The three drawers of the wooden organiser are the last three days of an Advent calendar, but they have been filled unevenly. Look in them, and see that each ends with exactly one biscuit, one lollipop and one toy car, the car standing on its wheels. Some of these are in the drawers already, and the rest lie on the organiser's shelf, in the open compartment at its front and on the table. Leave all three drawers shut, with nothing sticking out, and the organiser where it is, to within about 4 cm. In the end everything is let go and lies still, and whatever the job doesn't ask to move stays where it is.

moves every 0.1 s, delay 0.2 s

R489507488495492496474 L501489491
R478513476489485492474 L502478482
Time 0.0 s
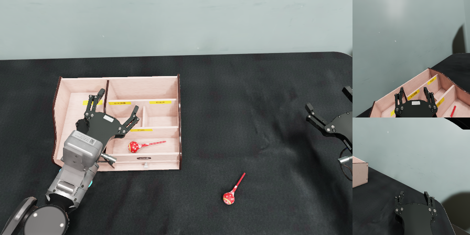C563 R577602315469505595589466530073e619583176 L467606315530508595588535469072e426584175

R476515471487483490483 L506487475493496497460
R475514471488482490500 L510503471485492495460
R475514472488482490500 L516511467482492494461
R475512473488483490500 L517514467481491493480
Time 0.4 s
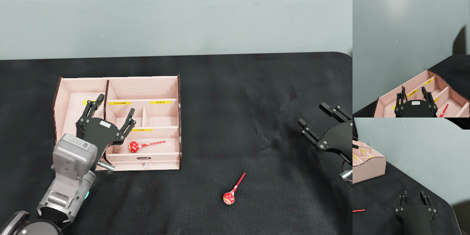C563 R567609304450526582574464557047e625578176 L469603306525519595591528471041e424583169

R475512473488483491500 L518516467481491492491
R475512473488482491500 L519515468481491492500
R475512473488482490500 L517517469481490493500
R475511474489483490500 L517516471481490492500
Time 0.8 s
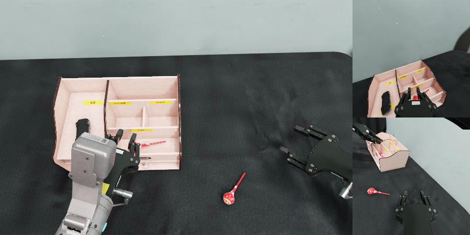C563 R556616292435548559552470580047e629573180 L474611292514545588597512478021e429587163

R475511474489483491500 L515524476485492493500
R475512474488482491500 L512529481489494495500
R475513474488482490500 L506537487493497497500
R474512475488483490500 L504538495
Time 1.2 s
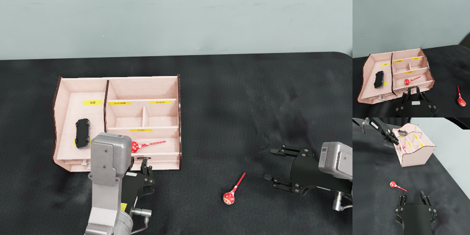C563 R546622280431566531525482595047e627570189 L479620282508563577599501489021e439593160

R477510478490485492500 L500531497
R480508481492486493500 L500522497
R486507487494491495500 L500510499
R490504492496494497500 L500504498
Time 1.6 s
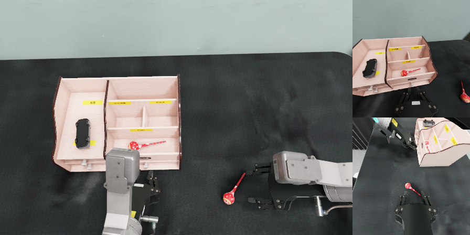C563 R536627270436577503501496600047e621569199 L480632281508564576599499490021e441593158

R496502496498497498500
Re500495505
Re501495503
R502500502
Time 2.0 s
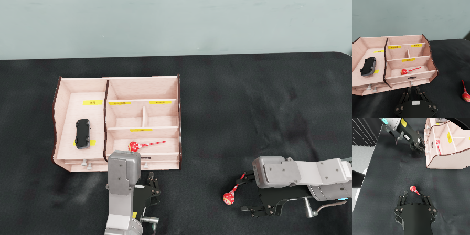C563 R533628268438578497495500600047e618568203 L481633280508565576599499489021e441593158

hold
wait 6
R491515497500496500500 L499506509
R481531495500493500500 L499511518
R482529495499495500500 L499508516
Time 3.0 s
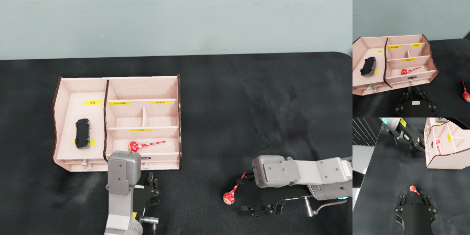C563 R532632268438579495492499600047e616568205 L480634282508565576599500489021e441593160

R488519497 L501502510
R495511499 L501500505
R497506497e500496504 L501500503
R499503499500500499460e502494504 L501500502500500500479
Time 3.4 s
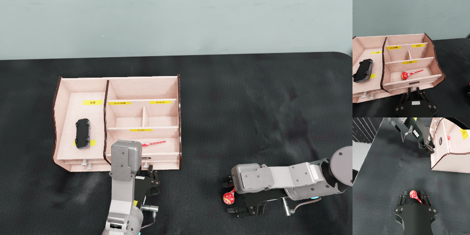C563 R528638268438578493489500599047e612570207 L480636286508565576599500489021e441594163

R501501500500500499460 L501500502500500500479
R500500500500500500467 L501500502500500500488
R500501500500500500475 L501500501500499500488
R506489501500500500475 L502500488500499500488
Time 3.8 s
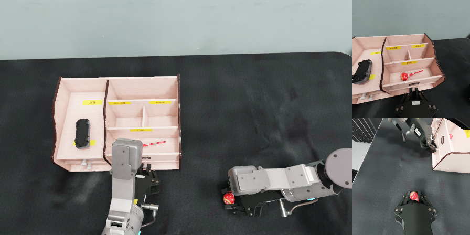C563 R527639267439579493489500599026e613569207 L480636286508565576599500489012e442594162

R512477501500500500475 L503500475
R496470504501503500490 L503500468
R476470505501505500490 L503500467
R466474502500505501490 L503500467
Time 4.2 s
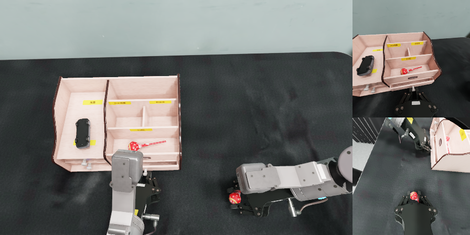C563 R530633268439579494492501600026e614567208 L480636278507565576599500490012e441593156

R466479502500505501490e488498510 L502500468
R474486501500503501490e491497508 L502500468
R483491500501501500490 L503500468
R492496500 L502500471
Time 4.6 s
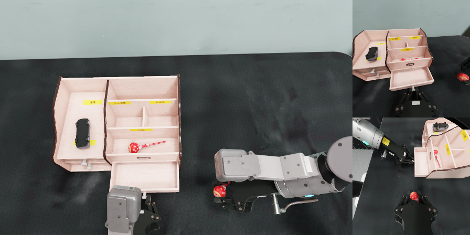C563 R517624269438579499499501600026e612567210 L481636265508565576599500490012e438589145

R496498499 L502501474
L502500482
L501500488
L501500494
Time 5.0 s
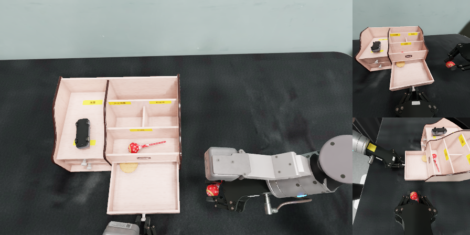C563 R516623270439579499499500600026e610566211 L481636255508565576599500490012e436585137

L500500497
hold
hold
hold
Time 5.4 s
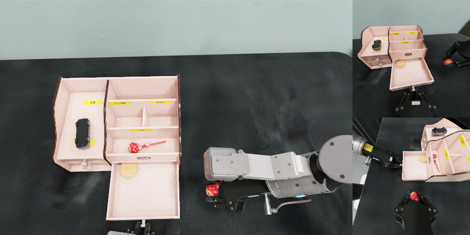C563 R515623270439579499499500600026e610566211 L481636254508565576599500490012e436584135

hold
L500500500500500500514
L500500500500500500513
L500500499500500500510
L500499498
R481499497 L496481496
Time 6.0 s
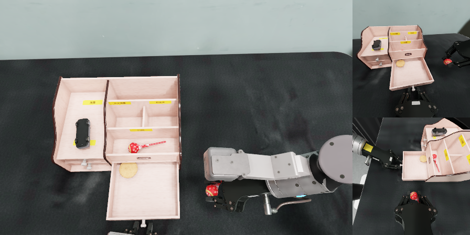C563 R515623270439579499499500600026e609567212 L481636254508565576599500490024e435584135

R462499494 L493463494
R452499492 L477469510
R454501494 L462485524
R454502497500501501490 L452497534
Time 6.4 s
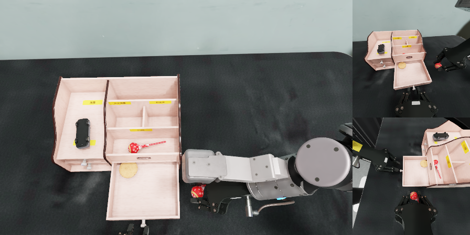C563 R501623268439579500499500600026e600568215 L476626255509565575599499489024e432582136

R454503498 L452503537
R454505499 L452505538
R454506501499501500490 L452505538
R460505502 L461511530
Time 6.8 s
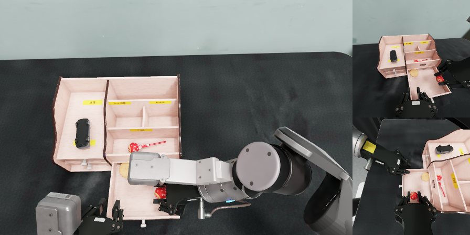C563 R484624268438578500501500600026e587569218 L460627268509565575599499489024e427581143

R466504501 L471516523
R476503502500501500490 L482515514
R484503501 L488510509
R493502501 L495505505
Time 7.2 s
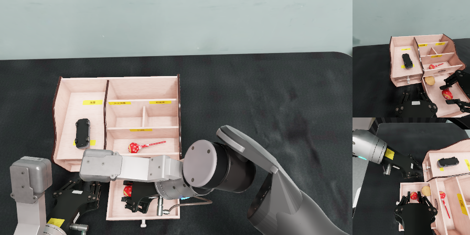C563 R469626269438578501502501600026e574569219 L448632278508565576599500490024e423581150

R498501500 L498502502
hold
hold
hold
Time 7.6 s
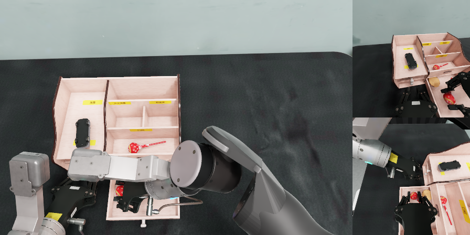C563 R468626270438578501502501600026e571569219 L447633279508565576599500490024e423581153

R501514503500505500490 L498504508
R501528504500509500490 L497509517
R501526499499506500490 L498507515
R500516497 L500502509
R499507499 L501500505
R500505499e500496503 L501501503
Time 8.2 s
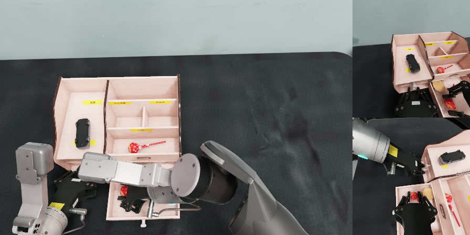C563 R468635271438578507510500599026e570572217 L446636284507565576599501490024e423582157

R500502499500500500514e501495504 L502501502500501499476
R502502501500499499508 L502500501500501499476
R501501500500500500505 L500500500500500500488
L500500500500500500488
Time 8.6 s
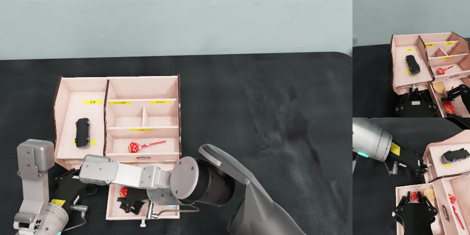C563 R468636271439579506510500600034e570571217 L446636285508565576599500489012e423583157

R504484499 L501500487500500500488
R509470500 L502500474
R520460500500500502513 L502500468
R531461498500500504513 L502500467
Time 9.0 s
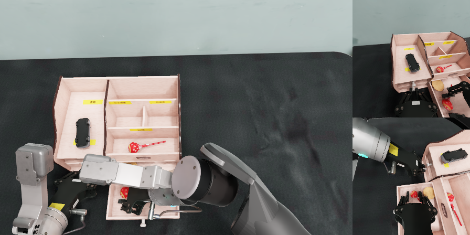C563 R470631270439579506510500599033e575571217 L446636280508565576599500489012e423581153

R537470498501500504509 L502500467
R536476495500500504500 L502500467
R527484495500500503500 L502500467
R518489497500500502500 L502501467
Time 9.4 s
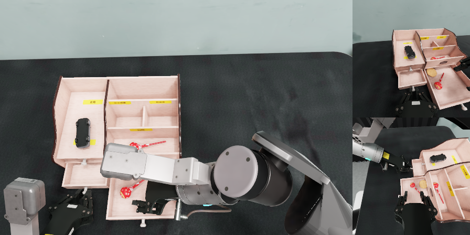C563 R483617268435576507510500599046e588570217 L447636267508565576599500489012e421576142

R508495497 L502501471
R503499499 L502501474
L501500481
L501500487
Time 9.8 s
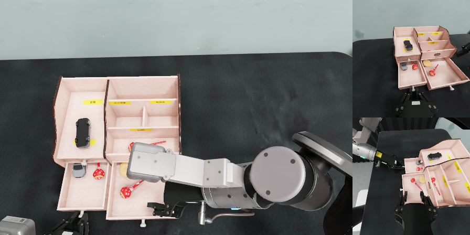C563 R488615268434575507510500599046e595570216 L447636255509565576599500489012e421570132

L500500494
L500500498
hold
hold
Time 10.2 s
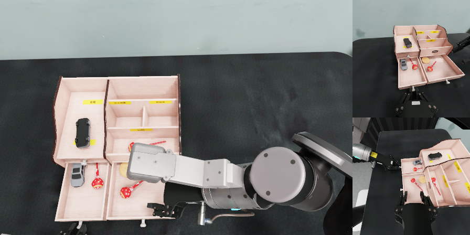C563 R488615268434574507510500599046e595570216 L447636253509565576599500489012e421568129

L500500499500500500514
L500500499500500500513
L500500499500500500510
L500499499
L498480501500499500518
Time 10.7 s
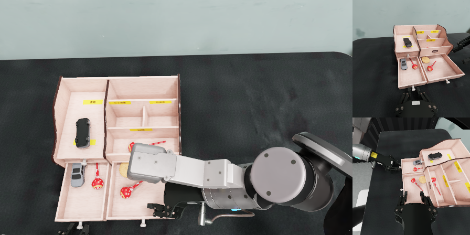C563 R488615268434574507510500599046e595570215 L447636252509565575599500489023e421568129

L496462503500498500518
L497461525501495500511
L498471544500492500500
L501471555501491499500
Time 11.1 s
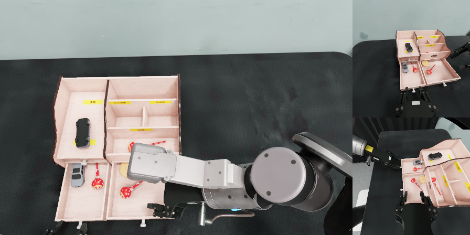C563 R488615268434574507510500599046e595570215 L445626255505566575600500493041e422571132

L502471557501491499500
L503471557501491499500
L503471557501491499500
L504475551501492499500
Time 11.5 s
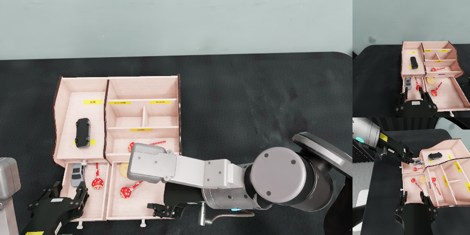C563 R488615268434574507510500599046e595570215 L445616276494567574600501507041e428584152

L504478545501493498500e511506555
L504485532500495498500e499497539
L500488521
L501495510
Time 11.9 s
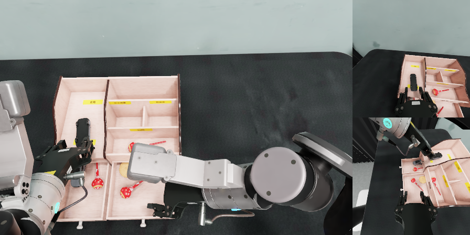C563 R488615268434574507510500599046e595570215 L447608294487568573598500518041e436591172

L501499503
L502502500
L502502500
L502502500
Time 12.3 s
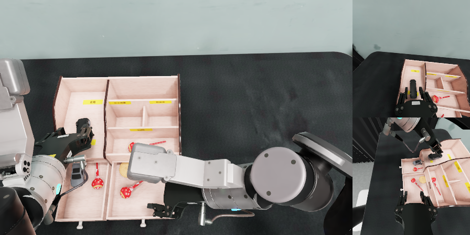C563 R488615268434574507510500599046e595570215 L446606296486567573598500518041e435590177

hold
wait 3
R498496499491505505500 L497513510
R496492498482511510500 L493526521
R495492499479513512500 L492522516
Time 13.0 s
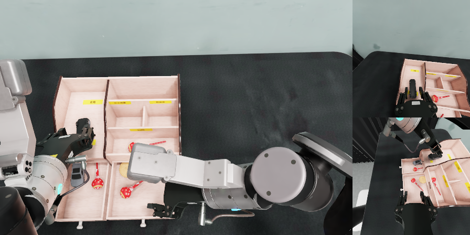C563 R487613267430571503515510598046e594572214 L447610299487567573598499518041e435589178

R494492499479512512500 L496511508e488491505
R495492500479512511500 L498506506e488492504
R495492500479513511500 L495506505
R494492499479513512500 L498504503
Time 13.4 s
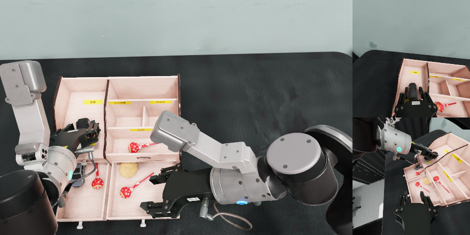C563 R485610266419559497526539589046e592578209 L446615303487568573598499518041e432587180

R494492499479513512500 L498502502
R495492499479513511500 L499500502500501501460
R495492499479512512500e490514481 L498500501500501501460
R494491498478512512500e490513481 L498499500501500500471
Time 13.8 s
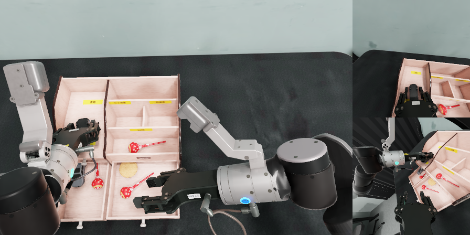C563 R483606266410543498531568567046e586585202 L446617304487568572598500518030e431586181

R496494500479513510500 L498499500501500500471
R494492498479512512500 L502488491500500500471e493497494
R494491498478512513500 L504476481501500499490e492497489
R495492499481511511500e482510474 L507478483506498489490
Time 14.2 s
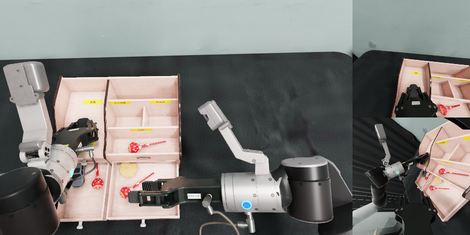C563 R481602266404526504526589537046e579591192 L446615302488568572598499518030e430586179

R496492499484510509500e490507479 L509489485509496480490
R498498499489507505500 L510496485510496477490
R497497499493504504500 L511497484510496476490
R498498500497502502500e508501500 L510497484509495476490
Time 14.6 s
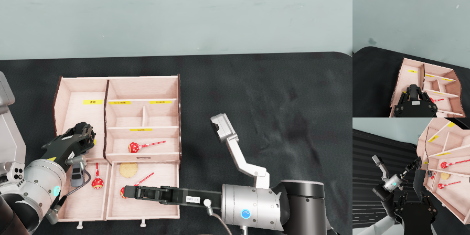C563 R480599266402514513516598512046e573594184 L450608296501561579594473520030e430587169

Re517500505 L510497484509495476490
R500504499 L510496484510496476490
L509497484510495476490
Re515498507 L509497484509495476490
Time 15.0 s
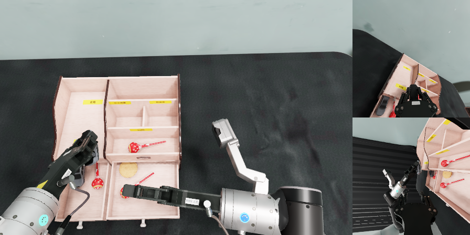C563 R479599265402512515514599509046e575594183 L455606290516547587577439519030e436590155

Re521497510 L510497484509496476490
R501504499 L509496485509495477490
L509497485509495477490
L510496485510495476490
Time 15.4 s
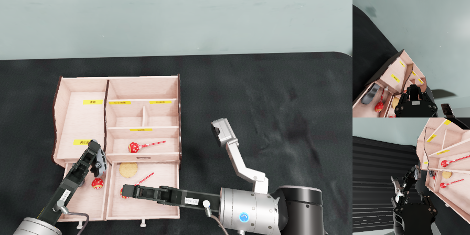C563 R479599266402513515515598510046e579594185 L460604285524528593549414513030e445592144

Re523495512 L509498484509495476490
Re527494514 L509498484509495476490
R502504499 L508498485509495476490e515495484
L508499487508496479490e506495487
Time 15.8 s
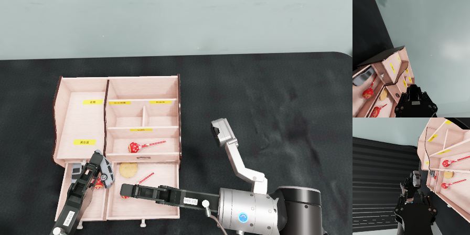C563 R479599266402513515515598510046e582593186 L464601279525506597515401502030e455592135

L509500488507497483490
Re517494510 L506500491505498487490
Re517494511 L503501494503498491490e495497495
R501502500 L501500497501499496490e490497497
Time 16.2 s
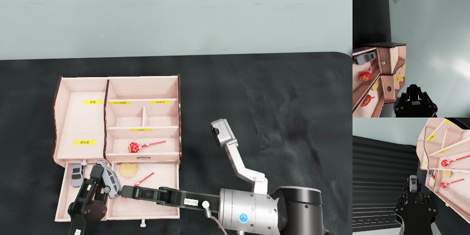C563 R479598266402513515514599510046e585592188 L467600274519489598486401492030e459590131

L502501499
hold
hold
hold
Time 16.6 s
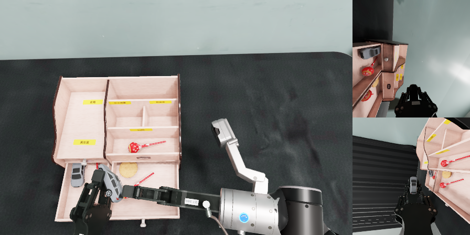C563 R479598265402513514514598510046e588592189 L467600273518489598484402492030e458590130

hold
hold
hold
hold
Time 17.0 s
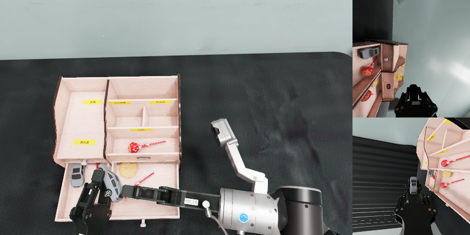C563 R479598266402513515514598510046e588591190 L468600273518489598484402492030e458590130

R492501504499501500500
R483502507499502500500
R480502505
R483502502 Le487497500
R490501501 Le485497500
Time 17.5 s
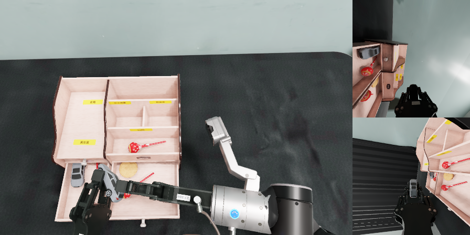C563 R474599268402513516514599508046e585591192 L467600274518489598484402492030e457590130

R495500500e504496507 L502500499
R498500500500500499460e507496507
R500502499500500499460
R499501499500500500468
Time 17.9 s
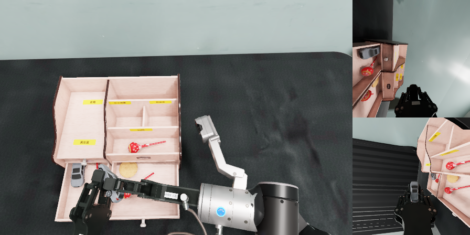C563 R472599268402513516515599508031e584590194 L467600273519489598485402492030e454589130

R499500499500500500472 Le492498500
R500500499500500500472 Le493499500
R500501499500500500472
L500501500500500500514
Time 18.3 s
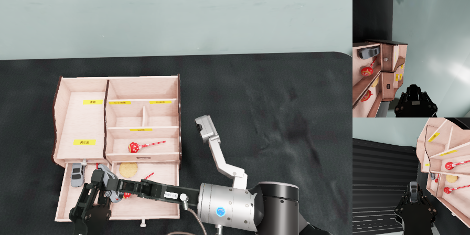C563 R472599268402513517515599508029e585590194 L467599273518489598485402491030e454589130

L500501500500500500513
L500500500500500500511
Re503498504
Re504497504 L497503478
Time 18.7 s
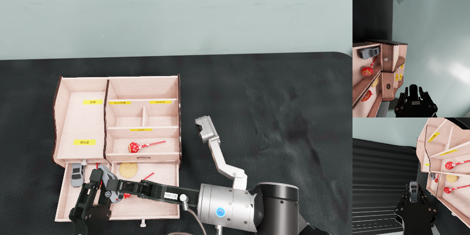C563 R472599268402513517515599508029e585590194 L467600273518489598485402492041e453588129

R500499502 L494505456
R504504502508494495490 L492512471496502510500
R508510502516488491490 L491514496494505520500
R511513505519487489490 L490509507495506524500
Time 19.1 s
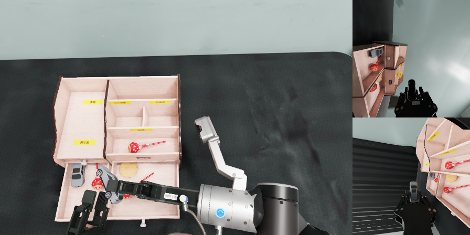C563 R472601267402517511518597517029e587587198 L465603263522493597494400494041e449583124

R511515505519487489490 L490509508495506524500
R511514504519486489490 L490509509494506523479
R511515504519486488490 L490509509494506523479
R511514505520486488490 L490508509495506523487
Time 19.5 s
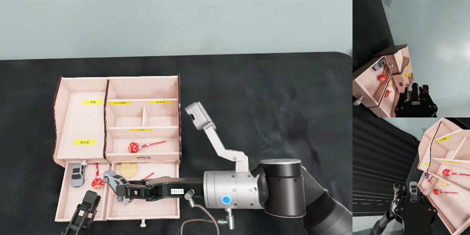C563 R476606268404529499526586543029e590580207 L461607266529507595524403500034e440581126

R512514505520486489490 L490509508495506523500
R512514505519487489490 L491509508495507523500
R512514505519487489490 L491509509495507523500
R512513504519486489490 L490508509495506523500
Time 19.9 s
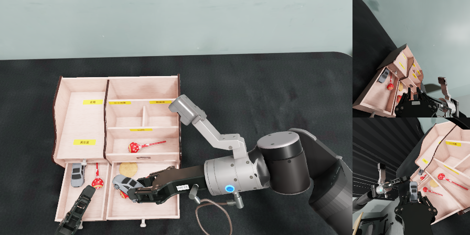C563 R480613269413549490527562573029e591569217 L457613270532527591559419503021e429577132

R512514505519486489490 L491509508494506523500
R512514505520486489490 L492509508494507523500
R512514504519486489490 L492508509495507523500
R511513503519486489490 L491508509495506523500
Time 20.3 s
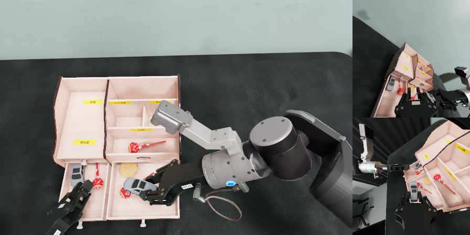C563 R484618270424564490520538590029e591562222 L453617272529542586581441502021e421574138

R512513503519486489490 L491509509495506523500
R510511501517487491490 L492509509495507523500
R509510502514489492490 L491509509494507523500
R508507503510493494490 L491508508495505520500
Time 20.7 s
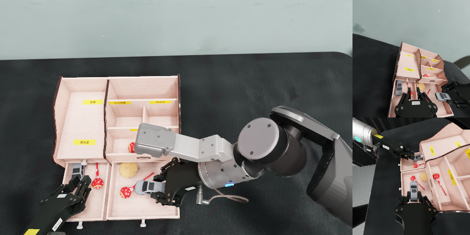C563 R488624271437577494505511599029e591556225 L449621276519556580596472497021e415571146

R505504502507495496490 L492506508497504518500
R503502501503497498490 L495505505497503513500
R503501501 L497502504498503508500
R502501501 L498500503499501504500
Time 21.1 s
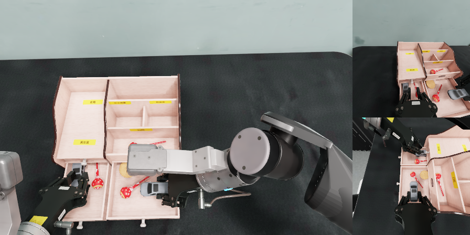C563 R490626271443582498498501600029e591554226 L446625278508564576600498491021e411569154

R502501500
hold
hold
hold
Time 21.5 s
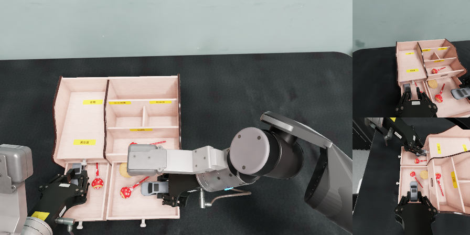C563 R490626271443582498497501600029e591554227 L445625279507565576600500491021e411569156

hold
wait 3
R498513499501502500490 L501504509501501500500
R497526497501505501490 L502508519
R498526494499503500490 L501506516
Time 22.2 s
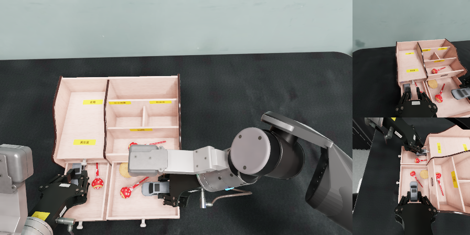C563 R490627272443582500499500600029e591554226 L446625280507565576600500490021e411570157

R499518496 L501502510
R498508499 L500501505
R500506498 L500500503
R500503499500500500514 L500500502500501500478
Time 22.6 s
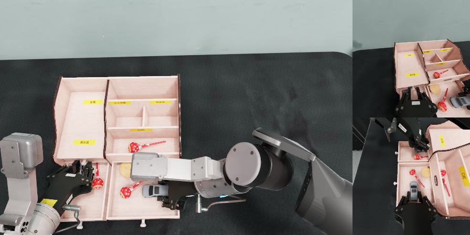C563 R490634271442582500501500600029e590558225 L446627285507564576600500490021e413572160

R500503499500500500507 L500500501500501500478
R500502499500500500505 L499500500500500500488
R500502500 L500500500500500500488
R499486497500502501500 L500500487500500500488
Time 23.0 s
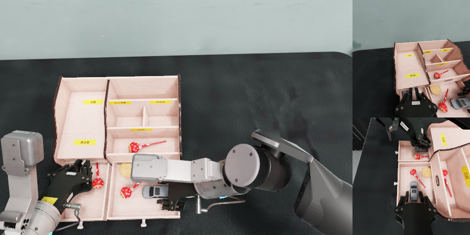C563 R490635271442582500501501600036e591558225 L446627285508564576599500490012e413572160

R498469493500504502500 L501500474
R495472489499512508500 L502500468
R494485486497520513500 L502500467
R496498476494522514500 L501501467
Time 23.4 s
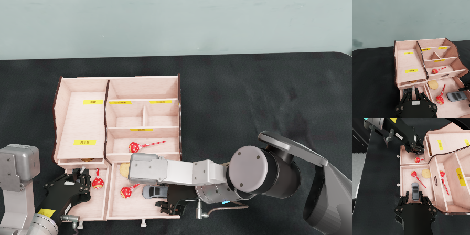C563 R488625269438578507511500599036e595561221 L447627277508564576599500490012e411569154

R494498475495522514500 L501501468
R494499474495522514500 L501501467
R494499474495522515500e508542448 L501501467
R494499474495522515500e502539446 L501501471
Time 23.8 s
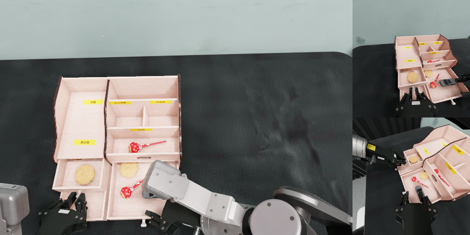C563 R486624260428563528545512588036e603577204 L447627263508564576599500490012e409561144

R494500474494522514500 L501501474
R494502476494522514500 L500501481
R494504479495522515500 L500501487
R496517482496515510500 L499501494
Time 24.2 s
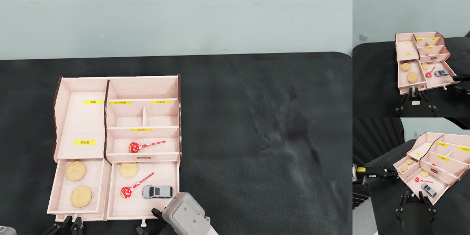C563 R483623254428552547565526571036e602588188 L447627254508564576599500490012e408556138

R496528484497507505500 L499501498
R499525491498504501500
R498517492498502501500
R499507497
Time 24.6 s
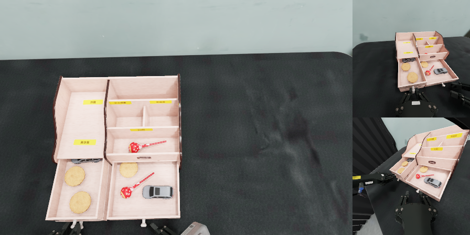C563 R482631248432546556572535560036e599593177 L447627253508564576599500490012e408555136

R500504497
hold
hold
R498502508 L499500499500500500514
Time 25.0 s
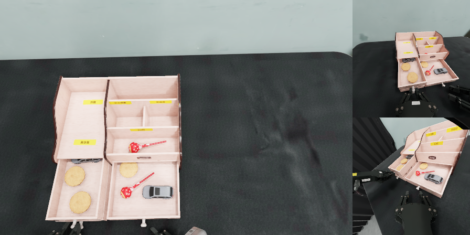C563 R482632248432546557573536559036e598593176 L447627253508564576599500490012e408555136

R497504517 L499500499500500500513
R498502529 L500500499500500500510
R498500534 L501498499
R499498538 L499482499499501500526
R499498539 L498467499498502500526
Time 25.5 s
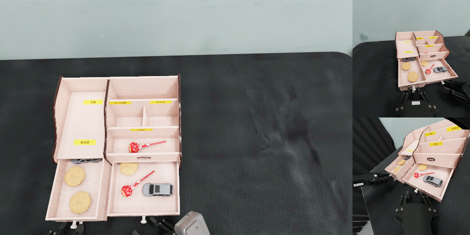C563 R481634256431546556572536559036e596593180 L447627252508565576599500490024e407553137

R498498540 L500472508491507502516
R498498540 L503486514483510504500
R498498540 L502486526482512505500
R498498540 L501487529482513505500
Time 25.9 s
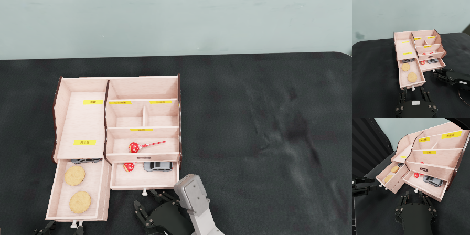C563 R480634273431546556572536559036e590591189 L447620254513579560598500479049e403547147

R499497529 L498488529485511506500
R500497518 L499489526487509505500
R500499509 L505489522491507501500
R500499505 L507490519496504499500e503505527
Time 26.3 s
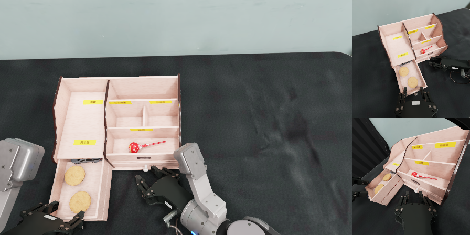C563 R480634282432546557573536559036e588589194 L446618261512592538594502466049e399545165

R516489492500500500509 L503496509e498491515
R532479481500500500509 L500497503
R540477475500501500506 L501499501
R539477473 L503500500
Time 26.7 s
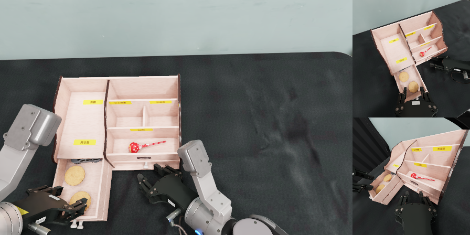C563 R486629279431546557572535559043e593589192 L447616265513593535593501463049e400548173

R534479476 L503500500e496486504
R531482480 L503500500e496483504
R522487486 L497498501
R515493491
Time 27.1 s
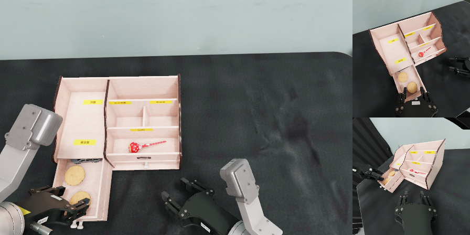C563 R500620269431545557573536559044e608587184 L448616265514593534593500463049e400546174

R507497496 L502501499
R503500499
hold
hold
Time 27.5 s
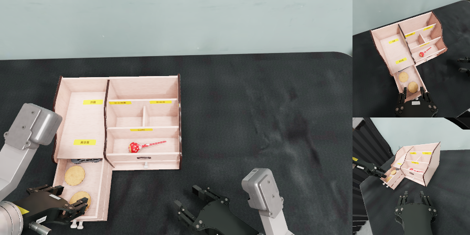C563 R503618266431545557573536559044e613586181 L448616265514593534593500463049e400544174

hold
hold
hold
hold
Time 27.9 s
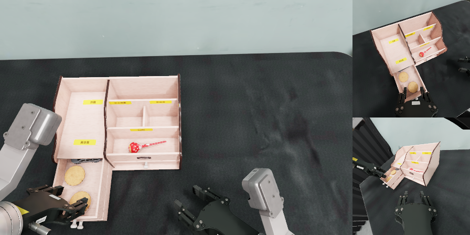C563 R503618266432546557573536559044e613586181 L448616265514593534593500463049e400544174

L499513500500497501500
L499526500500495501500
L502525497499497499500
L501515498
L501510500e499496505
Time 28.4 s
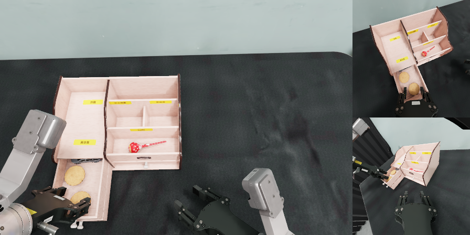C563 R503618266432546557573536559044e613586181 L448622265511593535594501467049e400546175

L502510499e499495505
L498506500
L499503500
L500502500500500500460
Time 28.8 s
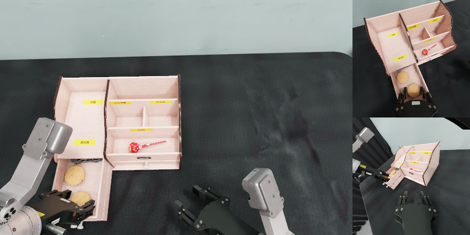C563 R503618266432546557573536559044e613586181 L448626265512593535594501467049e400546175

L500502500499500500460
L500501500499500500460
L500501500500500500460e499496502
L501487500500500500460e497488501
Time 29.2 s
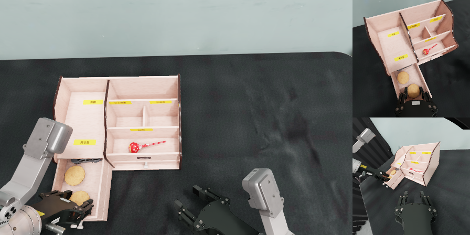C563 R503618266432546557573536559044e613586181 L448626265512593535594501467043e400545176

L500472499
L498469519
L496474535501498500490
L497481548501497499490
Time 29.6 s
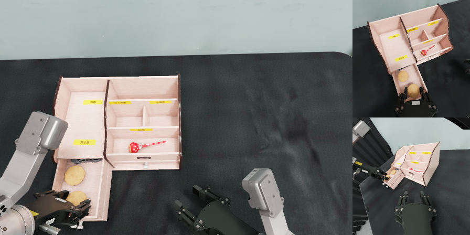C563 R503618266432546557573536559044e613586181 L447617268511594534595501467043e401545180

L498485553502497499490e514511540
L500489549502497499490e513501538
L499489542
L500492530
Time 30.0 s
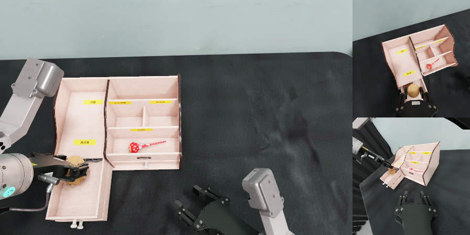C563 R503618266432546557573536559044e613586181 L446613285510593535596501471043e405548190

L500494521500499500490
L500497510e502491510
L501498504
hold
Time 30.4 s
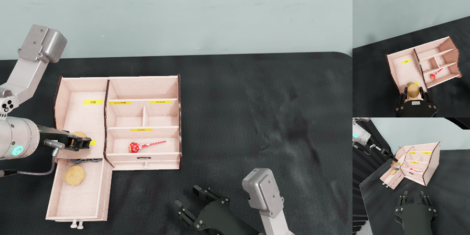C563 R503618266432546557573536559044e613586181 L447611294510593535596500472043e408547198

hold
hold
hold
hold
hold
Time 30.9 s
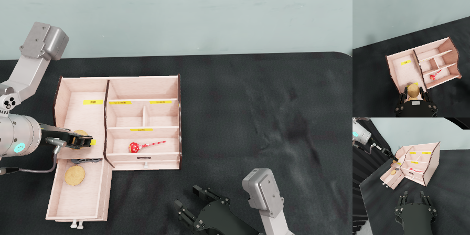C563 R503618266432546557573536559044e613586181 L447611294510593535596501472043e408546199

hold
L499506501
L498512502
L500514500
L502513499e499492502
L503509500e498488502
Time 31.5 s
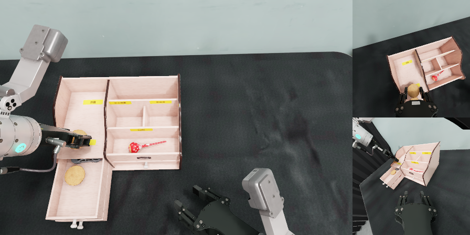C563 R503618266432546557573536559044e613586181 L446614295509593536596501473043e408546199

L498503500
L500500500500500499514
L501501500500500499511
L500501500500500500509
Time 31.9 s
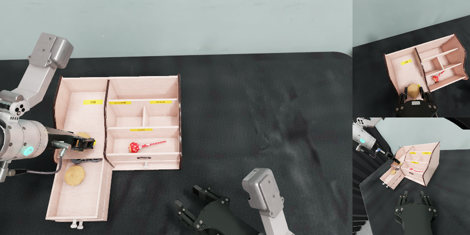C563 R503618266432546557573536559044e613586181 L446616295510593535596500472044e408544200

Le499493501
L502491499e498489501
L502479500
L525483502497496501516
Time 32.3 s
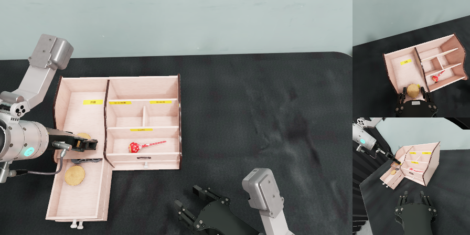C563 R503618266432546557573536559044e613586181 L446615295510593535596500472053e409543201

L546493501493492501516
L561498501491492500510e527496541
L557497503491491501500e531486543
L542503504493494503500
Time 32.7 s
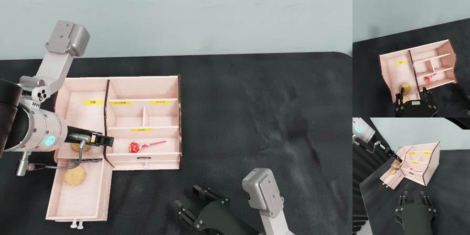C563 R503618266432546557573536559044e613586181 L461612293506596527599498483068e414542208

L532511503495496502500
L519513500497496501500
L514508500498498500500e510493511
L506505499e505491507
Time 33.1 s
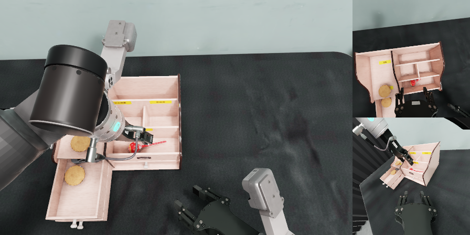C563 R503618266432546557573536559044e613586181 L475614294502598520600500491069e424540219

hold
hold
hold
hold
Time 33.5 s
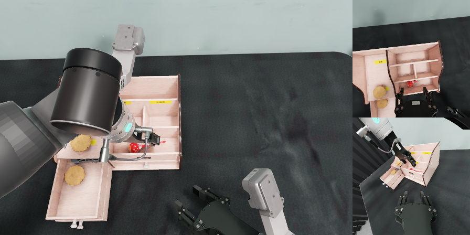C563 R503618266432546557573536559044e613586181 L476615294502598519600500492069e425539221

hold
hold
hold
L502518499495498501500
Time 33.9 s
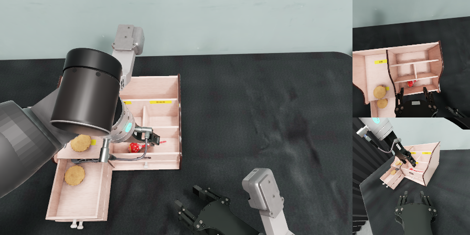C563 R503618266432546557573536559044e613586181 L476615294501598519600500492069e427540221

L503537498490496501500
L501532497492497501500
L500517499497499501500
L499509500
L500510499
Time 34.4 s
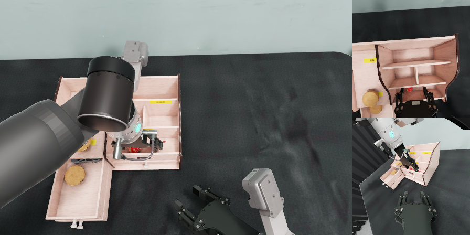C563 R503618266432546557573536559044e613586181 L477626294500600510600501496069e432543224

L497508499500502500500
L495504499500504500500
L492502499500505500489
L491501500500505500489
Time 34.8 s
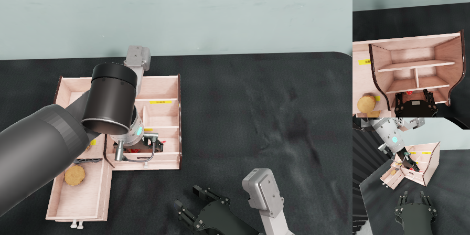C563 R503618266432546557573536559044e613586181 L477628293500600510600501492069e432544224

L491500500500505500480
L491500500500505500486
L494500500500502500484
L497501499500500501490e500494501
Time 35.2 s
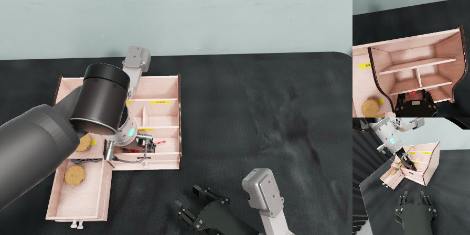C563 R503618266432546557573536559044e613586181 L474628294501599510599500484047e431543223

L498500500500500501495e500494502
L498499500
hold
hold
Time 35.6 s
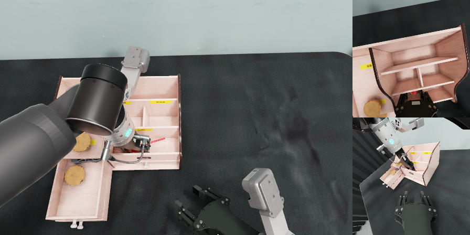C563 R503618266432546557573536559044e613586181 L473628294501599510599501484038e430542223

L499500499500500500493
L499500500500500500493
hold
hold
hold
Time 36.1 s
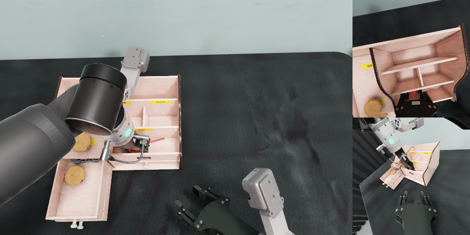C563 R503618266432546557573536559044e613586181 L473628294501599510599501484033e430542223

hold
L500500500500500500493
L499500500500500500493
L500500500500500500494
L500500500500500500504
hold
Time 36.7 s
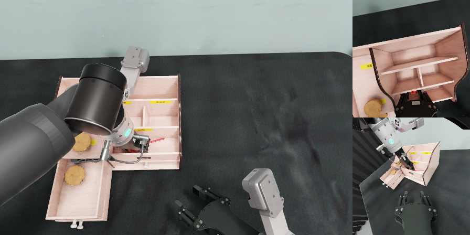C563 R503618266432546557573536559044e613586181 L473628293501600510599501484031e430542223

L500500500500500500490
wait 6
L500491500
L500482500
L500475501
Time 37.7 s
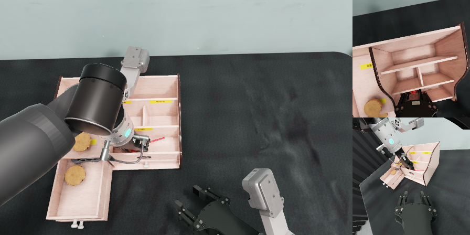C563 R503618266432546557573536559044e613586181 L473627293501600509599501484030e430541223

L500474502502500500471
L499473502508500499472
L499472500513500498474
L484481484512495499474e465489469
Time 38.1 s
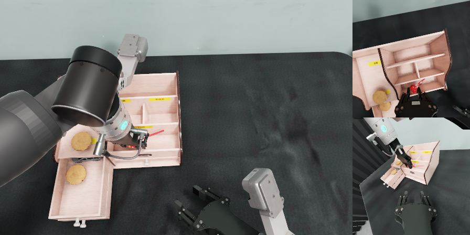C563 R503618266432546557573536559044e613586181 L473617293502599517599501484026e423537219

L471491469510489500474e461491459
L463498462507487501490
L466499462506486500490
L471498468502482500490
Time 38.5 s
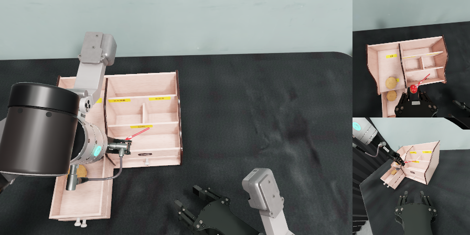C563 R503618266432546557573536559044e613586181 L464613285500595530600501498026e413534208

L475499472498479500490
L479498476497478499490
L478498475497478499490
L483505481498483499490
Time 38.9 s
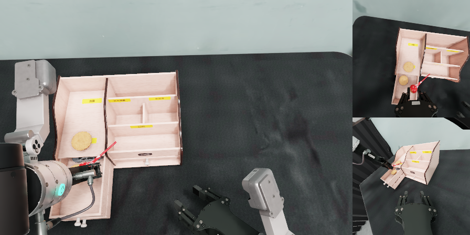C563 R503618266432546557573536559044e613586181 L451612272490596528594501533026e405534197

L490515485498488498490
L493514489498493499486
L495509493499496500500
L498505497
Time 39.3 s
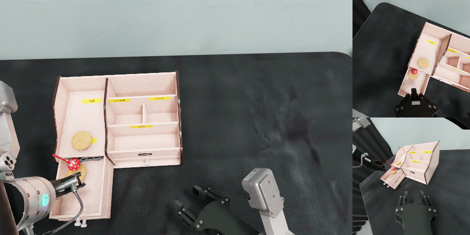C563 R503618266432546557573536559044e613586181 L446615268487596524588500548000e403536193

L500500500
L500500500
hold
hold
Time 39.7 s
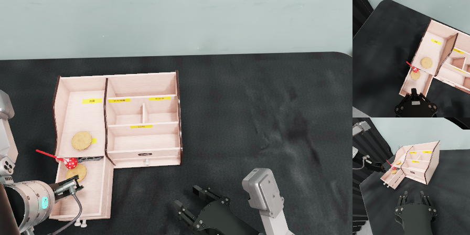C563 R503618266432546557573536559044e613586181 L445616268486596524587500549000e403537193

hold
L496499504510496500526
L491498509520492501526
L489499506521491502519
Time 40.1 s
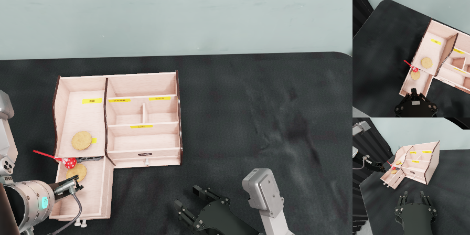C563 R503618266432546557573536559044e613586181 L445615270486594530586496551006e403536191

L490499505521492501500
L491500505521492501500
L489501505521491501500
L491501505521491501500
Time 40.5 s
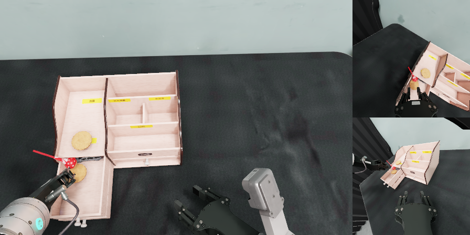C563 R503618266432546557573536559044e613586181 L440614275479578558579478558025e400537185

L490501505521491501500
L493502506521492500500
L491503506521492501500
L492503505518492501500
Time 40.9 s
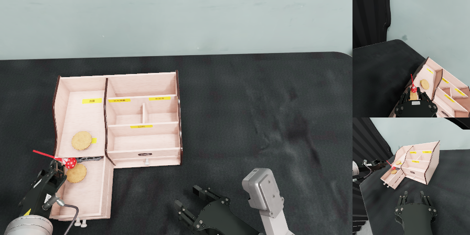C563 R503618266432546557573536559044e613586181 L435611279469554578571458557025e401541184

L494504504515493500500
L496503503511495500500e507521501
L497504501506497501500e505518497
L498504500
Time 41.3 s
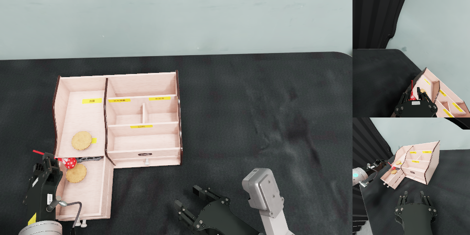C563 R503618266432546557573536559044e613586181 L432611282461534586566445551025e403548187

L500503499
hold
hold
hold
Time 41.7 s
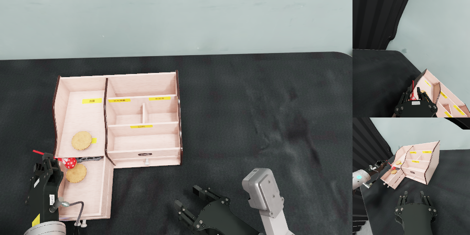C563 R503618266432546557573536559044e613586181 L432612282460532586565444551025e405551186

L496503508
L491505515500499499500
L491504515
L494502512
L497502507e502508495
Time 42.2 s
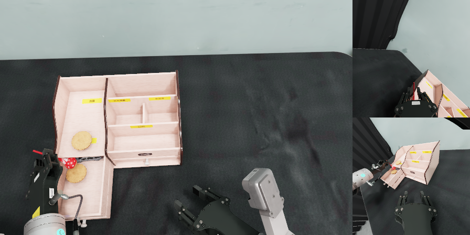C563 R503618266432546557573536559044e613586181 L429614286459532585564444552025e405552186

L498500504e501508493
L499502500500500500475
L499501500500500500475
L500500501500500500486
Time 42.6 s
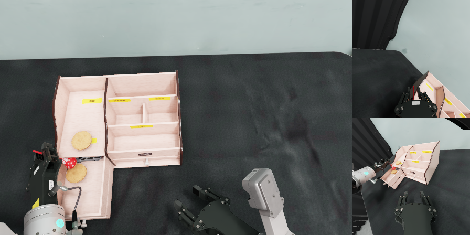C563 R503618266432546557573536559044e613586181 L429614288459532585564444552013e406554186

hold
L501498497
L501495493
L503490486500501500497
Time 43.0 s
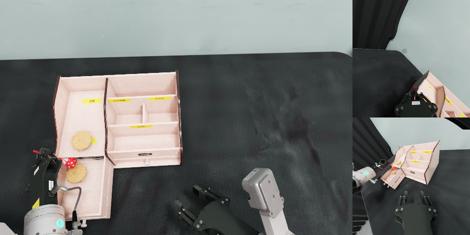C563 R503618266432546557573536559044e613586181 L429614288459532585564444552004e405554185

L505487480499502500497e493492484
L511492485491509502497e489482481
L515499491484516503497
L515496495483519503497
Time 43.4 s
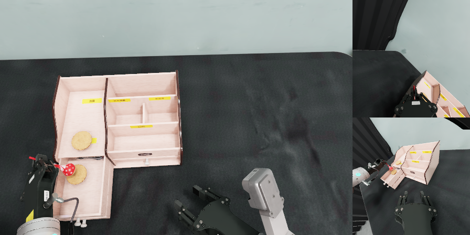C563 R503618266432546557573536559044e613586181 L433611282467540586570450550004e402548180

L515495497483519503497
L516494498484519503497
L516494498484519503497
L515496499484519503497
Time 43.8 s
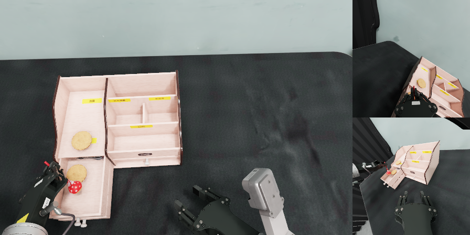C563 R503618266432546557573536559044e613586181 L440611279487559580584464540004e399539176

L515497501485519503497
L514501502484518503497
L514504503484518503497
L515506505486517502497
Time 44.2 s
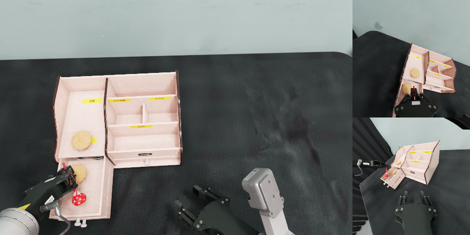C563 R503618266432546557573536559044e613586181 L447613277504577563595477522004e398535177

L513508506488514501497
L509506505492509501497
L506503504495506501497
L503501502497503500497
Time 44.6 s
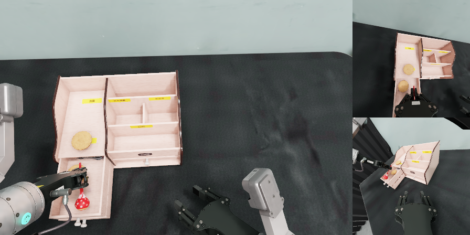C563 R503618266432546557573536559044e613586181 L452616278513588546598483505003e400538182

hold
hold
hold
hold
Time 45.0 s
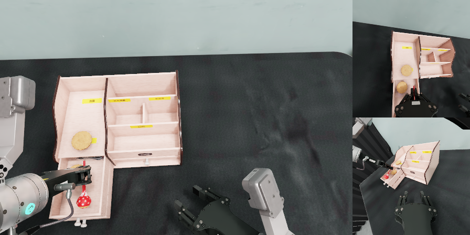C563 R503618266432546557573536559044e613586181 L453617279514589544598483503003e401540185

L502513501
L503525502498501500497
L502524499
L500514500
L499507500
L500504499
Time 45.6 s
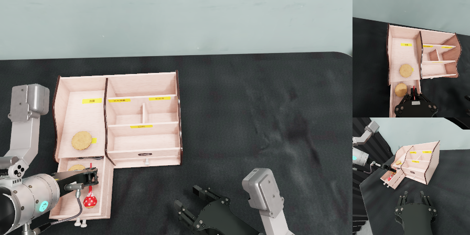C563 R503618266432546557573536559044e613586181 L454623279515590542599483502003e402542187

L500503499500499500514
L500502500500500500511
L500502499500500501508
hold
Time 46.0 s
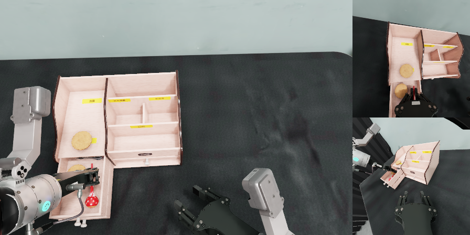C563 R503618266432546557573536559044e613586181 L454624279515589542598483503013e402542187

L499491498
L499481496
L497474489505501502514
L496474480508502504514
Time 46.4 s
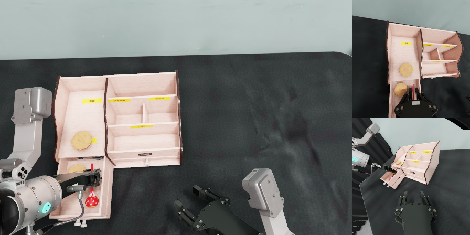C563 R503618266432546557573536559044e613586181 L454621278514590542599483503013e401540184

L495488464512503506509
L494498454516504507500
L496509443515505508500
L495512445516505509500
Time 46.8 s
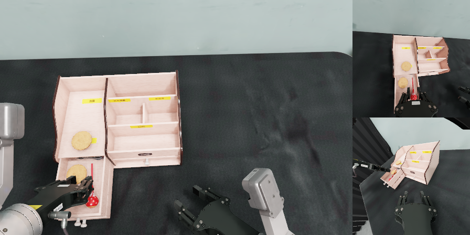C563 R503618266432546557573536559044e613586181 L451614265509578562600492494027e398530173

L498524458508503505500
L499535473500501501500
L499527488
L499518492500500501500
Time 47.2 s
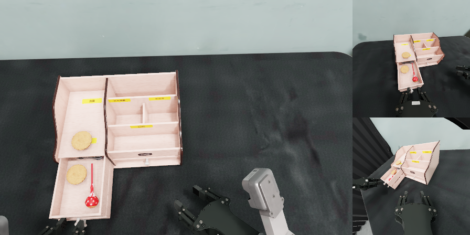C563 R503618266432546557573536559044e613586181 L450621253508570571599499490027e397525166

L499508497
L499504498
hold
hold
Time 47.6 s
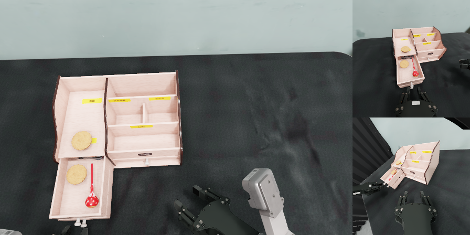C563 R503618266432546557573536559044e613586181 L450626251508570571599500489027e397527167

hold
L500483501500500500472
L500466503500500500472
L503469526500509500485
L506482546500517500500
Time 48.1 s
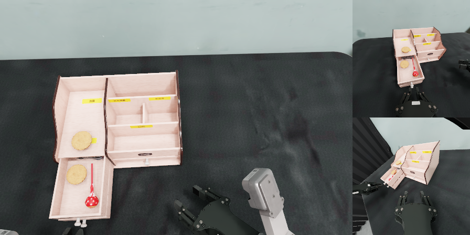C563 R503618266432546557573536559044e613586181 L450619252510571569599499486000e397526167

L502488557501517501500
L504490558500517501500
L503498552500511500500
L501505546501505500500
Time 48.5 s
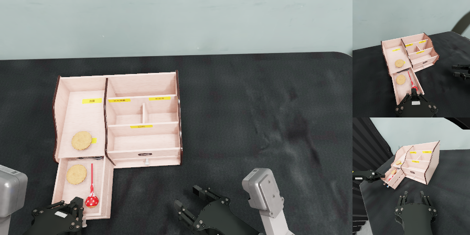C563 R503618266432546557573536559044e613586181 L453616269525573564593500463000e397528170

L502511524
L502511508
L501512500
L501514499
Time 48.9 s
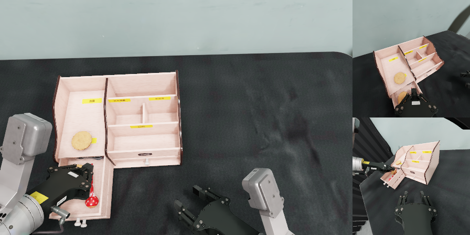C563 R503618266432546557573536559044e613586181 L454619281528572563591500460000e398537177

L500513500
L500513499
L500493499
L501474498
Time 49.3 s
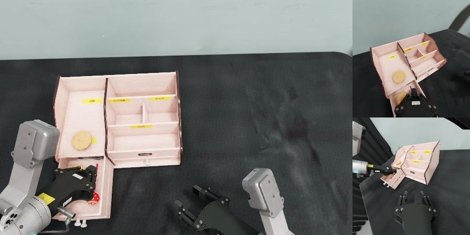C563 R503618266432546557573536559044e613586181 L454624281528573563591500460000e399537177

L499467489502496500528
L496472476502492500528
L496489459501489499520
L495500452501487500505
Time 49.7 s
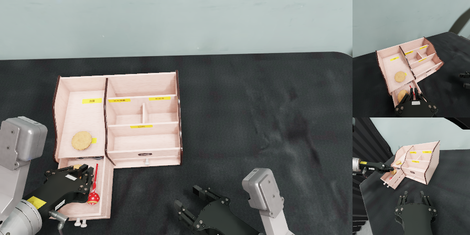C563 R503618266432546557573536559044e613586181 L453615276524572565594500465023e398532173

L496510445499486500500
L496511446500486499500
L498522460499491499500
L499532476498496500500
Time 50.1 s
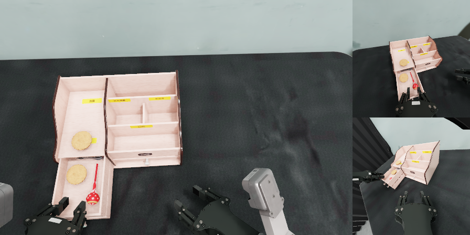C563 R503618266432546557573536559044e613586181 L450615257510569572599500486027e397525166

L500527488
L500519492
L500508497
L500503498
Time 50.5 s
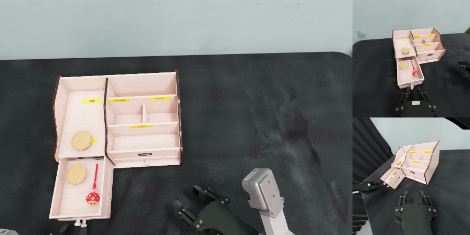C563 R503618266432546557573536559044e613586181 L450625251508570571599500489027e397526166

hold
hold
L499502507
L498504514
L499501517
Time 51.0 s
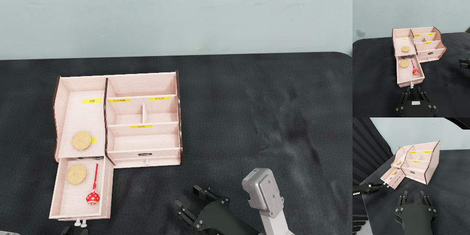C563 R503618266432546557573536559044e613586181 L449626251507570571599500489027e397528167

L499499515
L499498520
L498498526
L497497533
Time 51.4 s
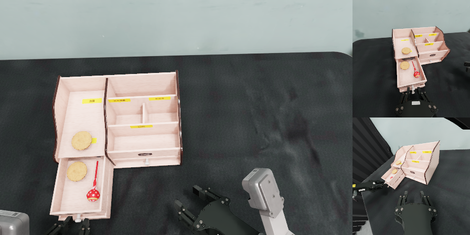C563 R503618266432546557573536559044e613586181 L449627258507571570599500489027e397532170

L497497537
L496497539
L496497539
L496497538
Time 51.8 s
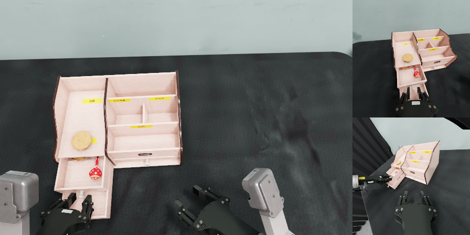C563 R503618266432546557573536559044e613586181 L448628270507571570599500489027e398537175

L496497538
L497497528
L499496518
L500498509
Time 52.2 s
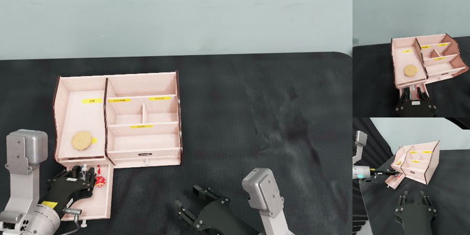C563 R503618266432546557573536559044e613586181 L447627284507570571599500489027e400542180

L500498505
L501487493
L502475482
L499471492493504501526
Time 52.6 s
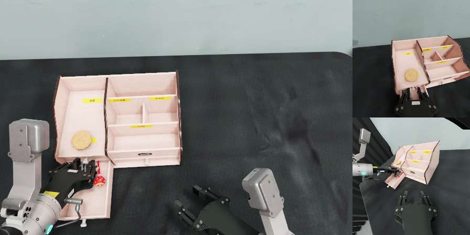C563 R503618266432546557573536559044e613586181 L447626284508570571599500489027e400542181

L497473506485509503526
L495466523485510504516
L495466528485510503500
L498469526487509502500
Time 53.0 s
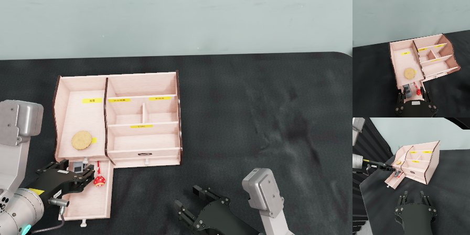C563 R503618266432546557573536559044e613586181 L446615284511585551597502476053e401538184

L497472523489507502500
L499480517492505501500
L499485513495503501500
L500493506
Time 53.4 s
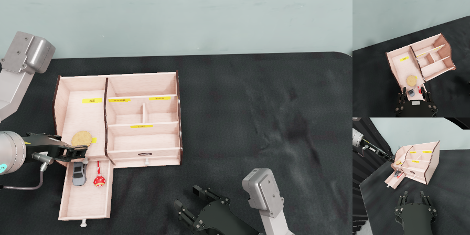C563 R503618266432546557573536559044e613586181 L445606291512592536594501467053e404538194

L501497503
hold
hold
hold
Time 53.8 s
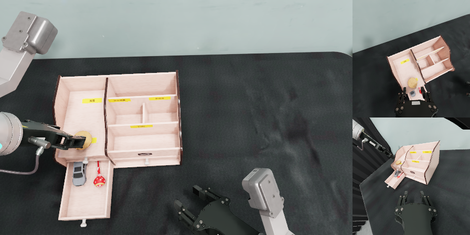C563 R503618266432546557573536559044e613586181 L445605292512593535594501466053e406539198

L502515507
L503532513500501499500
L504532509
L501522504
L501510502e502494505
L501505500e500491504
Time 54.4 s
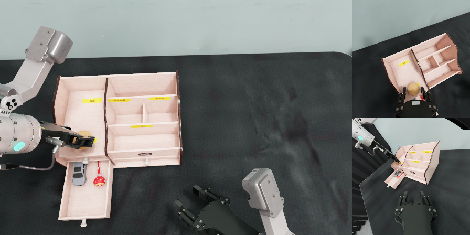C563 R503618266432546557573536559044e613586181 L446615297513593535594500465053e408541200

L498500501500500501460
L497500501500499500460
L498500501500499500460
L498500500500500500460
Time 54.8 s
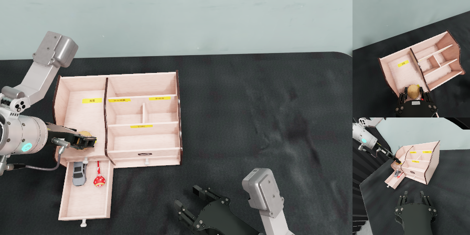C563 R503618266432546557573536559044e613586181 L447617297513593534594499465043e408539201

L499487494500500500460
L498475488
L501486475501501500490e487485478
L505506460501502500490e485487470
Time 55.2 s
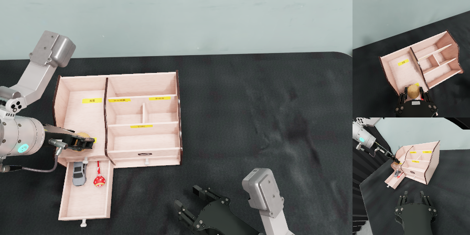C563 R503618266432546557573536559044e613586181 L446612294513593534594499465043e406538198

L507518450500503501490
L508519450499503500490
L506523461
L503526473499501500490
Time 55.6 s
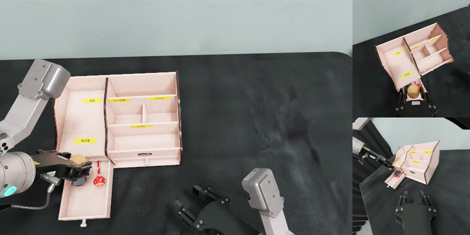C563 R503618266432546557573536559044e613586181 L449616277514593535592500462043e401534189

L502520482
L501514487
L500506494
L499502497
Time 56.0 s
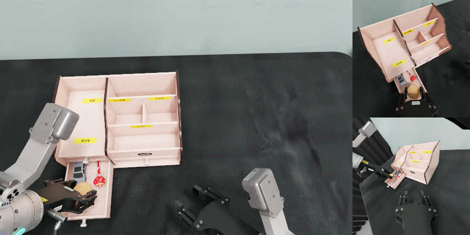C563 R503618266432546557573536559044e613586181 L450625269515593534592499461043e400534184

hold
hold
L499512499501501501490
L498525498
L500525495
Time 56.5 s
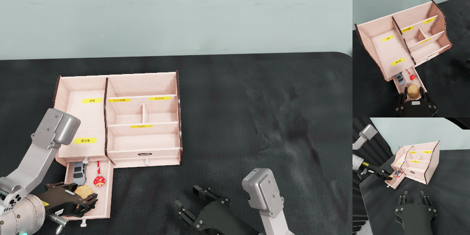C563 R503618266432546557573536559044e613586181 L449626269514592535592501461043e400534184

L501516497
L501508499
L501505499
L501502500500500500514
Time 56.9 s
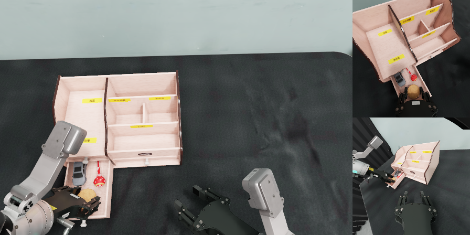C563 R503618266432546557573536559044e613586181 L449633268514593535592501461043e400536185

L501501500500500500507
L501501500500500500505
hold
L501489494504498499500
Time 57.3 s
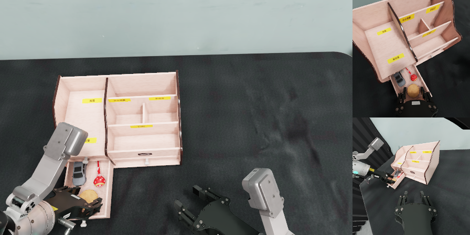C563 R503618266432546557573536559044e613586181 L449634268514593535592501461050e400536184

L501477488508494498500
L499480477514490496477
L500489471518487495477
L499500464517486496486
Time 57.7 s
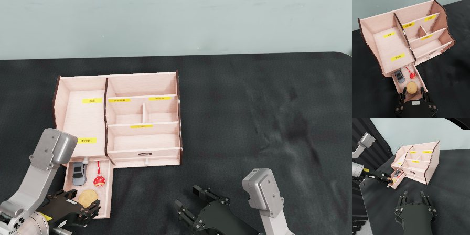C563 R503618266432546557573536559044e613586181 L450626263514584552596502472036e398532176

L501502466517487496500
L502516472509492496500
L501530479503496498500
L500525489
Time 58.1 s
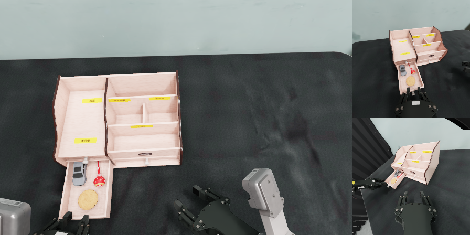C563 R503618266432546557573536559044e613586181 L449627254509571569599500486028e397529169

L501518491500499499500
L500507497
L500503498
hold
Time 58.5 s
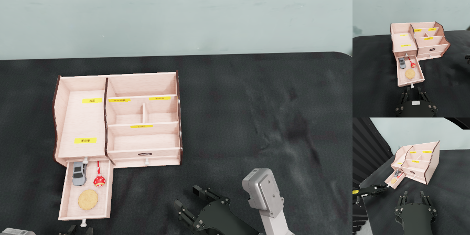C563 R503618266432546557573536559044e613586181 L449635250509570571599499489028e397532171

hold
L500501508
L499502516
L498501526
L498500531
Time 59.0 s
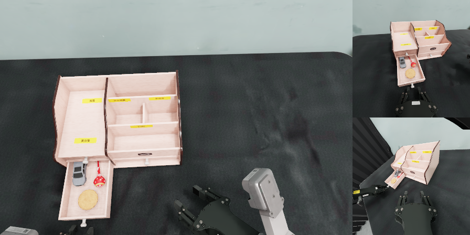C563 R503618266432546557573536559044e613586181 L449635253508570571599500489028e398534173

L497498537
L497497539
L496496541
L496496541
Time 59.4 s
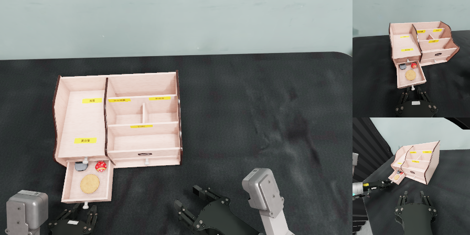C563 R503618266432546557573536559044e613586181 L448636266508571570599500489028e399538178

L496496541
L496497540
L498497529
L499497519
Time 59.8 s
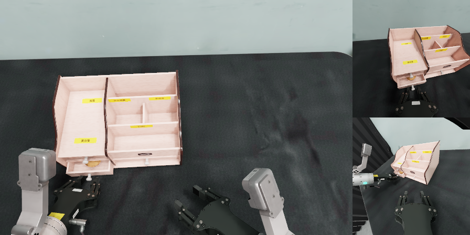C563 R503618266432546557573536559044e613586181 L447636283508570571599500489028e401542184

L500498509
L500498505
L495486489
L490475474
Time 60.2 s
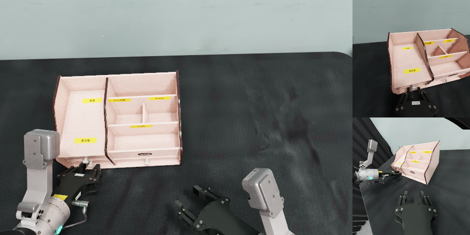C563 R503618266432546557573536559044e613586181 L447636286508570571599500489028e401541185

L488474470500500500532
L490478473500500501532
L493485481500500501520
L494491487500499500505
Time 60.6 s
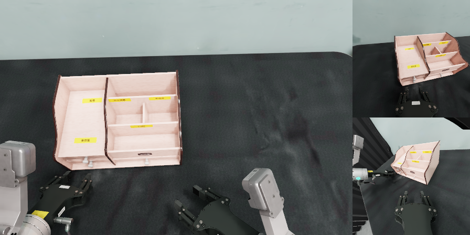C563 R503618266432546557573536559044e613586181 L443626275509570571599500488055e398535178

L497495493
L498498497
hold
hold
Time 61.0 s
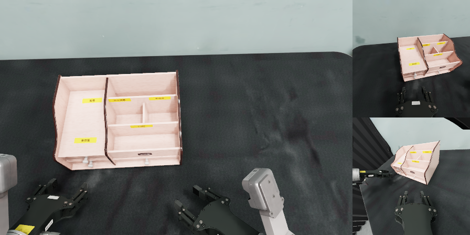C563 R503618266432546557573536559044e613586181 L442624272508570571599500489059e397531174

hold
hold
hold
hold
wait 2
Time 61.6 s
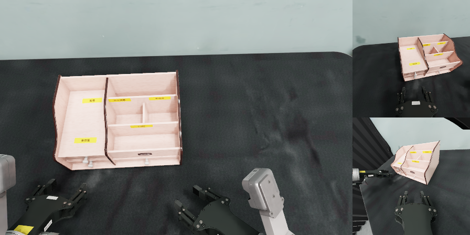C563 R503618266432546557573536559044e613586181 L442624272508570571599500489059e397531173

hold
hold
hold
hold
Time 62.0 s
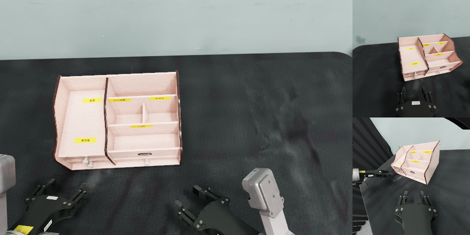C563 R503618266432546557573536559044e613586181 L442624272508570571599500489059e397531173

hold
hold
hold
hold
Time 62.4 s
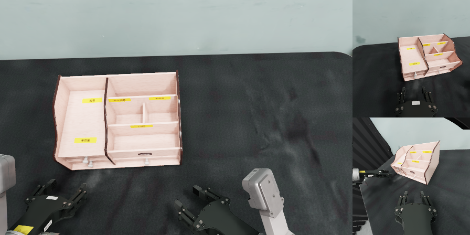C563 R503618266432546557573536559044e613586181 L442624272508570571599500489059e397531173

hold
hold
hold
hold
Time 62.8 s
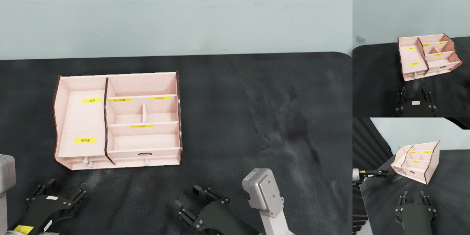C563 R503618266432546557573536559044e613586181 L442624272508570571599500489059e397531173

done
